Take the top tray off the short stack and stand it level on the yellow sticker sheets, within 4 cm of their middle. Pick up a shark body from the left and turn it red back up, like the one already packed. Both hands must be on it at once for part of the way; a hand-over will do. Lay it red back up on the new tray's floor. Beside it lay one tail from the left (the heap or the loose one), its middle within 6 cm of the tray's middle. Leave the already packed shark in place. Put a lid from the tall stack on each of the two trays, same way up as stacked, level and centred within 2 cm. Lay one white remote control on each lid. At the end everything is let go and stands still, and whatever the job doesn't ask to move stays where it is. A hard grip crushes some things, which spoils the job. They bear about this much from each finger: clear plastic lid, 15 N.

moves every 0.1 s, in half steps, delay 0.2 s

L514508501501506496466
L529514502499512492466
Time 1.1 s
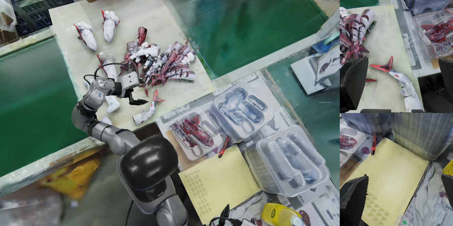C573 R561705224537560571587504450080e514698176 L481708331578561515523494403074e423704303

L554524502499522484479
L570532501499528482500e513522513
L582534498500532480500e516520518
L588532495500532480500
L591526490502532481500
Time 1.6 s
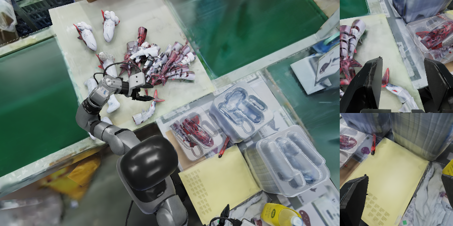C573 R561705224537560571587504450080e514698176 L493714332586551501506492400046e426708306

L591528487502532484500
L588524485505532486500
L586520483507532488500
L583516481509532492500
L579514480511530493500
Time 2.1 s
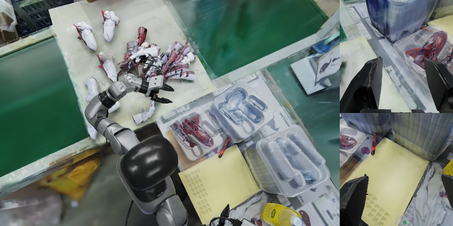C573 R561705224537560571587504450080e514698176 L513718329590540481481495402046e434710314

L574510479512530494500
L571508477514532495500
L567504476516534499500
L562506475516534505500
L560506475518532509500
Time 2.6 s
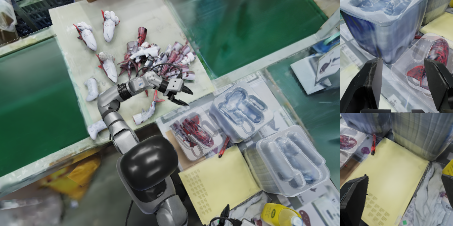C573 R561705224537560571587504450080e514698176 L528718326586538466461505408046e446708322

L560502475519532508500
L561498474524530511500
L562496475526530515500
L566492470529532518500
L569488467531532519500
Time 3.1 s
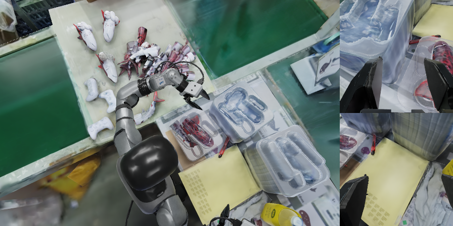C573 R561705224537560571587504450080e514698176 L542717319573548452439515422046e466706327

L560490468532526520500
L553488468532524520500
L537488478526516515500
L527486485521512509500
L513484493513508503500
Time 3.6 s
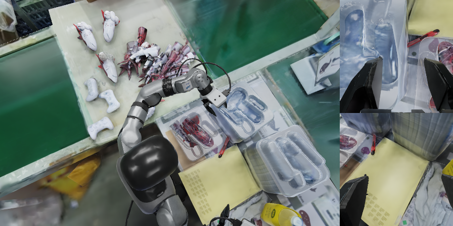C573 R561705224537560571587504450080e514698176 L555716312554568450422518440046e485699326

L508480493508506496500
L504478495505504494500
L503478492505504494500
L503478492505504494500
L505478494505504494500
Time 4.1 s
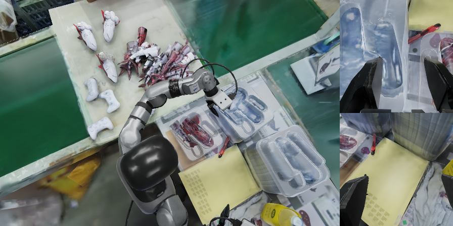C573 R561705224537560571587504450080e514698176 L556717312551572452420518442046e489697324

L504482495502502494500
L502488497
L502492497
L501496498
L500496500
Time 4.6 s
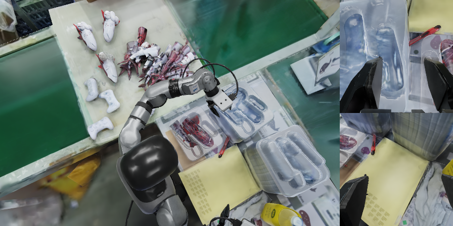C573 R561705224537560571587504450080e514698176 L556715311552571453420520444046e489696324

hold
hold
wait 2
L506514499495504509500
L510526497489506517500
L512548497486506525500
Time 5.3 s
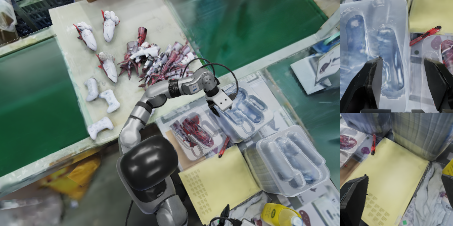C573 R561705224537560571587504450080e514698176 L557715310550571451419518444046e492696322

L510564500485506526500
L508564503488504521500
L505558504493502515500
L498542506498500509500
L498532503
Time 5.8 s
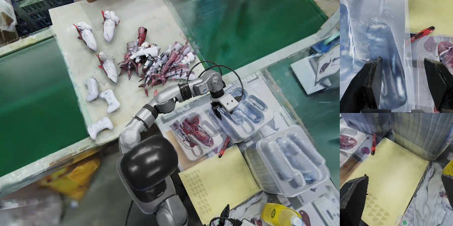C573 R561705224537560571587504450080e514698176 L560725310539572443416502445046e498697318

L496522502500500503460
L497518500500500503460
L497512498500502503467
L500510500502500501487e499494502
L497512498502500504490e499494502
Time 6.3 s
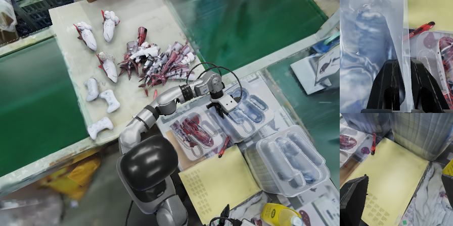C573 R561705224537560571587504450080e514698176 L560727310539572443416502445010e499698317

L495514496501502506491
L495512496501502506491
L496512499
L494510498
L496510499
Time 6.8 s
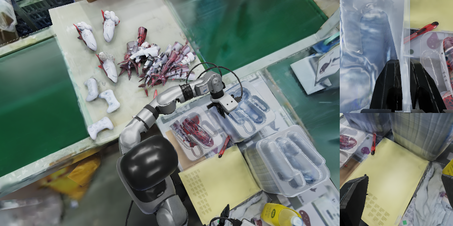C573 R561705224537560571587504450080e514698176 L560727310539572443416503445009e499697317

L495508496
L496506499
L497506498
L496506499
L496506499
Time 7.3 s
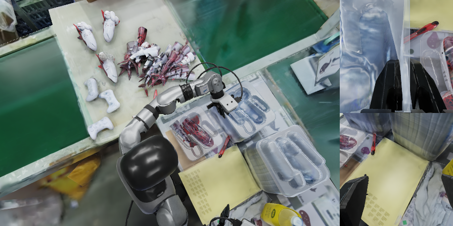C573 R561705224537560571587504450080e514698176 L560727310539572443416503446009e499697317

L497504498
L497504498
L497506498
L497504498
L497504498
L497504498
L497504498
L497504500
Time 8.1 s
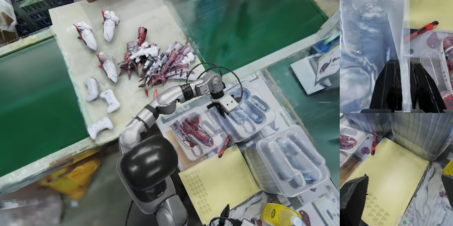C573 R561705224537560571587504450080e514698176 L560727310539573443416502446010e499697317

L497504500
L497494500502500497491
L500482500503500492491
L503472500508500486491
L505466504512500479491
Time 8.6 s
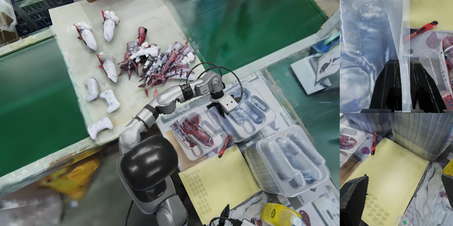C573 R561705224537560571587504450080e514698176 L560727310539573444416504446009e498697318

L506470502510500480491
L508474499504500485493
L508480499500500490494
L507482501499500492494
L508480499499500492494
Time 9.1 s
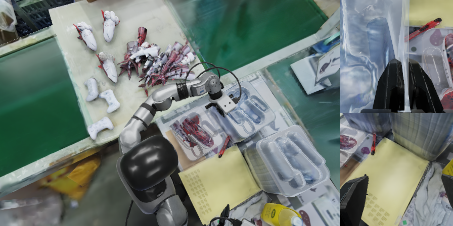C573 R561705224537560571587504450080e514698176 L559726311543574448417511446006e495697321

L507482501499500492494
L507484501501500493495
L506486499
L504490501
L503492500
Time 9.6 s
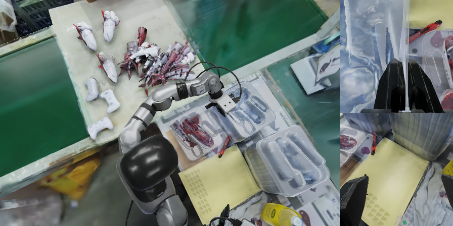C573 R561705224537560571587504450080e514698176 L560724311545573448417512446004e495697321

L503496500
hold
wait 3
L500488500503500492497
L500474503508500486497
L499454502513500480497
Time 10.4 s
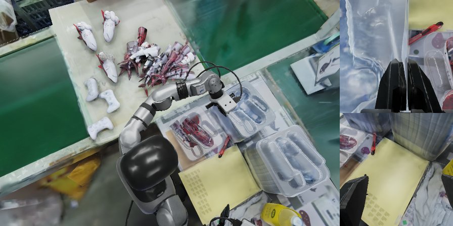C573 R561705224537560571587504450080e514698176 L560722310547572449417516447002e493696322

L499444504516498477498
L488440503514500475498
L477442500510502477498
L448446495506506482498
L423456488504508488498
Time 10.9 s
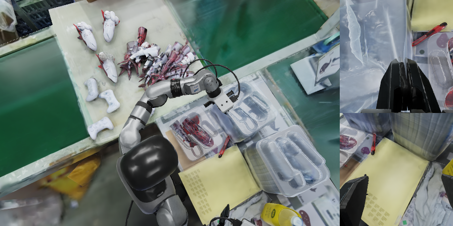C573 R561705224537560571587504450080e514698176 L558713311555570455419530449002e486694325

L399464477502508494498
L389466457501514498498
L390476443500514503498
L394484428499518504498
L413496417498518506498
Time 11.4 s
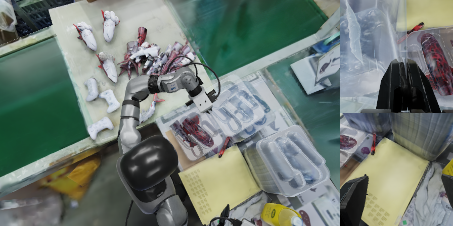C573 R561705224537560571587504450080e514698176 L536706306553570452417533455002e471692329

L429504412498518506498
L452518399495520504498
L467532393493520502498
L490546383492520501498e565534505
L504556384490516500498e594542500
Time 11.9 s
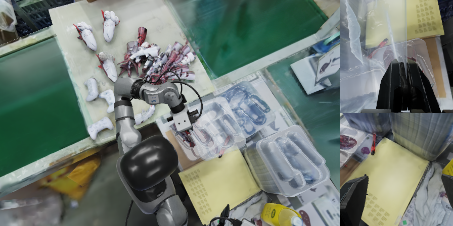C573 R561705224537560571587504450080e514698176 L521708284541570442409528470002e466692328

L522562393492508497498
L531570408496500499498
L544580418500492500498
L553586419501486498498
L567594430506474499498
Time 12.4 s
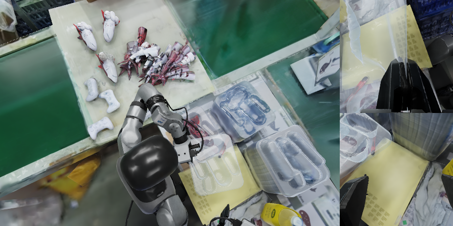C573 R561705224537560571587504450080e514698176 L523721258533566433406527480002e486702323

L581600439510464497498
L581592454514458495498
L574582464515460497498
L555566487511470496498
L537558501508482496498
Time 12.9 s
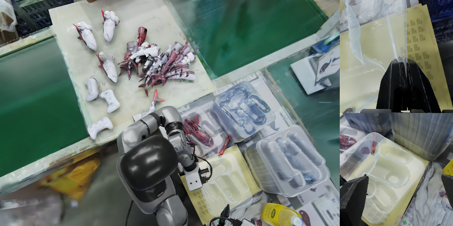C573 R561705224537560571587504450080e514698176 L536740241545569443411529465002e502714308

L526548512504490495498
L521540509499496494498
L517528508
L515518504
L510506500
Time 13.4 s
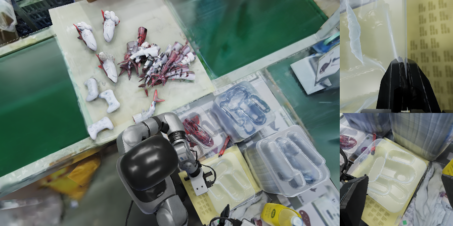C573 R561705224537560571587504450080e514698176 L541751242549571449414531460002e503718305

L508504503
L503502502498498499516
L503502502498496499516
L503502502498496499512
L506500502
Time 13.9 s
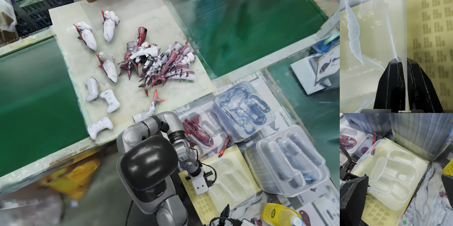C573 R561705224537560571587504450080e514698176 L542752242549570449414531460015e502718305

L506496502
L504496501
hold
hold
hold
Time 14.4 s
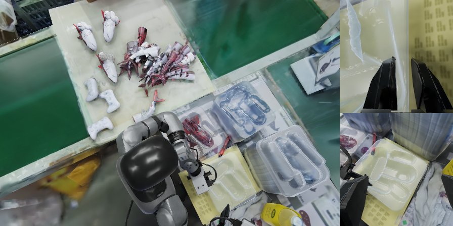C573 R561705224537560571587504450080e514698176 L542752243550570449415532459017e502719305

hold
L491478495
L482456494
L474438500
L477430507
L490430535491492495500
L504434556482484491500
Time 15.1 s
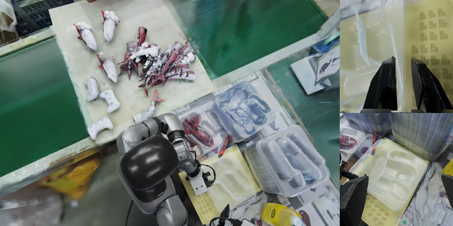C573 R561705224537560571587504450080e514698176 L540742242551569449415532458017e501718306

L517432589474468485500e448488576
L519428606471458485500e434484578
L513438617468450485500
L509446616468448485500
L503462624473444486540
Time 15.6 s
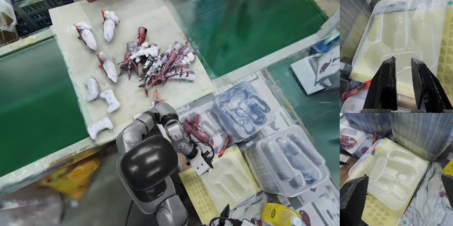C573 R561705224537560571587504450080e514698176 L543728266573554457437529428017e489717317

L499466631475440486540
L491474632479438488537
L485474633481438488518
L474480632481438488507
L467482634481436488500
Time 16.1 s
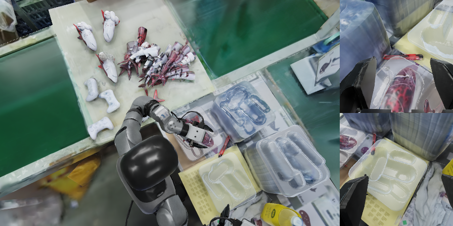C573 R561705224537560571587504450080e514698176 L542724296590543490480519404067e469720322

L457482631483436489500
L449484630485436491500
L437488631486434489500
L428492629486434489500
L416492625486434489500
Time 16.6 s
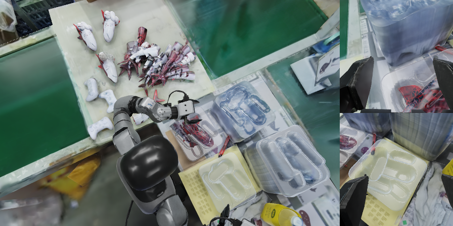C573 R561705224537560571587504450080e514698176 L530723325587539530530508405067e452721319

L408492618487434490500
L397494613487434490500
L391496605487434490500
L382502596487436490500
L377504587487436490500
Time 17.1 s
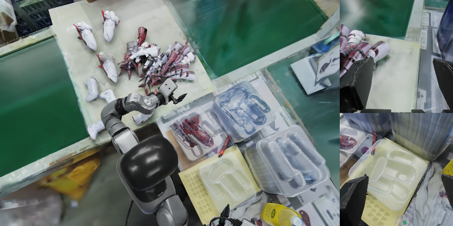C573 R561705224537560571587504450080e514698176 L509722350564538566573497432067e440723311

L370508576486436492500
L366510568483438492500
L362516557483440492500
L360522550482440491500
L358530539481440492500
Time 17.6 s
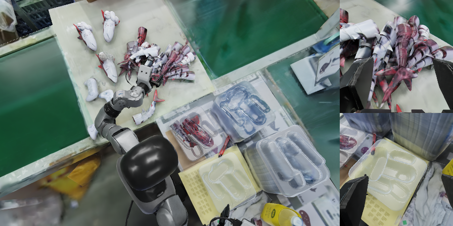C573 R561705224537560571587504450080e514698176 L482724365533543584594487470067e435725304

L357534531481440492500
L357540518478440493500
L359542509476442492500
L379536500478450493500
L395534495479456494500
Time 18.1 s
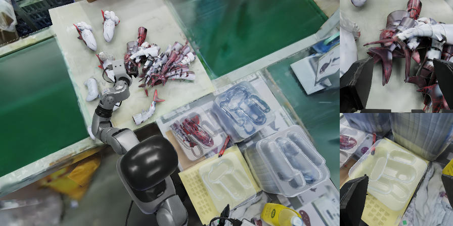C573 R561705224538560571587504450080e514698176 L448732372492555583595480522067e432726299

L429524493485470496500
L452518493490480497500
L478510496493492499500
L491504498e503502502
Le503502502
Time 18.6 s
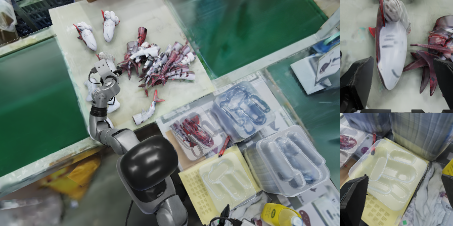C573 R561705224538560571587504450080e514698176 L435736371479562575588479542067e431726298

hold
hold
hold
L504502501
L503502500
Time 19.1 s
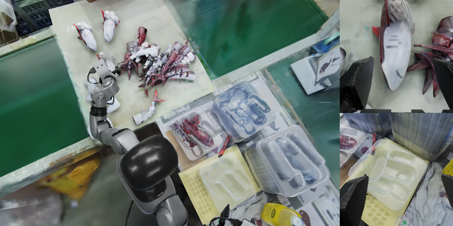C573 R561705224538560571587504450080e514698176 L434736371478563575588479543067e431726298

hold
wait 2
L497514510503502502500
L491528518508502503500
L482546526506500505500
L481552531508500503500
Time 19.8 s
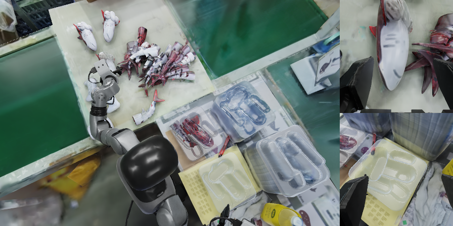C573 R561705224538560571587504450080e514698176 L435739372480562576590480540067e432727298

L484552528
L487548523
L492540517
L495536514
L497522508502498501460
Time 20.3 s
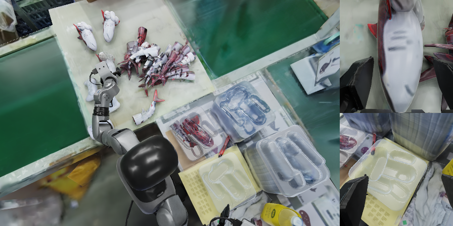C573 R561705224538560571587504450080e514698176 L432751377479560577590481539067e433729297

L498510506502498501460
L498502503500498500460
L499500502500498500460
L500502500500500500460
L500500500500500500460
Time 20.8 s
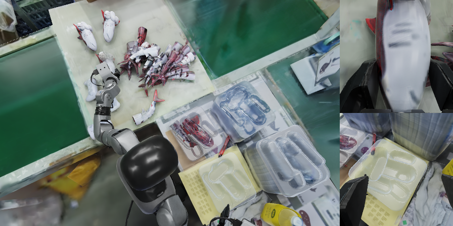C573 R561705224538560571587504450080e514698176 L431753378479560577590481540051e434729297

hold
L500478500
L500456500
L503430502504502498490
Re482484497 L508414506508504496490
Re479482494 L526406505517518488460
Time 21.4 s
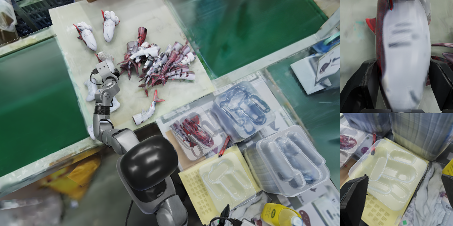C573 R561705224538560571587504450080e514697176 L431748378479561576590481540048e433728298

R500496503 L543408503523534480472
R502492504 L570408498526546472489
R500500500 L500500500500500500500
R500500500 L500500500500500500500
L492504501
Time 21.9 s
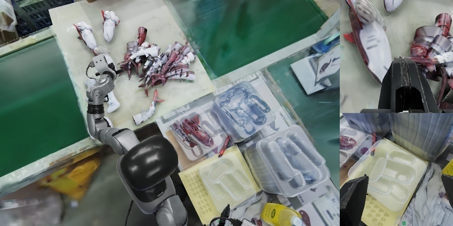C573 R561704225538560571587504450080e512696176 L439732378499553585592468521000e430724299

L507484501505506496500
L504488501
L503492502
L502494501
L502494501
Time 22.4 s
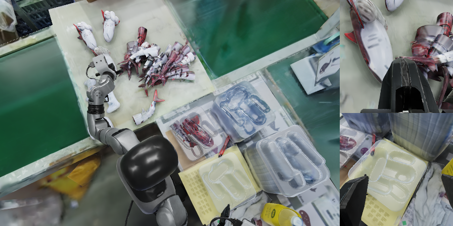C573 R561704224538560570587504450080e512695176 L437734378496554584592470524000e430725299

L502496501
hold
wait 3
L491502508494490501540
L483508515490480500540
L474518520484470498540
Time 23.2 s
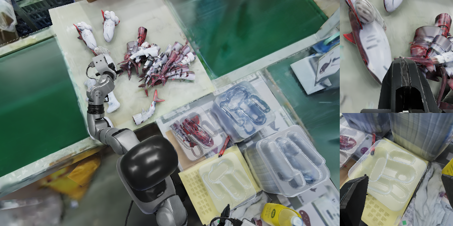C573 R561704225538560570587504450080e512695176 L437733379495553584592470524010e431724300

L473524522481468498540
L472528524481466498528
L470530522480466500513
L472536519484472501500
L475542516488478503500
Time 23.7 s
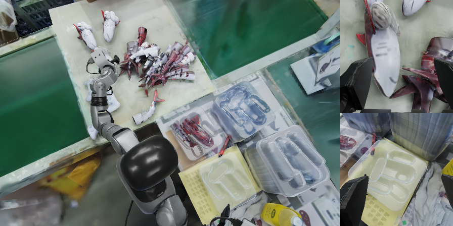C573 R561704225538560570587504450080e512695176 L432735384478562575584472547071e434722307

L484550511493488502500
L494552511496496502500
L498554509
L499556507
L499548504
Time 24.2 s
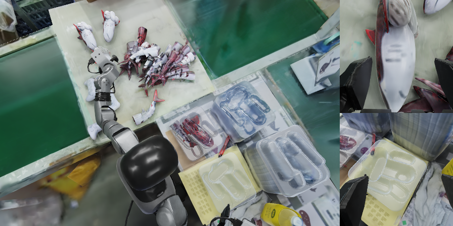C573 R561704225538560570587504450080e512695176 L428746387471566570579475556071e437723310

L501538506
L502524504502500501460
L502514504499500502460
L505506504499500502460
L504504501499500502460
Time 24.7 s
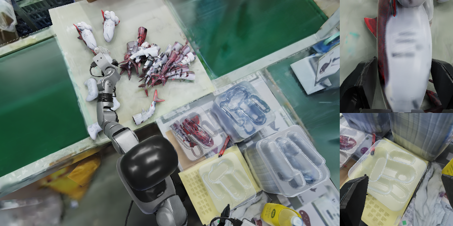C573 R561704225538560570587504450080e512695176 L428752388470565570579475557052e438724309

L504504501499500502460
L506504499499502502460
L504504501
L503504500
L503504500
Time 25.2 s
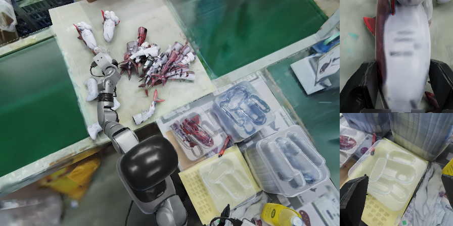C573 R561704225538560570587504450080e512695176 L428752388470565570579476557052e438724309

L503504500
L501504498
L501504498
L501504498
L501504498
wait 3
L501478498
L501454498
L504428501502502497490
L501404508510502497490
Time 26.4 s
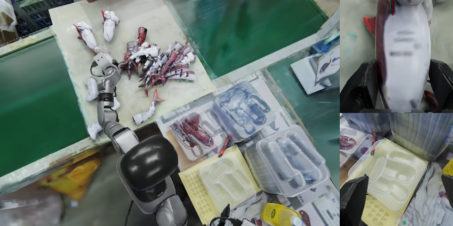C573 R561704225538560570587504450080e512695176 L429752387471567568580478556052e438723310

Re487490497 L519386518521520489490
Re487490497 L540380521532536482490
L566384519538548474490
R502496501 L585384515541552471490
L599396509540556468490
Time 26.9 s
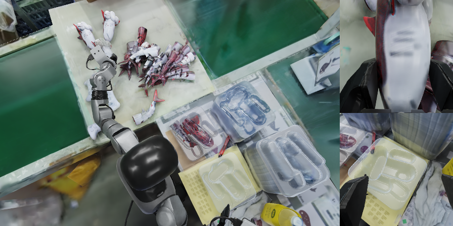C573 R561704225538560570587504451080e511694176 L434735389489562578586466539052e435719310

L604406500539558467490
R497500508506494499500 L610418489536558467490e514508508
R495500516511488499500 L610424482534558466490e520514510
R491500531519480502500 L609430471533556467490
R488502541523476503500 L604436464530556468490
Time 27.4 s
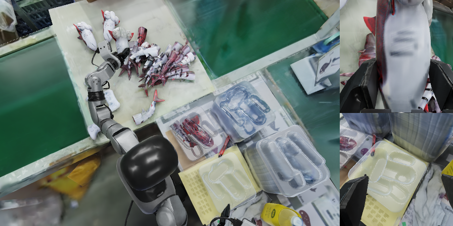C573 R561704226536557574588505453080e511695176 L459719388540539583579440490052e435719310

R486500547529470505500 L610436453529556466490
R482500552532466505500 L612436447530558465490
R481500554531464506500 L609436438528558464490
R478498554531466506500 L604438434527558465490
R478496554531464506500 L598438426527558465490
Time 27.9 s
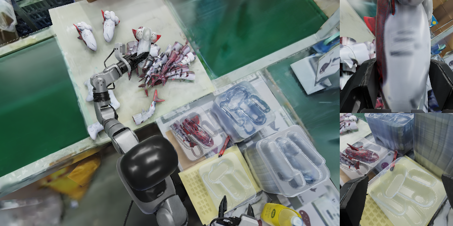C573 R558703236518540590596514475080e514701177 L482710377578512561549428451052e439722311

R475494554532462505500 L595438420525558464490
R474494553531462506500 L590442413524558463490e539516515
R472492552529462505500 L586440409525558461490e543514516
R472490549528462504500 L578446403524560463490
R469488549528460504500 L573448400523560464490
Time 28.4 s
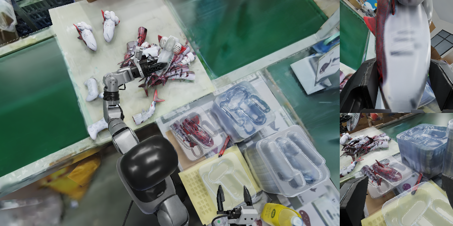C573 R554701249490514598598519507080e522707181 L506700357597480515496431428052e447726314

R468486548528458504500 L565448396522558462490
R468484548526458502500 L561450393522558462490
R467484545526458502500 L553454389522558462490
R467484545524458501500 L547454384522558462490
R467482545524458501500 L539460381521558460490
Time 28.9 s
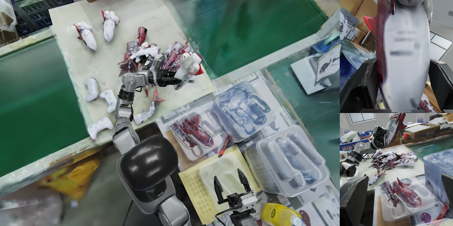C573 R549696258465494594592516535080e531712188 L519693336587459472452444433052e456728316

R466480544523458500500 L534464377518558461490
R464480543522456502500 L527472374518558461490
R464480543520456500500 L521476372518558461490
R467480540518460499500 L511480369516558459490
R470482535517464498500 L504484364515558458490
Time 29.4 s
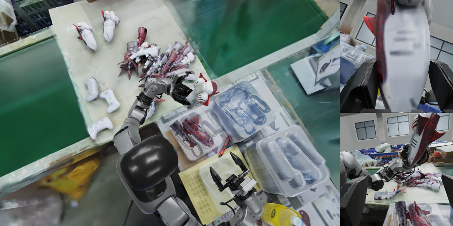C573 R543691268439477576577507564080e541716200 L527687309552444435415467460052e470731314

R475484529514470498500 L494492374511550460490
R479488524510474497500 L489498387510544465490
R482490516508480496500 L487498419506530472490
R484492511506484495500 L489496443506520479490
R486494505504490495500e508488506 L492492471504508485490
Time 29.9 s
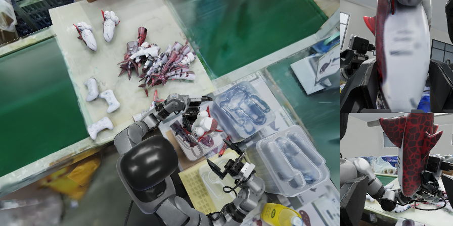C573 R539687275425469559562500579080e546717212 L527688283510440420401490495052e482733308

R489494501504494495500e506488499 L494488485503504487490
R488492499502494497500 L495486494501500488490
R490490497502496497500 L495486496500500490490
R490490497502496497500 L495488496502500491490
R491492498 L495488496502500491490
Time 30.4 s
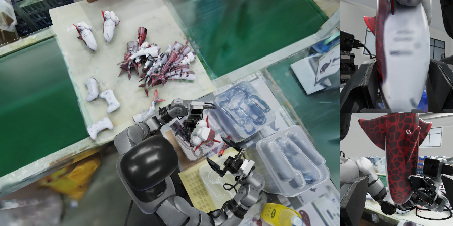C573 R538688275424469557560499580080e547717213 L526688281506441420400493498052e483733307

R496494499 L496490499501500493490
L496492499
L497496500
L497496500
hold
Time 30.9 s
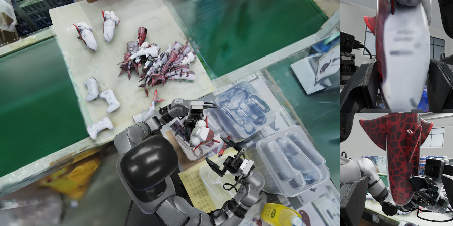C573 R538687275423469556559498581080e548716213 L526687280504441419400496498052e484733307

hold
hold
hold
R476492514503500500500
R455482528506498502500
R442476536506498502500
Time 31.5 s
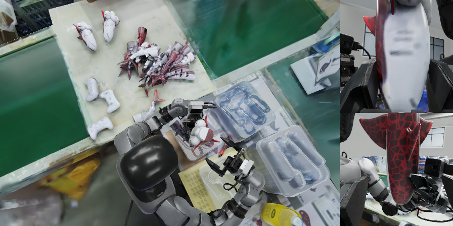C573 R537686276423469556559498581080e548716214 L526687280504441419400496498052e484733307

R445476535
R457482530
R467488523
R482496514500498503460
R491498508500498503460
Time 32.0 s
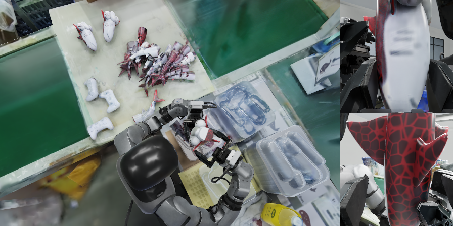C573 R526681282422468554559495581080e548718218 L526687280504441419400496498052e484733307

R498500503500500503460
R500500503499502502460
R500500503500502500460
R500500503500500503460
hold
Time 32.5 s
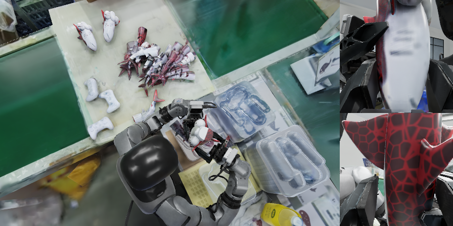C573 R525681283422467554558495581058e548718219 L525687281504441419400497498052e484733307

L501502498502500501514
L501502498502500501514
L501502498502500501512
hold
hold
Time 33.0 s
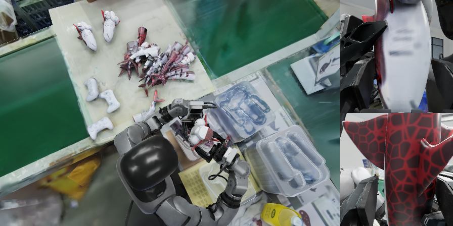C573 R525681283423467554558496581058e548718219 L525687280503441419400497498064e484733307

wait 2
L501508511
L500516523
R516506489 L500524533
R529510479 L499526537
R541522473495506494490 L498536549
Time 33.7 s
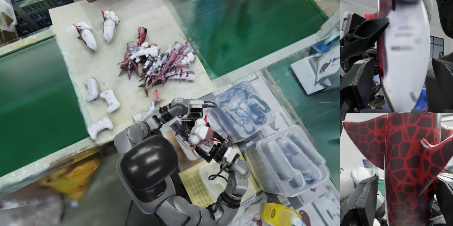C573 R526682283422466553557497582058e548718218 L525689283504442419400496498065e482731310

R542530475491510485490 L497544559
R543552478478516473490 L501526551499490507500
R543566478468522463490 L507504541497480513500
R542574479462524455490 L506490525501474518500
R536574480460524451490 L502490527512466524500
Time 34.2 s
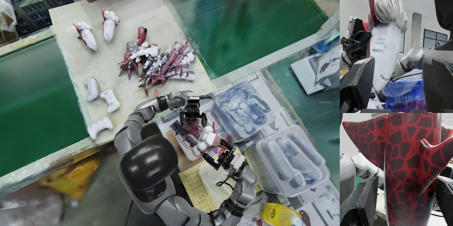C573 R536693277425488565565499576058e547714210 L526696293514445417401489491065e472724319

R533574480458522450490 L489506537519460528500
R534576479458520450490 L477522546524456528500
R537574475458520450490 L462540552529452528500
R539576472456520448490 L456548550529452528500
R543576468455518447490 L447554545532450527500
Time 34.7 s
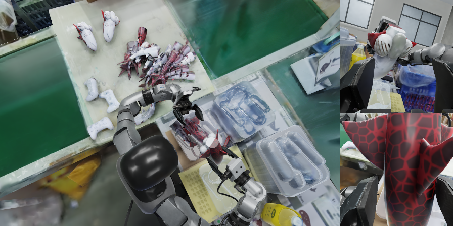C573 R543710272440537571575495566058e547705201 L522704301551469420415468458065e454718320

R547576466456518448490 L442554541534450524500
R552574459456518448490 L437556539536450525500
R557572453455518447490 L437548539540452523500
R560568445456518446490 L432548538542454528500
R564568441456516446490 L427546539544454529500
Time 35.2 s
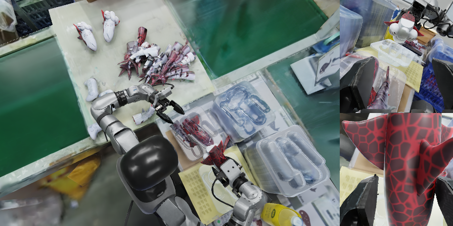C573 R553727263469576557579487560058e545697196 L507722308581504441448460425065e432708311

R557556443461514452490 L421544537544454534500
R553544448466512456490 L417546535543456539500
R542530459475510468490 L413544531540458543500
R535518469481508475490 L404544529538458545500
R523506483491506485490 L400536524534458547500
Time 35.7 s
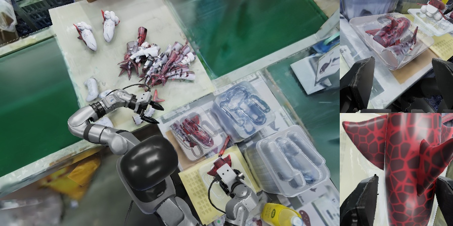C573 R561738252497593536578479559058e543692194 L489733314589539477487474404065e419700292

R519498489496504489490 L400532521533458549500
R514496495499504492490 L412522515528464545500
R514496495499504494490 L423514511524468541500
R514496495499504494490 L444508507517478531500e509452459
R514496495499504494490 L458504505510484523500e508458476
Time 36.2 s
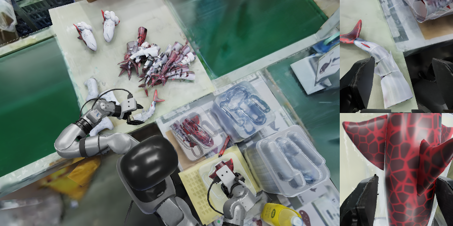C573 R563739251501594534578478559058e543691193 L472739317575565511519494402065e416692275

R511496496 L476502504505492514500
R507496498 L482500504503496510500
R504498498 L485502503502498507500
L483502502499496507500
L483502502499496507500
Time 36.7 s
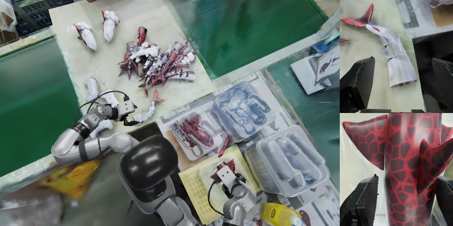C573 R564738251503594534578477558058e542690193 L470739317571568516523499403065e417688271

L483502502499496507500
L489500504
L492500504
L493500502
L496502502
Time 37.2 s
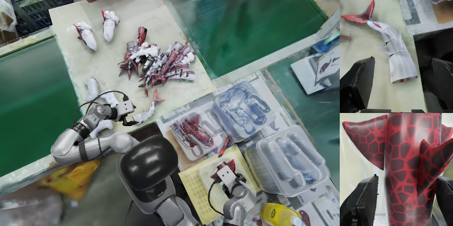C573 R564738251503594534578477558058e542690193 L468739317569570517524499403065e417687271

hold
hold
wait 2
R500520500
R500542500499498502490
R497552500 L510526500
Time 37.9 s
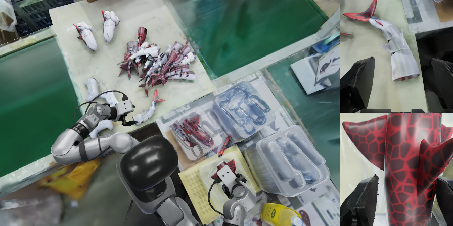C573 R564740250504594533578476558058e543692193 L468739317569571517525499403065e417688272

R496550502 L519552502500502500500
R497540500 L522568502
R496532502 L516570502
R494520501 L508560499
R493512502 L507550498
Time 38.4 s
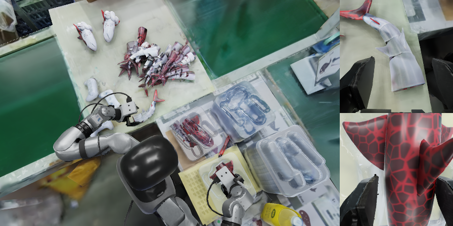C573 R565748250503594533578477558058e543695194 L472748318570570517524500403065e416693275

R495506504502496501514 L504530495499502502460
R493506502500496503511 L505514496500504500460
R493506502500496503509 L504502498501502498460
R493506502 L506498499501502498462
R493502502 L506498499501502498462e499496507
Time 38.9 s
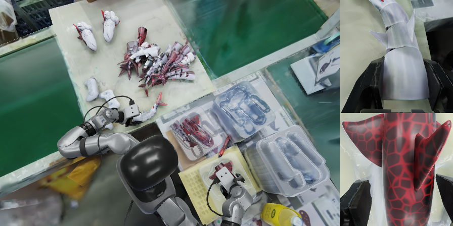C573 R565749250503594533578477559067e543696194 L472755318569571516524499403038e416698277

R496502502 L506498499501502498462
L506498499
hold
hold
hold
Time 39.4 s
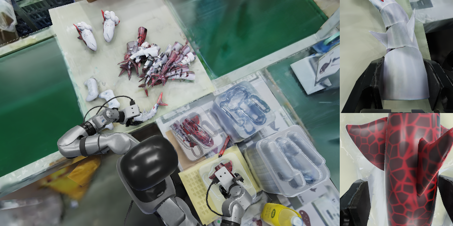C573 R564750250502594533577477559067e543696194 L472755318569570516524500403038e416697278

R499476494 L501474498
R500454487 L501450498
R497434485 L510438500501506496490
R495426491 L524440501501508488490
R499410507511504506500 L555448497500518474490
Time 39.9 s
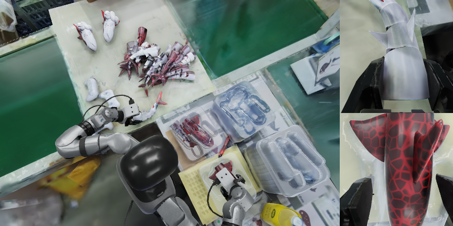C573 R565744248503595532577477559067e542692193 L473749318569570516523499403038e416695279

R505398519520508510500 L580454491498528463490
R510384536536518518500 L606454484496538454490
R516372545548524520500e497492500 L617456477494542452490
R518370549557532521510e502504501 L620458466493546457490
R522374547557536521510 L618460462493548459490
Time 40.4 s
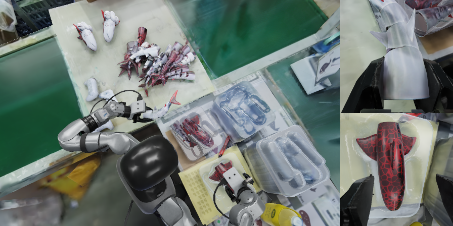C573 R566722252499588547583475549067e540684192 L491737315587548497499495400038e418700288

R528382542556540523506 L604466457493544469490
R535390540554542522500 L592474453494542478490
R550410534552546525500 L578478449497538488490
R564424529550546526500 L568480449499536492490
R585440528545546527500 L556486450501532498490
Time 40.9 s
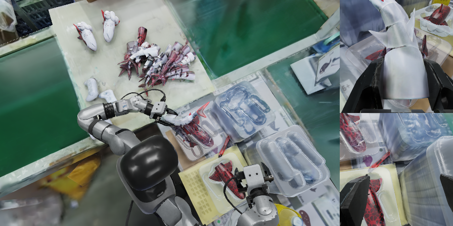C573 R572696263508561579595472512077e543684195 L515729305589527463462498407038e428709308

R602452529541546529500 L550490452503530502490
R615462528532546527500 L542492452505530506490
R620478525524546528500 L540494455507530508490
R610488515512542524500 L536500454509528512490
R592494508505534519500 L534502453510528513490
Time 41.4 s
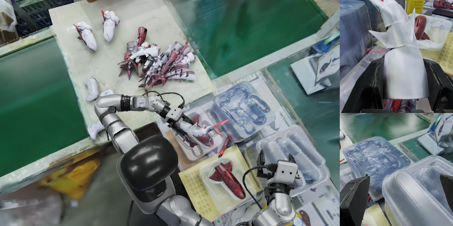C573 R592681272525536590597491476077e550686205 L527724294578527443441502420038e444711320

R564500502500524513500 L533508447515530517490
R545502497498516509500 L533508447516530518490
R521504499499508504500 L534516443523530523490
R509500502 L535518439524530524490
L535526429534532529490
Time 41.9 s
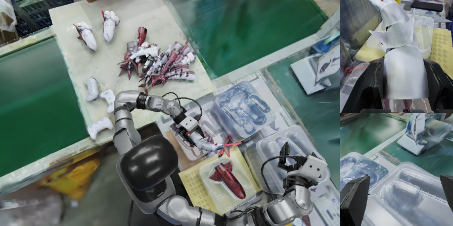C573 R606680273538537585591501459077e554683216 L535724279556540428421502439038e468712324

R499496504 L535534423538534532490
R499496504 L529540421546530536490
R499496504 L524540420549528535490
R499496502 L516536431547522531490
L515528445542514525490
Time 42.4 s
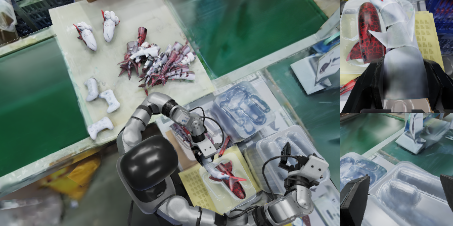C573 R606680273538537585591501459077e554682216 L539729259525566429407495463038e493707319

L514516473531504516490
L514506485521502509490
L513496500513498500490
L513490503508498496490
L514486505505498494490
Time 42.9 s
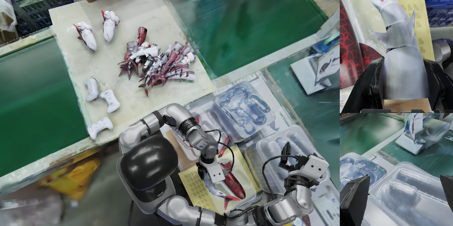C573 R606680273538536585591501459077e554682216 L539735250507582443405487470038e507700307

L515484504503498492490
L515484504503498492490
L515484504503498492490
L510488503502498494490
L507492501
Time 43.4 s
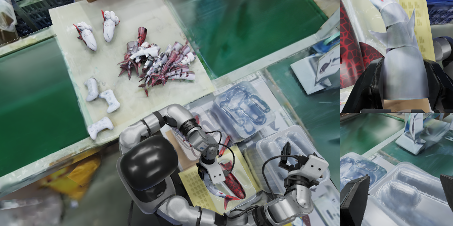C573 R606680273538536585591501459077e554682216 L540734250508582444405489469038e508699307

L504496501
hold
hold
hold
hold
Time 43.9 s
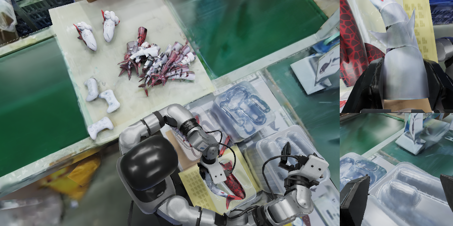C573 R606680273538536585591500459077e554683216 L541734251510583444405490469038e508699306

L498520499499502504506
L495540496499502507500
R505520514 L495552496499502507500
R508542526 L494552495499502507500
R507554531 L497542498
R505548529502500501500 L496534499
R503534522 L496520499
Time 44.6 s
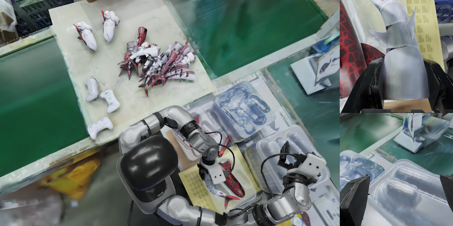C573 R608688276539538584591500458077e554686217 L541742250507583444406487469039e508703306

R502532520 L494512498
R500518513503498500495 L496508499500500503514
R498508509503498500495 L496506499500500503508
R498500506502498501492 L496506499
R496502505502498501492 L494506498
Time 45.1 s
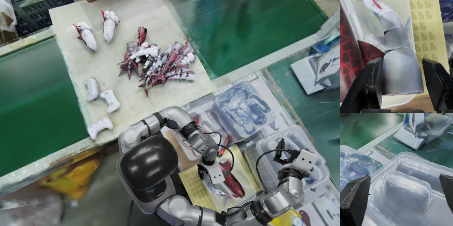C573 R609693279539537584591500458072e555690218 L541744250507583444406487469048e507704306

R496502505502498501492 L496506499
R498502503502500501492 L497504498
R498500503502500501492
R498500503502498501492
R499502502499498502492
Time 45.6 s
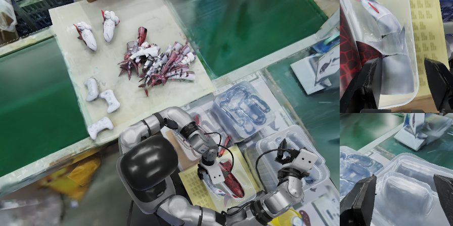C573 R608693279539537584591500458062e555690218 L540744250506583444406487470047e507704306

R499502502499500502495
R499502502500500500506
hold
hold
hold
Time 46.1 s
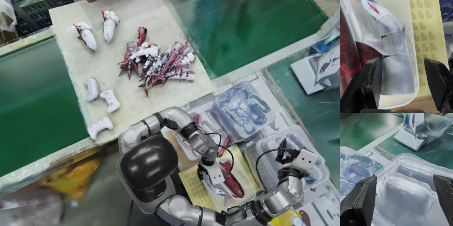C573 R609693279539537584591500458061e555690218 L540744250506583444406487470047e508704306

hold
R499486502 L498476503
R499472502 L499452504
R500452500499500502500 L500432513
R502442497494500501500 L502428520496500495500
R505438491492502504500 L508442552494492488500
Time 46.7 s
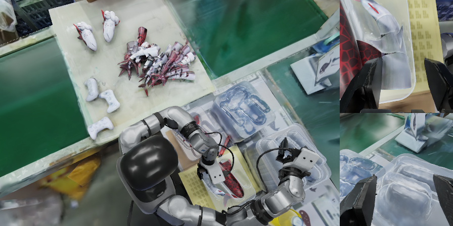C573 R607687280538535586591501460061e555687219 L540739251505583445406485469047e506702308

R511448483488506506506 L512456575492488481500
R498464463496506499500 L515464608491478473500
R500500500500500500506 L500500500500500500500
R500500500500500500500 L500500500500500500500
R501488511500500500506 L502498497
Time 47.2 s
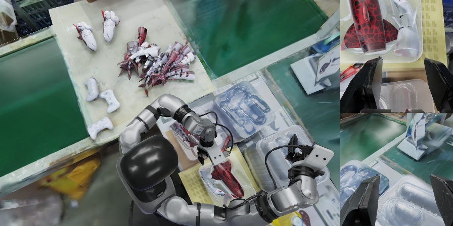C573 R607676278537537585592500460054e553676224 L541732266517581443409490460047e500699316

R510492487498506499500 L512492537501490493500
R511504489497506498506 L505490496499502494500
R508502493 L505492496
R506500492497504498506 L506492499
R507500491 L506492499
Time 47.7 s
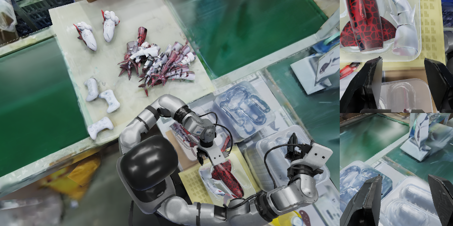C573 R606674281535536587593501462049e553676225 L540733265513581443409488461047e500699316

R506500492498502499506 L504492501
R504500495 L504494501
R502500497500502500506 L503496500
L503498500
R499498502500500500506
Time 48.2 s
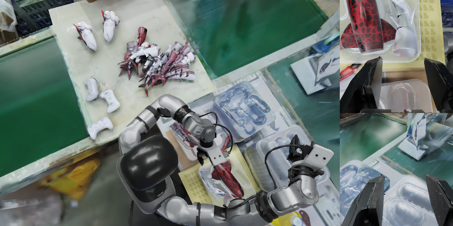C573 R607674280536536586592500461043e553676224 L540733265514581443409488461047e500699316

hold
R500502500500500500506
hold
R499500502500498500506
hold
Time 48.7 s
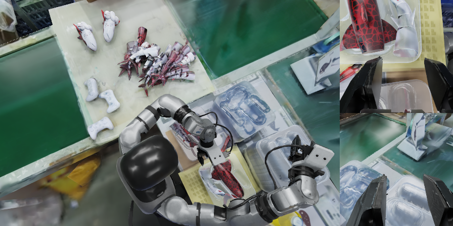C573 R606674280537536586592500461038e553676224 L541732265515581443409489461047e501699316

R503500500500500500506
R499500504
R498500503500500500506
hold
R500502500500500500506
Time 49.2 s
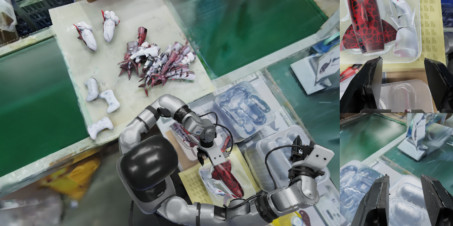C573 R607674280537536586592500461033e553676224 L541732265515581443409489461047e501699316

hold
R500502500500500500506
hold
R500498500500500500506
hold
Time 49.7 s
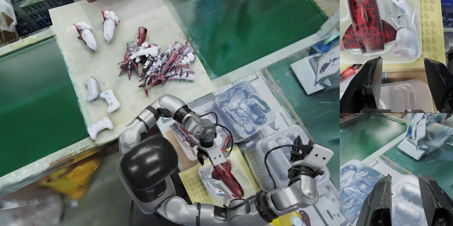C573 R606674280537536586592500461027e553676224 L541732264515581443409489461047e501699316

R501500498500500500506
hold
R499498502500500500506
hold
R500500500500500500506
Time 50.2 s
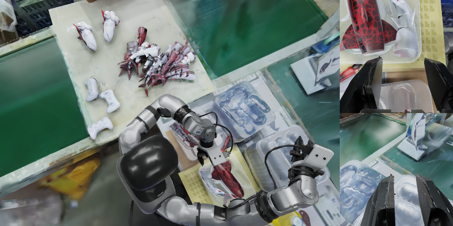C573 R607674280537536585592500460022e553676224 L541732264515581443408489461047e501699316

hold
R500502500500500500506
hold
R500500500500500500506
hold
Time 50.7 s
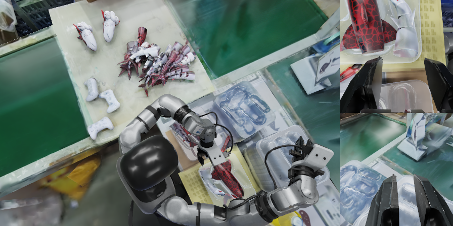C573 R607674280537536586592500461016e553676224 L541732264515581443408489461047e501699316

R500500500502500501506
hold
R500500500500500500506
hold
R500500500500500500506
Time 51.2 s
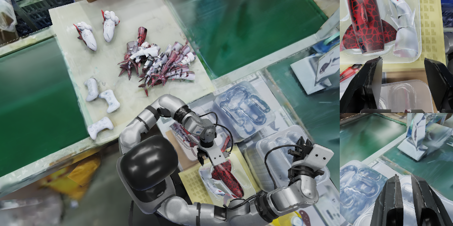C573 R607674280537536586592500461011e553676224 L541732264515581443408489461047e501699316

hold
R500500500500500500506
hold
R500500500500500500506
hold
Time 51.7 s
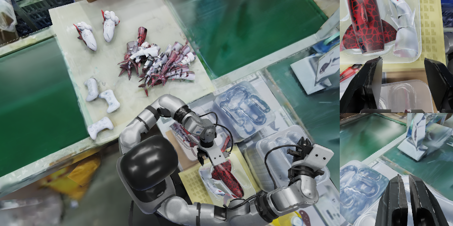C573 R607674280537536586592500461006e553676224 L541732264515581443408489461047e501699316

R500500500500500500506
hold
R500500500500500500506
hold
R500500500500500500506
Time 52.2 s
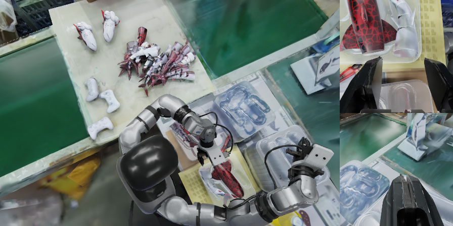C573 R607674280537536586592500461001e553677224 L541732264515581443408489461047e501699316

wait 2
R502512497500502500540
R506524492500502500540
R507534488500504500540
R505528486501504498540
R502518491502502497534
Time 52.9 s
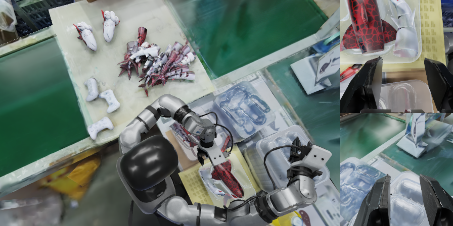C573 R608679279538538584591500459043e554679223 L541732264515581443408489461047e501699316

R499508494504500498519
R498498496504500498506
R501492496
R500492497
R502494497
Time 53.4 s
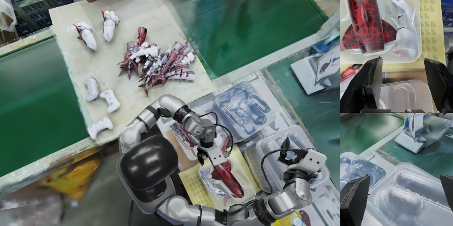C573 R608683278538538584591501458077e555683220 L541732264515581443408489461047e501699316

R502494497
R502494497
R502494497
R502496497
hold
hold
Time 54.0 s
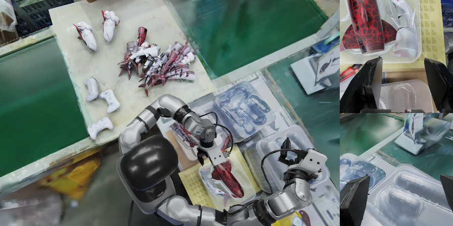C573 R608683277539537584591501458077e555684219 L541732264515581443408489461047e501699316

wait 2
R499518504
R501538508
R500546510
R496538515
R496528515
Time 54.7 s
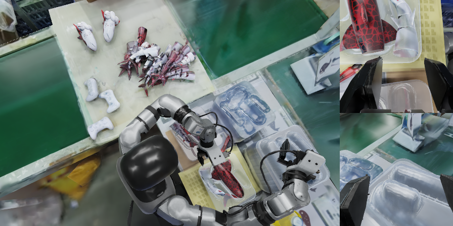C573 R609689277540538583590500457077e555687218 L541732264515581443408489461047e501699316

R496524512
R498514509501498498495
R497506508500498500495
R498506506500500503492
R499506504499500502492
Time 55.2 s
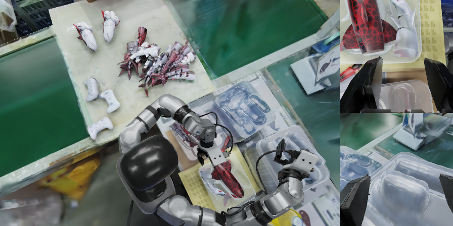C573 R609693279539537584591499458072e555691217 L541732264515581443408489461047e501699316

R498506503499500502492
R498506503500500503492
R498504503500500503492
R499504502500500503492
R499504502499500502495
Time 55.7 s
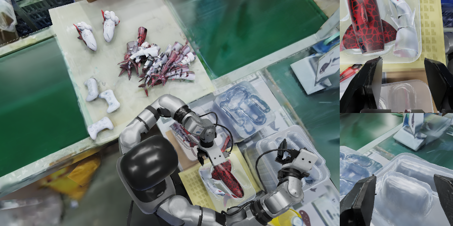C573 R609693279540537584590500457062e555691218 L541732264515581443408489461047e501699316

R499504502499500502495
R499504502499500502506
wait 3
R500488500 L502496520492492494500
R500472500 L505492536484484488500
R500450500 L501488564472470478500
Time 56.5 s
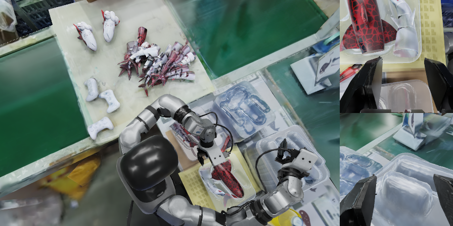C573 R609692279539538584590501457062e555689219 L541732267518580442410490458047e496701318

R501434498500500497500 L497484576465462473500
R504456495 L496484548475476480500
R506484492 L500482513488492486500
R505500494 L502486491496502492500
R505494496 L498496496
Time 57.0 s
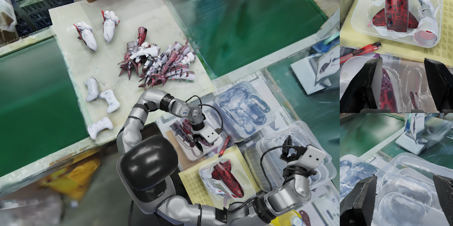C573 R608684280538539584591502458061e555683221 L541731278539566436418493443047e484707325

R504492498
R504492498 L497502498
R503490500 L497500498
R501492498
R501494498
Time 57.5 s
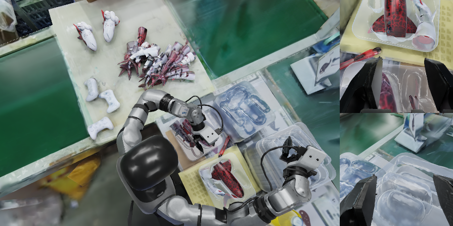C573 R608684279539539584590501457061e555683221 L541730278539566436418493443047e484708325

hold
hold
hold
R500472497497500500500 L491500538488484493500
R498446496496498502500 L482498575477466484500
R486450476500498497500 L476490593471456475500
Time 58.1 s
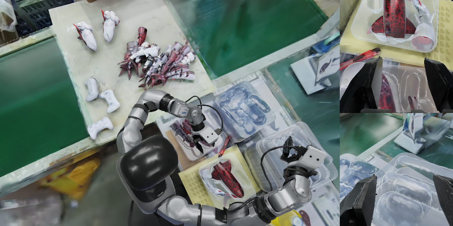C573 R608679280539537585591499458061e554682220 L540732282544563436422491438047e477709325

R476480456502498497500 L479474580475462468500
R456484448510488490500 L475478574481464470522
R446464453519480485500 L475478574485466471522
R445474460521478483500 L470484568487470475512
R446474465522478482500 L467486568488470476500
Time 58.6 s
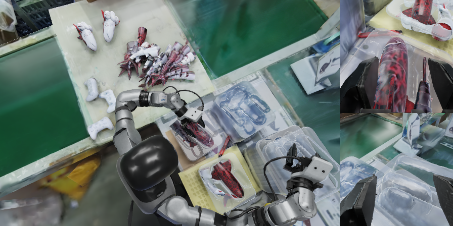C573 R604674269539532586592497460061e552681214 L533733299568546443442488420067e456714324

R447482477519480485500 L460496565489470481500
R449480481519484485500 L453498560491472483500
R449488484517488488500 L444504555494472485500
R448486482517492485500 L440504555494472485500e440508451
R445484480515494487500 L429508549497470488500e438510439
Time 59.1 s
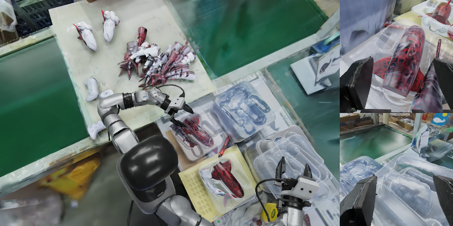C573 R595675262531521593595493470061e548689200 L522736312584534458461484409068e439714316

R446486475514496488500 L416514546497468490500
R439488471513498487500e478550476 L397518539501466496500
R436498465509500489500e476554476 L384518532501464498500
R430512456502504491500 L370520521502462504500
R427516451496506492500 L363516513504462508500
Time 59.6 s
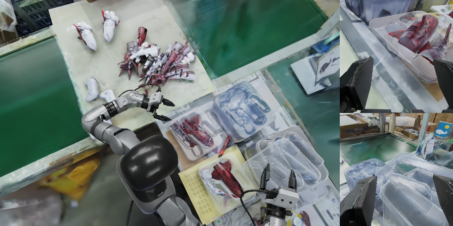C573 R583676258528511595596489473061e542698193 L502742321594529481486479403068e425713300

R420524453492506494500 L359510502506462512500
R419538455488508499500 L357508492503462515500
R427556466484508505500 L357502482504460518500
R439572478481506511500 L356500474502460520500
R452594496477504520500e450522476 L357494465503458525500
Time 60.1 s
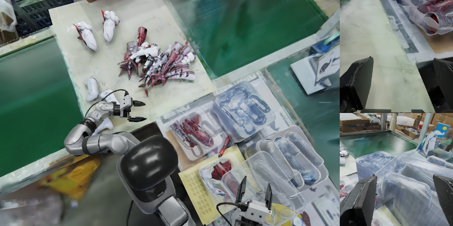C573 R566682248533514593594482470061e534707188 L471744322593536512519481404068e418706277

R461610508474504528500e447518474 L357492460502456527500e521460408
R471610531477500530500 L358488451501456528500e529462414
R476602547481496528500 L358484448499456530500
R482596549485496526500 L375482449499462530500
R483586545487498523500e493506499 L393480452500466526500
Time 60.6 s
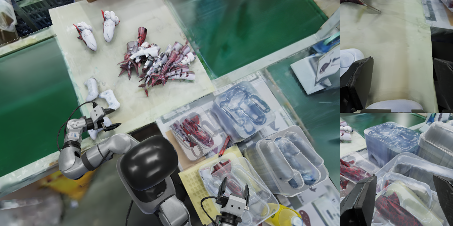C573 R558702252531534589595491471061e527712185 L441742314576549542553490416068e421698258

R487564530492500519500e491502495 L423482463501474518500
R490544520495500514500 L442484470499482514500
R495524509498502509500 L466488481497490510500
R499516502498502506500 L477492487497494508500
R501510496498502506500 L483494489495496506500
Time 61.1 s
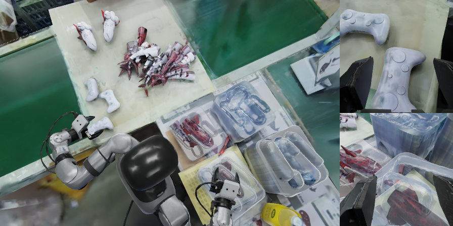C573 R555713259525541587596498473061e527714186 L427740309563556554567497426068e425695251

R501508496498502506500 L485494491496496505500
R501508496498502506500 L486494489496496505500
R501508496498504506500 L486494489496496505500
R501508496 L491496493
R500506497 L494498495
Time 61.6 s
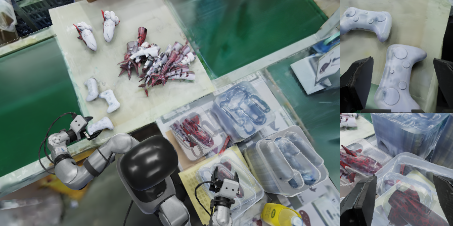C573 R555714259525542587596499472061e527714186 L426740308561557555568498426068e425694251

L497500498
hold
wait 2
R506514502503502500500
R512528504506506499500
R518542506508510499500
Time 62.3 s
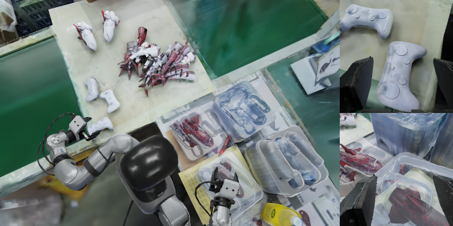C573 R555715258525543587596501472061e525716186 L425739307561558554568498427068e425693251

R518548509507512498500
R517548508502510497500
R512540507501508496500
R508532506501506496500e478504496 L502524507500502503500
R507528508500506497500e481500495 L503548512
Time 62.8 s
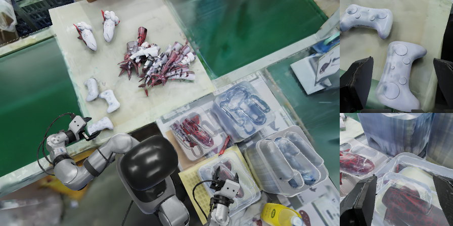C573 R559725259533539586593504463061e519723189 L425739307561558554568498427068e425694251

R504520508 L506562515499504504500
R502510507501502496500 L509560512
R499502504 L508552509
R498500503 L509544507
R498498503501500498515e502488491 L506528505499502502495
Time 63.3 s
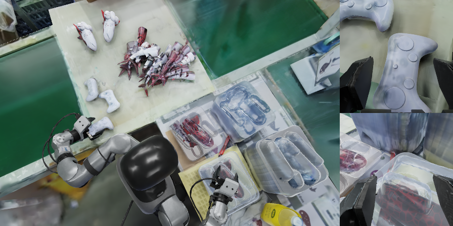C573 R560730260536539585591503460061e516724188 L427751310560559554567499426068e424700253

R496498505501500498515e501486488 L506514502500502500495
R495496504500498500510 L506506502500502500492
R492494507 L505504504500502500492
R495496504 L506504502500502500492
R498496503 L506502502501502498492
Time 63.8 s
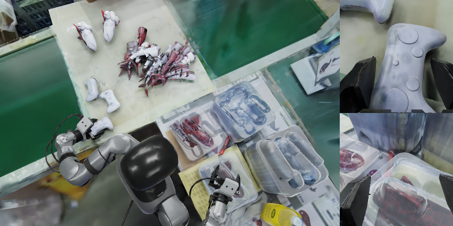C573 R560730260537539584591503459075e516722187 L427753310559560553567499426057e423702254

R498496503 L506502502501502498492
R496496502 L504502501501500498492
R496496502 L502500501500500500492
L500500500500500500492
L500500500498500499495
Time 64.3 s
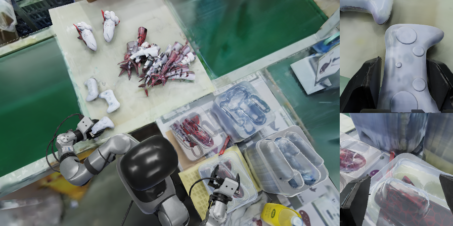C573 R560730260536539585592502460075e516722187 L427753310560559554567499426049e423702254

L500500500498500499495
L500500500500500500506
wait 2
R500486500500496500500 L500474500
R500472500500490500500 L500448500
R500454500500484500500 L511436506500502497500
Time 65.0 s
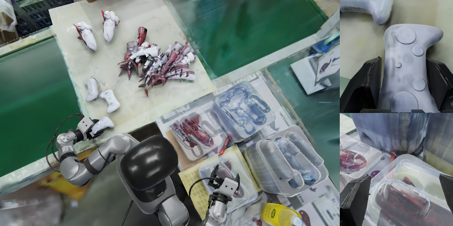C573 R560729260536539585592502460075e518721187 L427753310560560553567499426048e423701254

R502446501500482500500 L521440512501506496500
R512426504502482501500 L560454521498516486500
R522410507502482501500e570428501 L591462530496526479500
R533400513500486503500e575414508 L625472531494532472500
R538396519502492504500 L640478528492534468500
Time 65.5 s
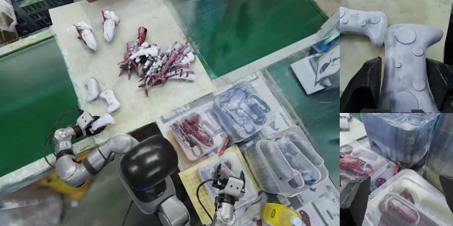C573 R561715262525539589597499474075e528712187 L436742313569557546560492420048e422694256

R544400524504500505500 L651484518490536467500
R550410526504504505500 L655486516491536465500
R553426523507510508500 L655484506492536468500e482550565
R552434520511512506500 L655482499492536468500e489562573
R552446515511514506500 L652480487492534471500
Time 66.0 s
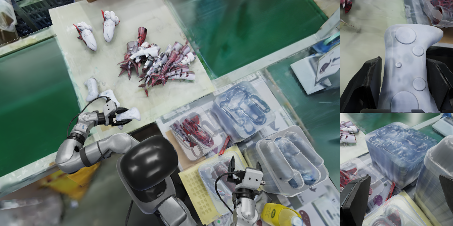C573 R569694268521539590598497478075e540693190 L468738318589540521532476408048e418698268

R555452510512516504500 L651478478491534473500
R558464507514516505500e514482521 L648472466491534475500
R560472504512516507500e526504525 L646468459493536477500
R568484504508516506500 L633464449492534481500
R577492502504518505500 L623462446495532484500
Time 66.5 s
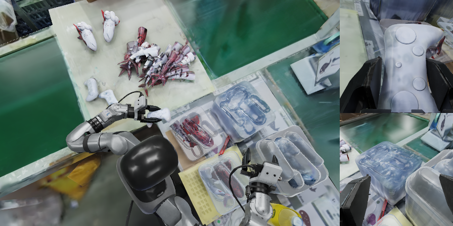C573 R579683273527530591596502471075e544684196 L504732314598520491498469405048e422712291

R584502502498518506500 L605462440494532488500
R586500506498516503500 L593460438497530490500
R587504499493516502500 L579466437498528496500
R585510495489514501500 L572468437500528497500
R570504488490510500500 L566470435501528498500
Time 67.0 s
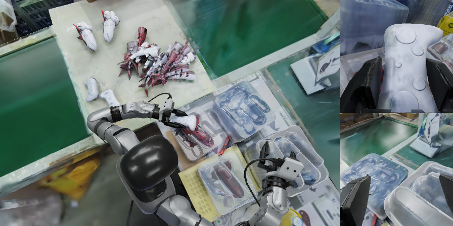C573 R593682275534531589593504463075e550685205 L525724304595513472477469408048e435720308

R561506484488510499500 L563476432504526501500
R542502485491506498500 L562480429508526503500
R530494491494504498500 L562482427508528503500
R518492494 L566484422511530506500
R510492497 L569488414517530508500
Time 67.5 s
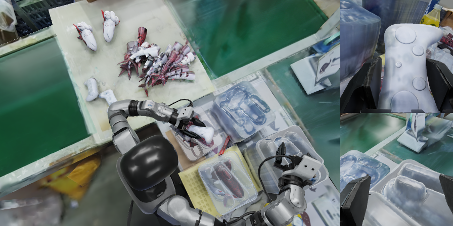C573 R605684273538538584591501458075e552682212 L541718288587514452457473414048e459723318

R503490500 L574492401524532508500
R500486503 L577502391527532511500
R500486503 L579506382533532510500
R500488503 L579514379537530511500
R499494502 L573524380543526510500e629444423
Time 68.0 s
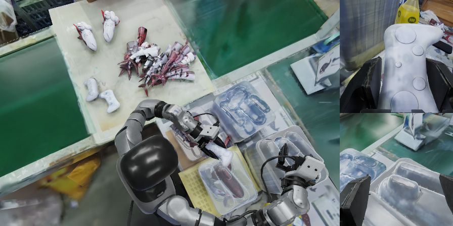C573 R606683273539538584591501458075e553682213 L555716266572526436439480423048e485720316

L569532382544522509500
L560532403542516505500
L553528419539512502500
L537518445528508499500
L525510464521506499500
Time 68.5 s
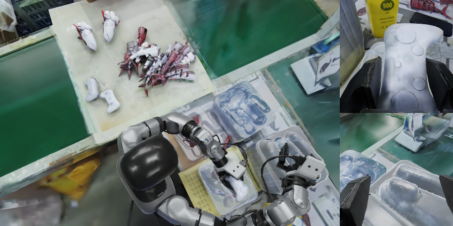C573 R606683273539537584591501458075e553681213 L568723240556549434426493433048e508710301

L520492488511502493500
L513482493506502489500
L508476496503502490500
L506476495503502490500
L506476495503502490500
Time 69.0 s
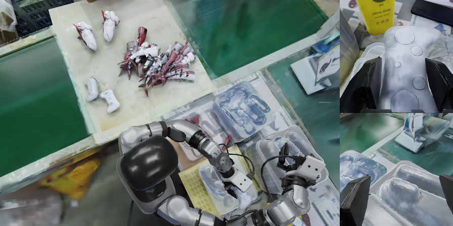C573 R605682273539537584591501458075e553681213 L570728236553556437426495433048e512706294

L506476495503502490500
L505478494502502491500
L504484495502502494500
L502490497
L501496498
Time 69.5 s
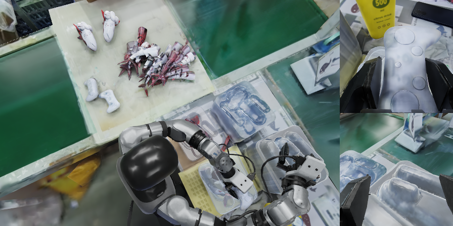C573 R605682273539537584591501458075e553681213 L571725236555555437425499434048e512705294

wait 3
L500512500
L500522500
R507522513 L498532499
R512542527 L496536499
R513550535 L497532498
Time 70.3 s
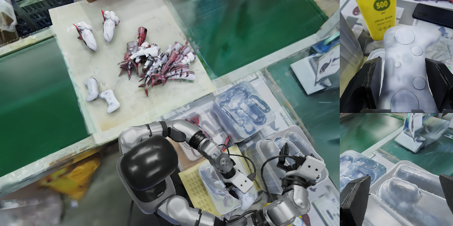C573 R606684273539538584591501457075e553683213 L572727236555555437425500434048e512705294

R509544535504496498500 L497526498
R505536526505496496500 L497518498
R503530522 L498514499
R501510516504498498495 L497510500499500502515
R497504513502498501495 L497510500500500503515
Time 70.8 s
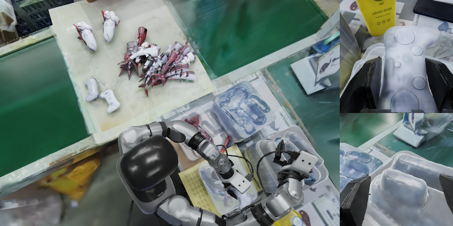C573 R609695278539537584591500458075e554688215 L572731236556554437425500434050e511708294

R497506508500498503492 L496510499500500503509
R495506506499498502492 L496508499
R495506506499498502492 L496506499
R495506506499498502492 L496506499
R496506505500498503492 L497504500
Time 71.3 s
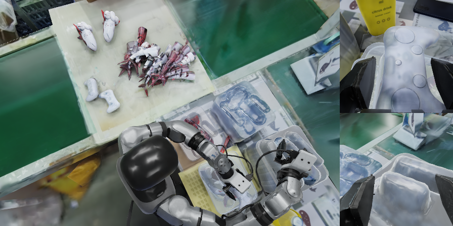C573 R609695279540536584591499458064e554689215 L571732236555554437425500434062e511708294

R498506503500498503492
R498504503499498502495
R498504503499500502495
R499504502499500502506
R497504500
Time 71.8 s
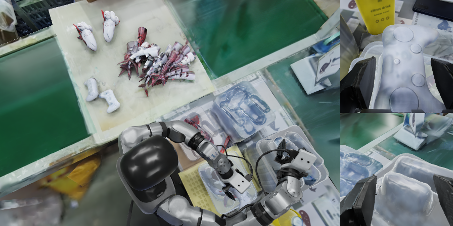C573 R609695279539536584591500458062e554689215 L571732235555555437425500434062e511709294

R497504500
hold
hold
hold
hold
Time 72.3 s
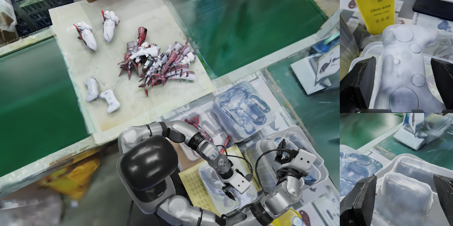C573 R609695279540536584591500458062e554688216 L571732236555555437425500434062e511708294

R499488502 L499476502
R499472502 L496452505
R500450500 L490438510
R500428500498498499500 L486436515
R501414498 L481452544490494487500
R510420487495504496506 L479460570481486475500
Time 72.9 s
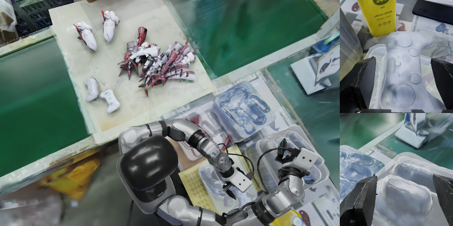C573 R607687281535538585592502461058e554684218 L569724239555555438426499433062e509708298

R488438476496498489500 L474470596476474466500
R500500500500500500506 L500500500500500500500
R500500500500500500500 L500500500500500500500
R506484505504502498506 L506504502
R510470487503506492500 L497506530497492498500
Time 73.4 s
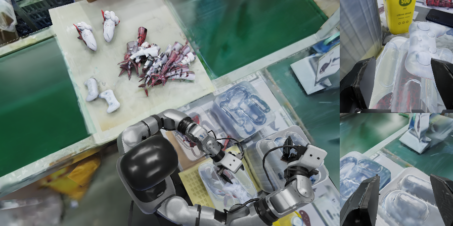C573 R605683282532541585593504463054e553678221 L567723246562548438429500429062e504713307

R511484489501504493506 L499484494496502495500
R510482490502504494500 L502486497
R512482491502504494506 L504486498
R509482495502504491500 L504488498
R506486495501502493506 L503490500
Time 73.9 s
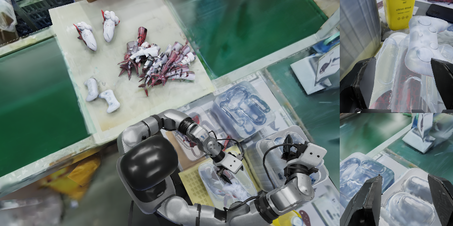C573 R605681281533541585593504462048e553677222 L567725251565547441433500426062e504713306

R502490497 L503494500
R504494495501502498506 L501496498
R502496497
R501498498501502498506
hold
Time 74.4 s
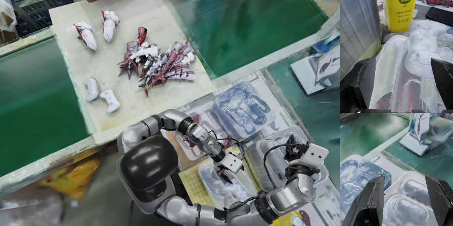C573 R606679281535539585592501462043e553677222 L567724251565546440433500426062e504713307

R500500500500500500506
R498502503
R499502502500500503506
R498502503
R498502503500498500506
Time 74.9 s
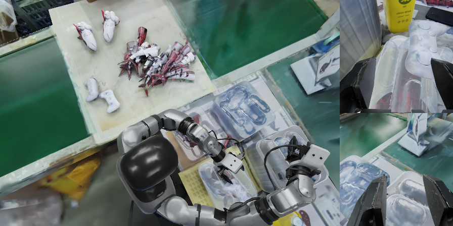C573 R607679280536539585592501461037e553677222 L567724251566546440433500426062e504713306

hold
R499500502500500500506
hold
R500502500500500500506
hold
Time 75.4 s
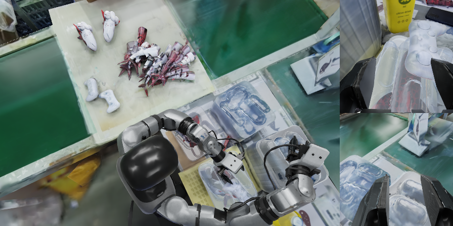C573 R606679280535539585592501461032e553677222 L567724251565546440433500426062e504713306

R500500500500500500506
hold
R500498500500500500506
hold
R501498498500500500506
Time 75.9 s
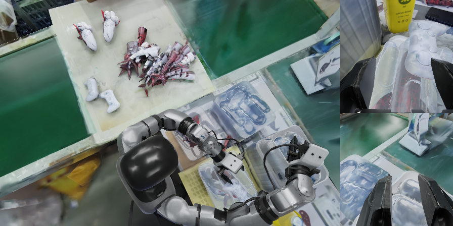C573 R606679280535539585592501461027e553677222 L567724251565546440433500426062e504713306

hold
R500500500500500500506
hold
R500500500500500500506
hold
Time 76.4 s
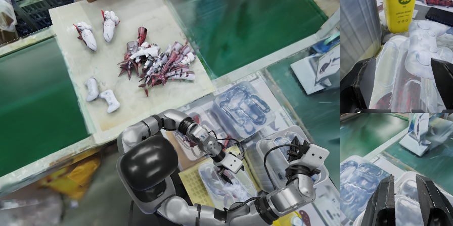C573 R606679280535539585592502461021e553677222 L567724251565546440433500426062e504713306

R500502500500500500506
hold
R500500500500500500506
hold
R501500498500500500506
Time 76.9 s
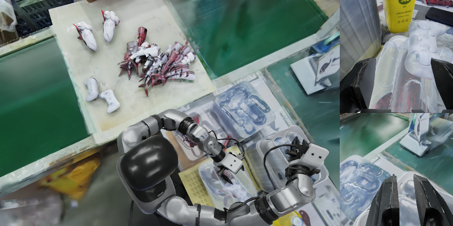C573 R606679281535539585592501462016e553677222 L567724251565546440433500426062e504713306

hold
R501500498500500500506
hold
R500500500500500500506
R505514494502504497540
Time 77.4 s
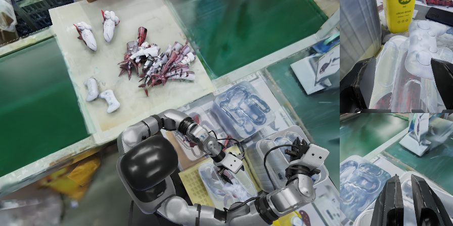C573 R606679280535539585592502462011e553678221 L567724251565546440433500426062e504713306

R510526487504506495540
R506522489506504492540
R503508492506502492537
R501498496506500495524
R498492499505500496510
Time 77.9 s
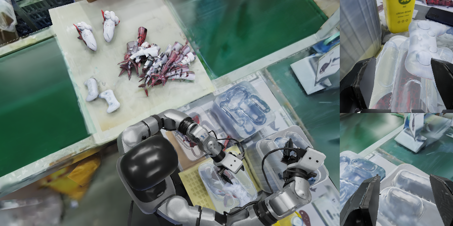C573 R608685278539538584591499458067e554682218 L567724251565546440433500426062e504713306

R500492497
R500494497
R501494498
R502496497
R501498498
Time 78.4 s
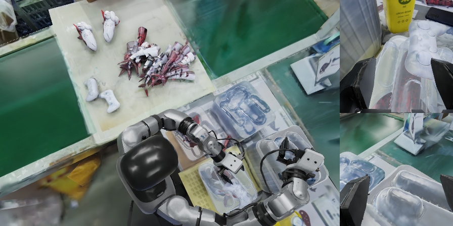C573 R608685278539536585591499458077e554683217 L567724251565546440433500426062e504713306

hold
hold
hold
hold
R500520503499500502500
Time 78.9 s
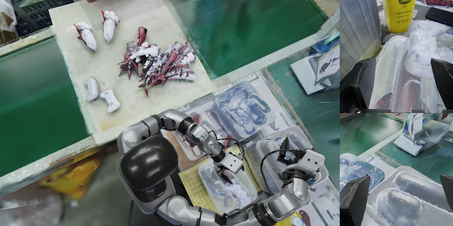C573 R608684278540535585591499458077e554684216 L567724251565546440433500426062e504713306

R501540506499500504500
R500546510
R497538513
R496528515
R496522512
R498510509503498500495
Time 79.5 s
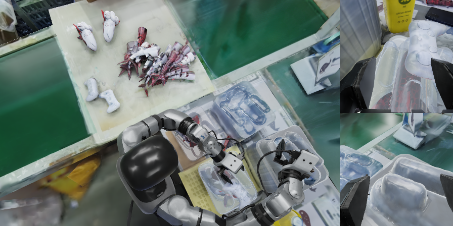C573 R609694278539538584590501457077e554687215 L567724251565546440433500426062e504713306

R497506508502498501495
R498506506500498503492
R496506505499498502492
R496506505499498502492
R496506505499498502492
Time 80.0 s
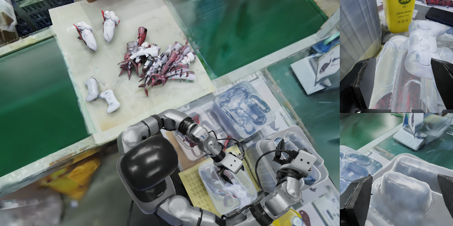C573 R609695279540535585590500457066e554689215 L567724251565546440433500426062e504713306

R498506503499498502492
R498506503499500502492
R499506502499500502492
R499506502499500502495
R499504502499500502506
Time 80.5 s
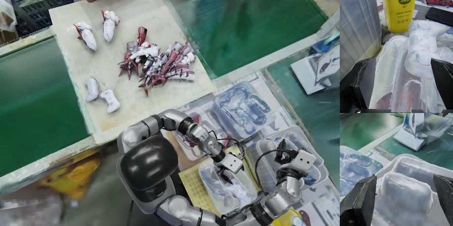C573 R609695279540536585591500458061e554689215 L567724251565546440433500426062e504713307

R499504502
R499504502
R499504502
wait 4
R499496502 L499498517498494496500
R499490502 L496498535495488491500
R498480499 L488496564489476481500
R498470499 L482496585486468476500
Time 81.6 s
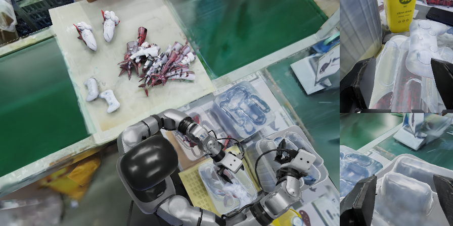C573 R609695279540537584590500457061e554688216 L567725255569544443436500423062e498716309

R498460499 L468492609483456469500
R500450500502498497500 L455486620480452464500
R501444498 L455484604485456468500
R506446495501500496500 L463478577489464471500e413540498
R510466490500504497506 L479480537494482482500e456524491
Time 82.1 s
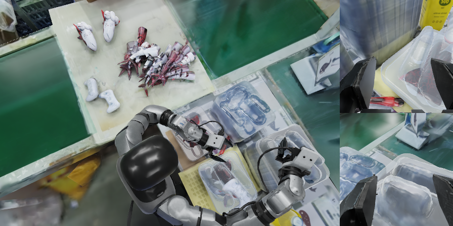C573 R607689281537538585591502459058e554685218 L560727278590526464463499407062e483726315

R511480489501506496500 L491488518497492490500
R500500500500500500506 L500500500500500500500
R500500500500500500500 L500500500500500500500
R504494495501502498506
R506488492
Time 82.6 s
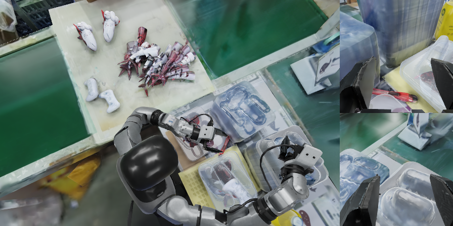C573 R607689281535541584592504460053e554682220 L558724282594517471470499405062e474729315

R508484493504502495506 L497504500
R508484493504502495500 L497506500
R508484493504502495506 L498504499
R508484493503502492500 L498504499
R506484495502502494506 L498504499
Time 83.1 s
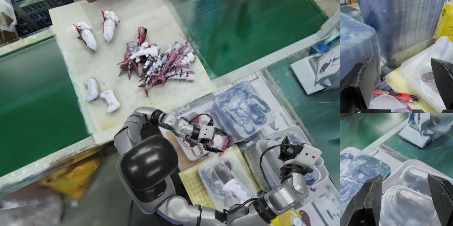C573 R607689281535542584591505460048e554682220 L558723283594517471471499404062e475729315

R505486496502502494500 L498504499
R504492495501502498506
R501496498
R501498498500502500506
hold
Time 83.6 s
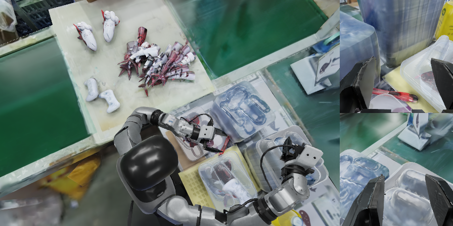C573 R607687281536540584591503459042e554682220 L558724283594518471471499404062e474729315

R500498500500500500506
hold
R500500500500500500506
hold
R500502500500500500506
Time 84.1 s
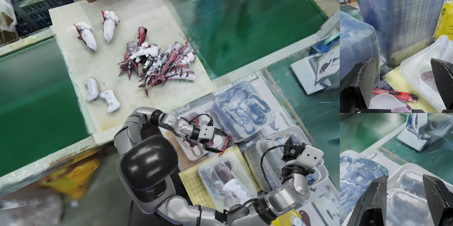C573 R607687281537540584591503459037e554682220 L558724283594518471470499404062e474729315

hold
R500502500500500500506
hold
R500500500500500500506
hold
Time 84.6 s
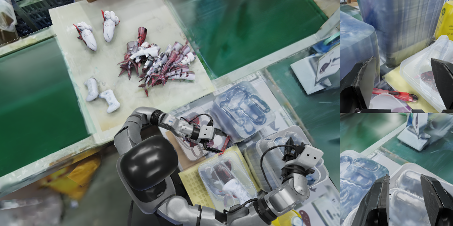C573 R607687281536540584591503459031e554682220 L558724283594518471470499404062e474729315

R501500498500500500506
hold
R500500500500500500506
hold
R500500500500500500506
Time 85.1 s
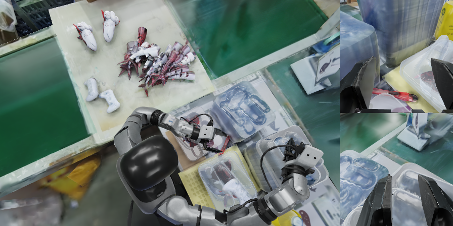C573 R607687281536540584591503459026e554682220 L558724283594518471470499404062e474729315

hold
R500500500500500500506
hold
R500500500500500500506
hold
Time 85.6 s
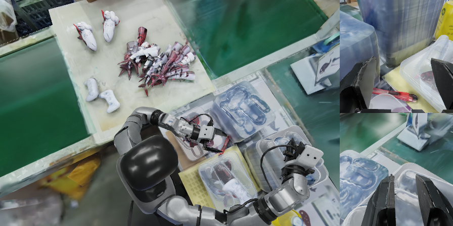C573 R607687281537540584591503459021e554682220 L558724283594518471470499404062e474729315

R500500500500500500506
hold
R500500500500500500506
hold
R500500500500500500506
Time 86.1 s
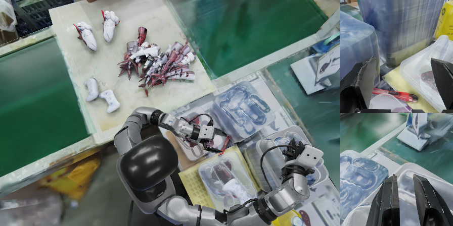C573 R607687281537540584591503459016e554682220 L558724283594518471470499404062e474729315

hold
R501500498500500500506
R502500497502502497540
R505500494504502495540
R502496494506500492540
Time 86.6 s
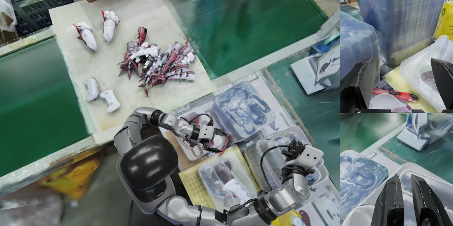C573 R608688280537540584591502458024e554682219 L558724283594518471470499404062e474729315

R500492497507500491535
R500492497506500492522
R499490502505498494509
R498490503
R499494502
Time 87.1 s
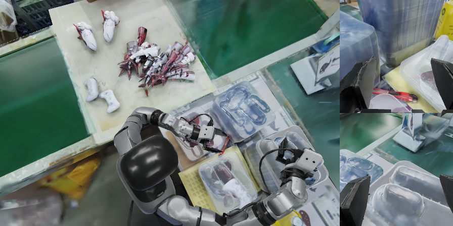C573 R609688279540536584590499457077e554684217 L558724283594518471470499404062e474729315

hold
hold
hold
hold
hold
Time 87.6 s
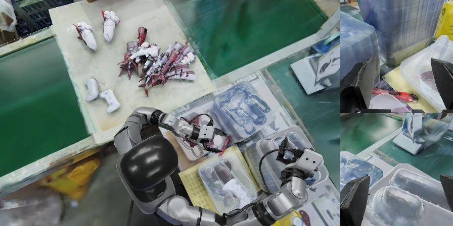C573 R609687279540535584591498458077e554685216 L558724283594518471470499404062e474729315

hold
R499514502
R498530503500500503500
R498532506
R498524506502500501500
R498518506
R498516506502498501500
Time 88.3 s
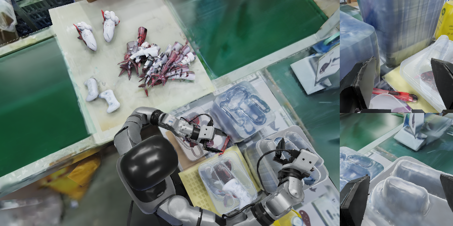C573 R609694279539537584591500458077e554688215 L558724283594518471470499404062e474729315

R498508506502498501495
R498504506502498501495
R499504504500500503490
R500504503499500502490
R500504503499500502490
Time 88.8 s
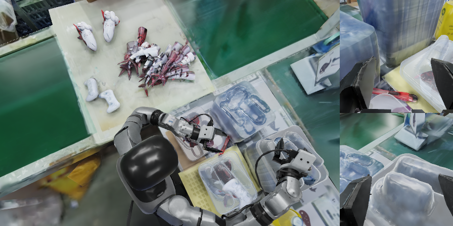C573 R608695279539536585591500458070e554689215 L558724283594518471470499404062e474729315

R499504502499500502490
R499504502499500502490
R499504502499500502490
R499504502499500502495
R499504502499500502495
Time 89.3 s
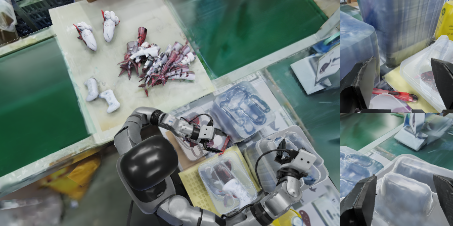C573 R609695279539536585591501458061e554689215 L558724283594518471470499404062e474729315

R499502502500498500495
R499502502500498500505
hold
hold
hold
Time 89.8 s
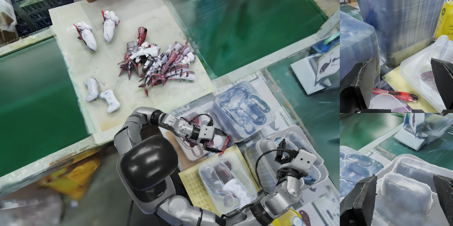C573 R609695279539536585591501458061e554689215 L558724283594518471470499404062e474729315

R499500502
R497498500
R497494500
R499494502
R499492502
R500490500
R498488499
R498486499
R498484499
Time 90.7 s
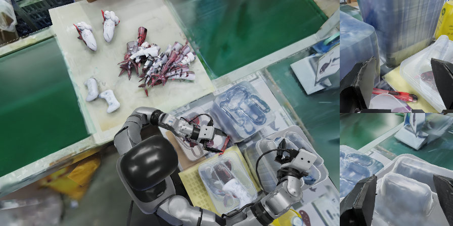C573 R609695280539537585591501458061e554688216 L558724283594518471470499404062e474729315

R500484500
R500482500
R500482500
R500482500
R500482500
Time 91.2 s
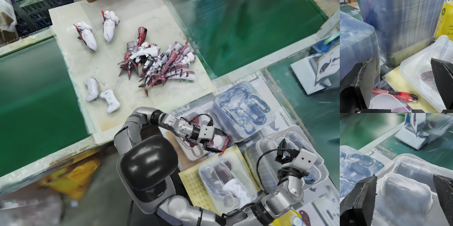C573 R608694280538537585591501458061e554687216 L558724283594518471470499404062e474729315

R501480498
R501480498
R501482498
R504486498
R504488498
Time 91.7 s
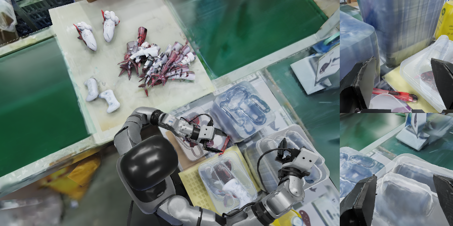C573 R608692280538537585591502459061e554687216 L558724283594518471470499404062e474729315

R504488498
R502488497
R502488497
R502490497
R502492497
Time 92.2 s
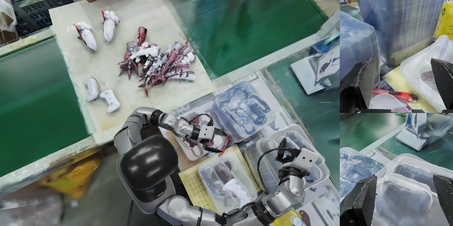C573 R608692280538537585591501459061e554686217 L558724283594518471470499404062e474729315

R502494497
R501496498
hold
hold
hold
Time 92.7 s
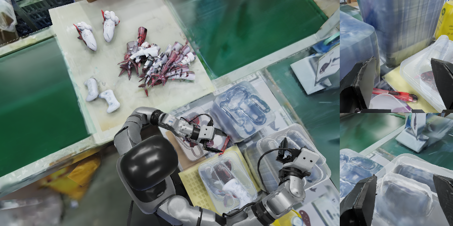C573 R608691280538536585591501459061e554686216 L558724283594518471470499404062e474730315

hold
R501496498 L489504517497492498500
R501490498 L479508534495484496500
R501486498 L461508561493472489500
R501490498 L450502575491464485500
R502488497 L437500585491458485506
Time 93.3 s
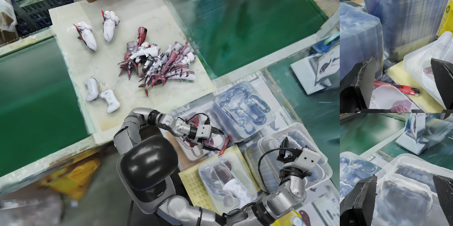C573 R608688280538534586591501459061e554685217 L554727288596517478478496403062e467731314

R504484498 L434486588494456482506
R502470501491502505500 L427488588495454484500
R500462500487502507500 L425486586495454484500e413494455
R481470488484496501500 L419484584495452486500e418490449
R464480477485490493500 L414484585497452488500
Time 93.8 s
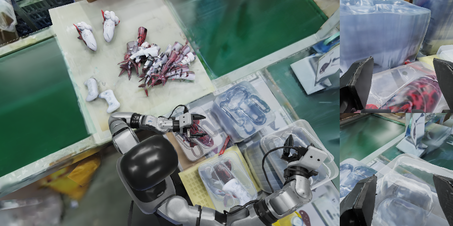C573 R607676281538535586592500460061e553679218 L536731308598510514515488402067e444730306

R425486485487472485500 L409486581497452490500
R400482495489460479500 L406486579499454492500
R379492512493452479500 L402490574496454495500
R373496520498452483500 L399490571497454498500
R373502530501454486500 L396490566496454499500
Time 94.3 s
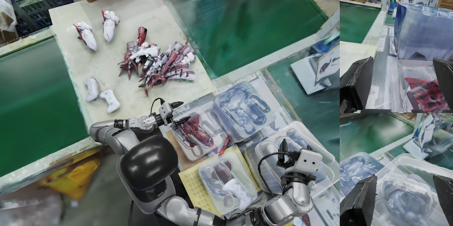C573 R590671277523537590597485481061e551677212 L515731326587509549549484414067e429724294

R375502534505458486500 L394492562496454499500
R378508540507462491500e505528494 L390494557493454502500
R381510542509464495500e511530506 L390496554492454504500
R387514544510470497500 L386498548491452505500
R392520545510474500500 L383502546489452507500
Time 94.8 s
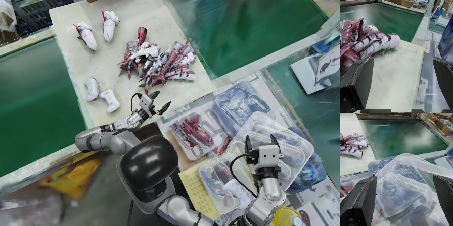C573 R566673285500533594597478508061e550681208 L494730339567513573574483435067e421716284

R394532549509476505500 L381506542487452510500
R398538550509478507500 L381510539483450512500
R400542551509482507500 L380514531480450512500
R405548550510486510500 L382520522477450513500
R408554550507492513500e514560567 L387526508473450515500
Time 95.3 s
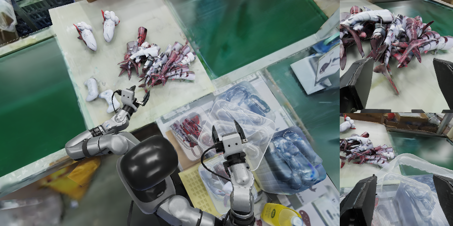C573 R542679295482526595594477524061e553689214 L469732348535525590593483468067e417708277

R414558549506496515500e508564575 L390528501471450515500
R421558543503504515500 L403528488471454515500
R432562538501510516500 L414526481471458515500
R443564531495514519500 L430518466472462514500
R456566524490520520500 L438512457471462515500
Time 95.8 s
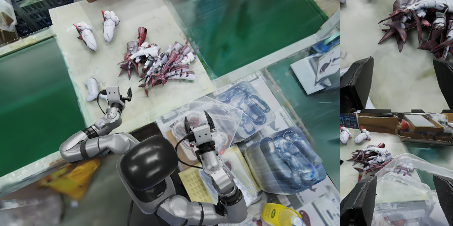C573 R521690305477518596595484526061e555701228 L448737349501544590599488505067e416701274

R477582517481528521500 L453504453473468512500
R490594513476532524500 L460500457476472512500
R510596510471540521500 L471498465483480509500
R515586509471542515500 L477500474487486507500
R525564504471542505500 L484500485492494507500
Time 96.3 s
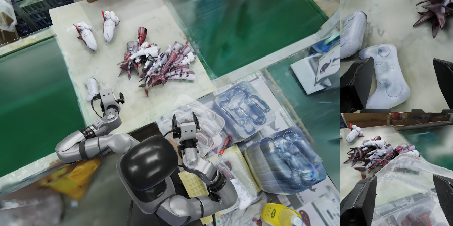C573 R517706309494526596600501506061e551710238 L439738341479558578596497528067e416695273

R530552501473540499500 L490500490496498505500
R524532498480528497500e489502524 L495500494
R514522498487518497500 L495500494
R507514498493510499500 L498500493
R498508499 L496500495
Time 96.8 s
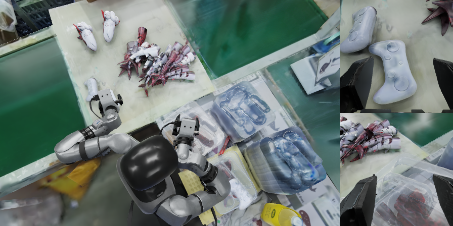C573 R523715309519542589598500479061e547713243 L437738339475560576595499531067e416694272

R494506501 L499500494
R493506502
R493504502
R494504501 L504500498
R496504502 L504500498
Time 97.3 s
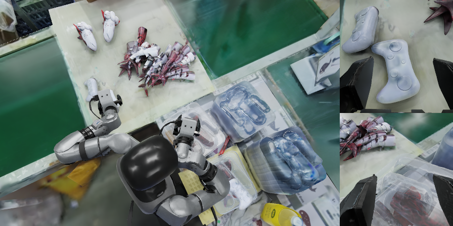C573 R523716309520543588597500478061e547713244 L436738339474560576595501531067e416693272

L504498498
L506498499
L506498499
L507498501
L507498501
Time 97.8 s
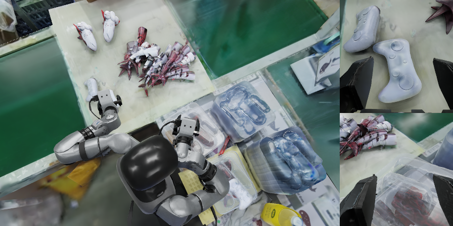C573 R522716309520543588598501478061e546715242 L436738339474560576595501532067e416693272

L507498501
R507514501503500500500 L507498501
R515526504506500499500 L506498499
R522540507510500497500 L506500499
R527544511512502497500 L506500499
R524540511510502497500 L506500499
R520530510508504496500 L506500499
R514524508505506496500 L501526511
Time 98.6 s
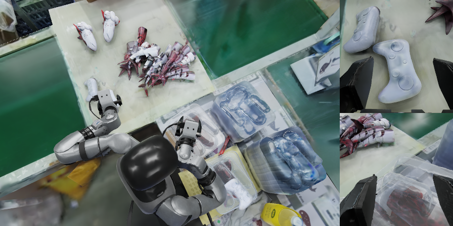C573 R526726311520539590597503477061e544721237 L436738339474560576595501532067e416695273

R511526506504508498500 L496552525500504497500
R508520503503508500500 L478570528
R502512504 L444580530496492512500
R499504502 L441574520495490514500
L443564514495488514500
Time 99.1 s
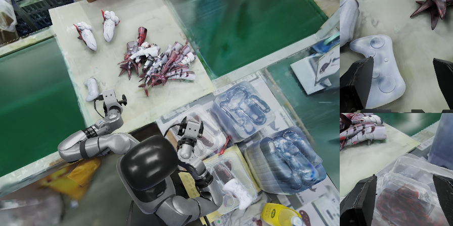C573 R529731311525538589596502472061e543724234 L441746343484560578597494525067e416701275

R497498500500500500516 L445544508496488515495
R497498500500500500515 L450542499490488513495
R497498500500500500510 L452538493489490511492
R496498499 L455536493487490510492
L456536491487490510492
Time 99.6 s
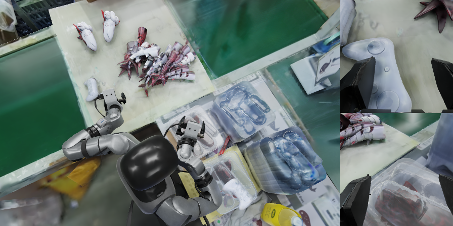C573 R529732312526538589596502472075e542725234 L439748346482556581596494526061e417705276

R497498500 L459536491487492510492
L460536489487492510492
L460536489487492510492
L460536489487492510492
L459536491487492510492
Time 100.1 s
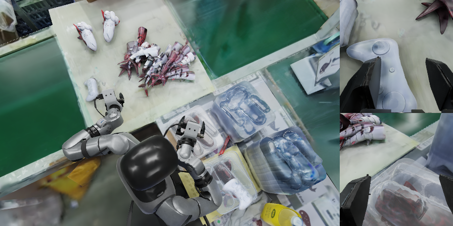C573 R529731312526537589596501472075e542725234 L439748346482556581596494526046e417706276

L459536491487492510492
L459536491487492510492
L459536491486492512492
L459536491486492512492
L459536491486490512492
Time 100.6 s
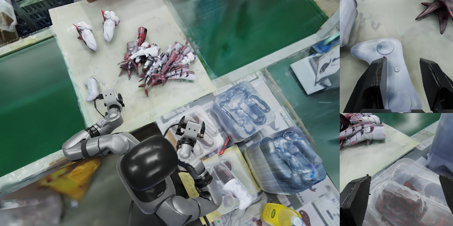C573 R529731312526537589596501472075e542725234 L439748346482556581596493526034e417706276

L459536491487490510492
L459536491487490510492
L462536491487492510492
L462536491487492510492
L462534491487492510492
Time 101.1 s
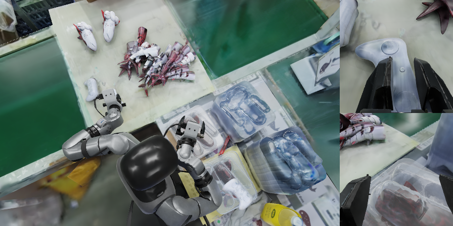C573 R529731312526537589596501472075e542725234 L439749346481556581596494526020e417706276

L462534491487492510492
L460536489487492510493
L459536491487492510495
L459536491486492512495
L459536491486492512495
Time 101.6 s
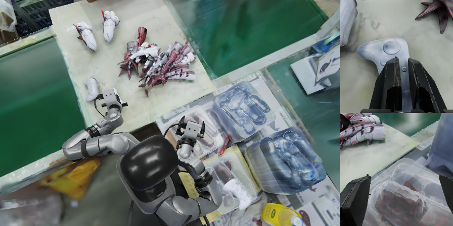C573 R529731312526537589596501472075e542725234 L439749346482556581596493526006e417706276

L457536490487490513500
L457536490487490513500
L460534489489492511500
L500500500500500500500
hold
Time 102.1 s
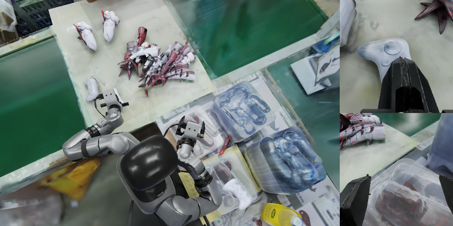C573 R529731312526537589596501472075e542725234 L439749347482555581596493526000e417706276

L493504499
L475508503499494507500
L471510505499492507500
L469510504499492507500
L468510505499490507500
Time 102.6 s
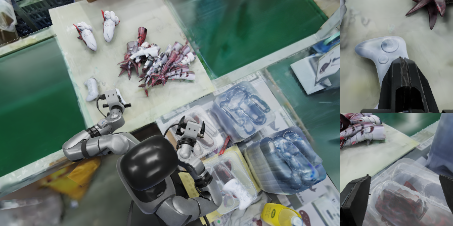C573 R529731312526537589596501472075e542725234 L443748346487557581597491522000e417706276

L471510505499492507500
L479508501498494506500
L487508497496496505500
L490506497
L491506498
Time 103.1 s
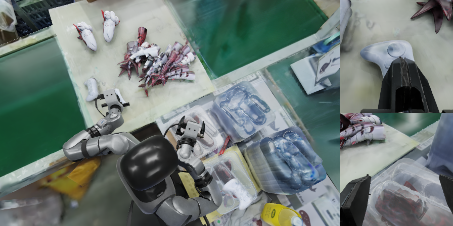C573 R529731312526537589596501472075e542725234 L441749347484555582597492524000e417706276

L494504498
L497504498
L497504498
L497504498
L500492497
L500478497
L499474492494492505540
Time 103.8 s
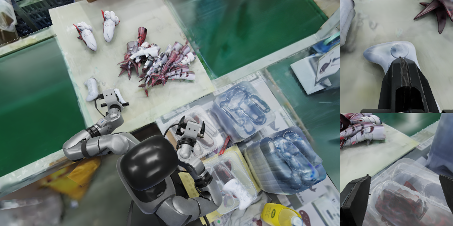C573 R529731312526537589596501472075e542725234 L440749347482556581596493526000e417706277

L505472491494486508540
L511470496497486508540
L508472496498486506540
L507478501502492501527
L509482505505498496512
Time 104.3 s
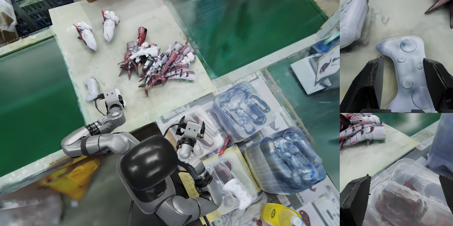C573 R529731312526537589596501472075e542725234 L438747343470562573594505535059e416704279

L508486509508500496500
L510486510508500496500
L508486509508502496500
L510486510508502496500
L508488509508502496500
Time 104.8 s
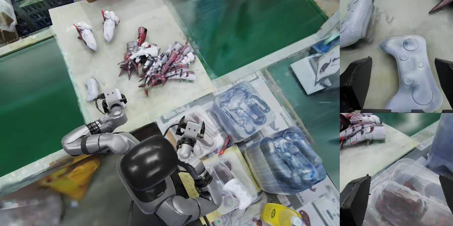C573 R529731312526537589596501472075e542725234 L438746342468562572593505536071e416704281

L504492505
L502494504
hold
hold
hold
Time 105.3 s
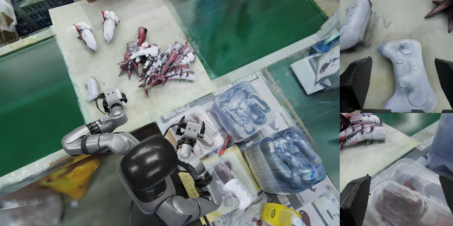C573 R529731312526537589596501472075e542725234 L439744343469560574593503536071e416704281

hold
L505506506500500497500
L509512515
L509524515501500496500
L502532507
L498536503
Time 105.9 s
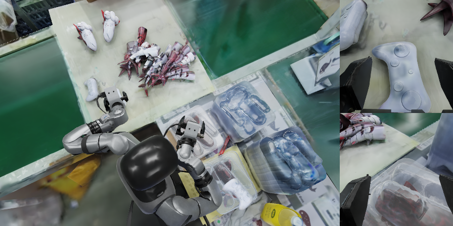C573 R529731312526537589596501472075e542725234 L441746345471560574593501536071e417706282

L498538503
L497534500
L497530498
L498518499499500502495
L499510502500500500495
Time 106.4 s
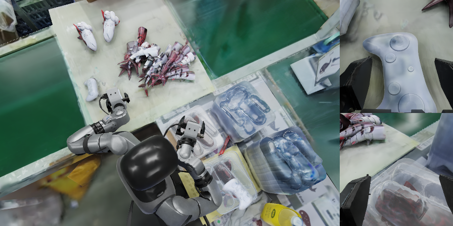C573 R529731312526537589596501472075e542725234 L440753346471561574593500536071e418711282

L499504502502500501492
L502502501502500501492
L502502501500500500492
L500502500500500500492
L500502500500500500492
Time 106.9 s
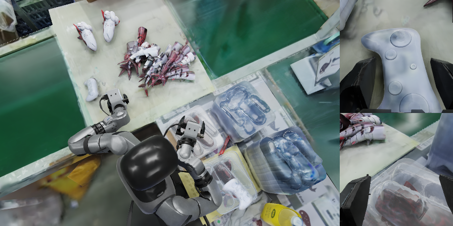C573 R529731312526537589596501472075e542725234 L440754346471560575593500536059e419712282

L500500500500500500492
L500500500500500500492
L500500500500500500492
L500500500500500500492
L500500500500500500495
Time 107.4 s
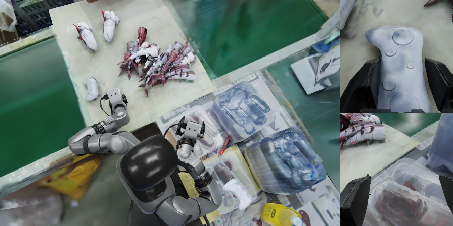C573 R529731312526537589596501472075e542724234 L440754346471560574593500536048e418711282

R496480495 L500476500500500500492
R495462491 L500450500500500500492
R499450489 L509432507503504500492
R505452486 L519432515507508498490
R530462475503494502500 L549432535519522495490
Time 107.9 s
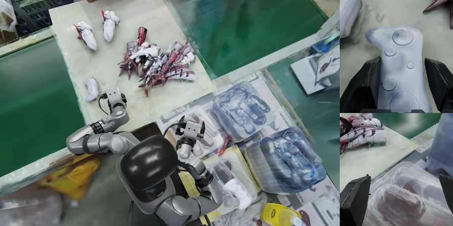C573 R528726311526537589596501472075e544722233 L440748346471560575593501536048e418709284

R553472465505490504500 L569432551528532494490
R577468453508488503500 L597428558533542490490
R579460450508488506500 L612422554536548490490
R580456443509492505500e506464398 L625428539534554489490
R572456440509496505500e491470407 L633432525533556490490
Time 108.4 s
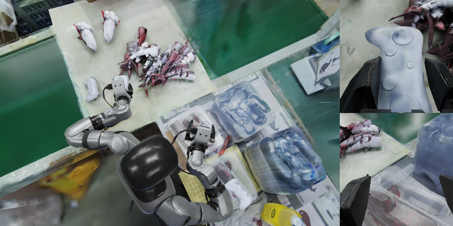C573 R542719301519536591597504478075e548714219 L459732357498544590599490507048e419706292

R568462432506498502500 L639446507527558491490
R570464426 L645456493523562493490
R562470427504504501500 L642470481521562496490
R555474429 L639476474520562498490
R549474434504506498500 L632486463517564501490
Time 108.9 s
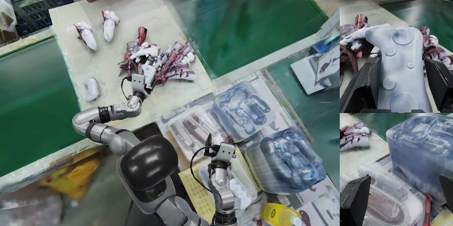C573 R555715285517536592597509479075e544707199 L491721357543524587590486459048e425706305

R549476437501506496500 L626494459516564502490
R543480438496506495500 L619494451515564504490
R543482438495506496500e468492470 L612498447512564507490
R538486431492508497500e466498471 L597500441511564511490
R535490426492510497500 L586502438511564511490
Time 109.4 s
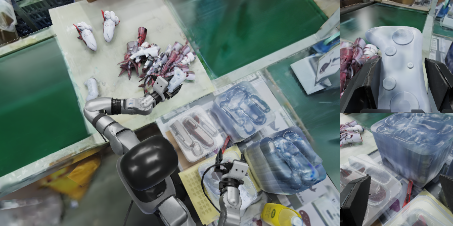C573 R562714271518538591597510477075e536702188 L519718345580517557559495419048e434705315

R527492417488510499500 L576498435511564511490e536492525
R523484414490512497500 L567498433512564514490
R517480409487514497500 L555500429512564520490
R512482406487514500500 L546498427512564520490
R505478402484516501500 L533504425510562520490
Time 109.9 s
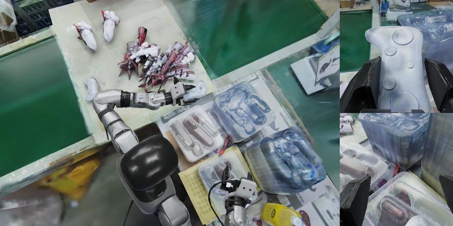C573 R565713256523544587595509470075e528702182 L534716331596520517516505401048e442703322

R502476400484518501500 L525508423508562522490
R495472402484520501500 L515512418509562525490
R489472403483520502500 L514510417510560523490
R488470415483520502500 L505522415509560527490
R488472427486520502500 L501528414509560530490
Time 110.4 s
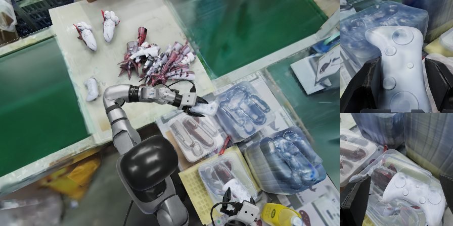C573 R563708234532555577591506458075e517699178 L540717309587537467461510409048e454703326

R492476448492516501500 L495532418509558530490
R495484461493512502500 L493530421509554530490
R498490476496508502500e476474494 L492530435508546529490
R502496484498506503500e481478495 L493522447509538525490
R505496494 L497514468508524516490
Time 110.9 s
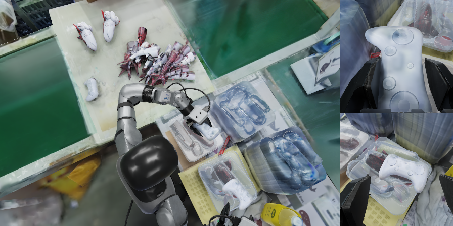C573 R561705225537561570587503451075e512696176 L539724290555555437424502434048e467704328

R506494499 L500504480505516509490
R505498496 L503496492503508502490
R504498495 L506488499
R502500497 L506484502
L508482503e504502498
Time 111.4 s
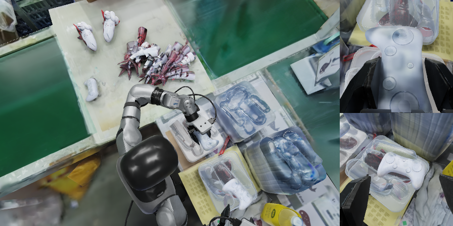C573 R561705225538560571587504450075e510694176 L537728286544561434418496442048e474704328

L509482502e504502498
L509480502501498493490
L506488502
L503490500
L501494498
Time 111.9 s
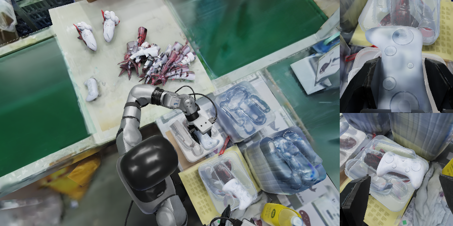C573 R561705224538560570587504450075e510694176 L538727286545560434419498442048e474704328

L501496498
hold
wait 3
L498510496
L499520492
L497530490
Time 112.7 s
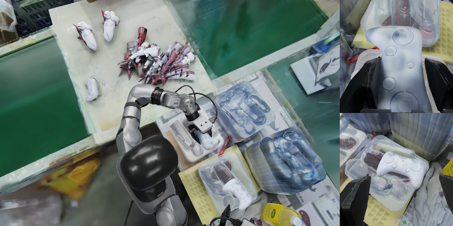C573 R561705224538560570587504450075e510694176 L538726286546560434419499442048e474705328

L499534492
L498532496
L500528497
L498518499
L498512499
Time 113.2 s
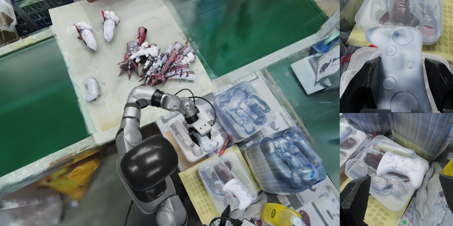C573 R561705224538560570587504450075e510694176 L538731285546560434419498442048e474707327

L500508500502500501515
L498508499500500503515
L497508500500500503511
L499506502
L499506502
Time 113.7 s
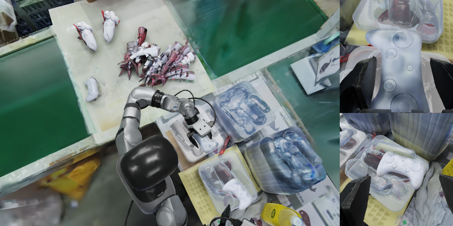C573 R561705224538560570587504450075e510694176 L538732284546560434418499442061e474708327

L499504502
hold
hold
L496476505
L494452511
L487426517498500499500
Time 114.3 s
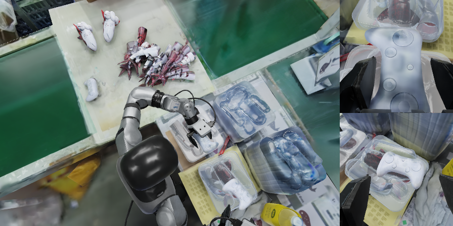C573 R561705224538560570587504450075e510694176 L538731285546561435419499441061e472706328

L478416518495500496500
L457406540494490495500
L439396556491484493500
L432406561491478493518
L434424552491478493518
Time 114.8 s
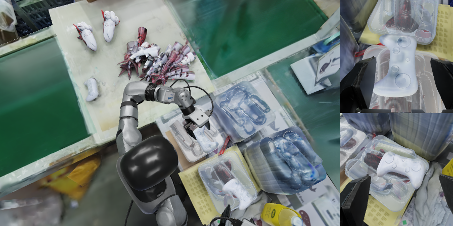C573 R561705224538560570587504450075e510694176 L532715294552559438424500435061e466699328

L451448533492484494510e435478482
L467460523495490494500e457486484
L487472507495498494500
L495484506
L500492500
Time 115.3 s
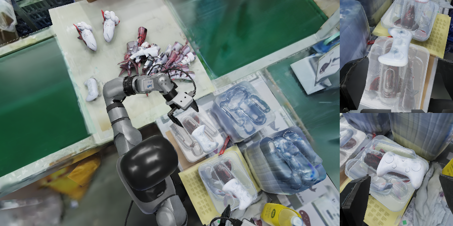C573 R561705224538560570587504450075e510694176 L522705303561556443432499426079e452692326

L500496500
hold
hold
hold
hold
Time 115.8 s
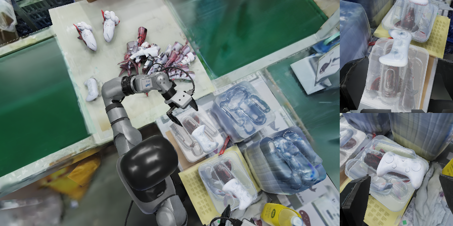C573 R561705224538560570587504450075e510694176 L522704303561554442432499427079e451692326

hold
hold
hold
hold
hold
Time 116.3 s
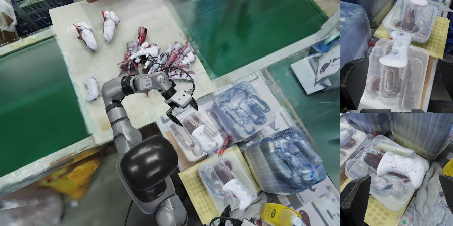C573 R561705224538560570587504450075e510694176 L522704303561554442432498427079e451692326

hold
hold
hold
hold
hold
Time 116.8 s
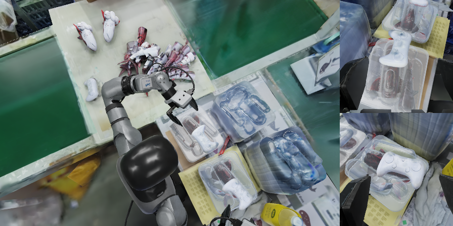C573 R561705224538560570587504450075e510694176 L522704303561554442432498427079e451692326

hold
hold
hold
hold
hold
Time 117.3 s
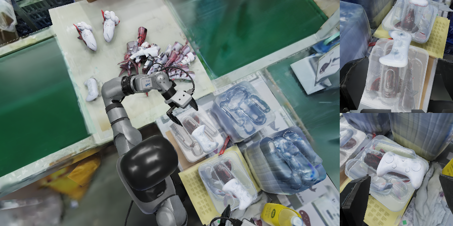C573 R561705224538560570587504450075e510694176 L522704303561554442432498427079e451692326

done
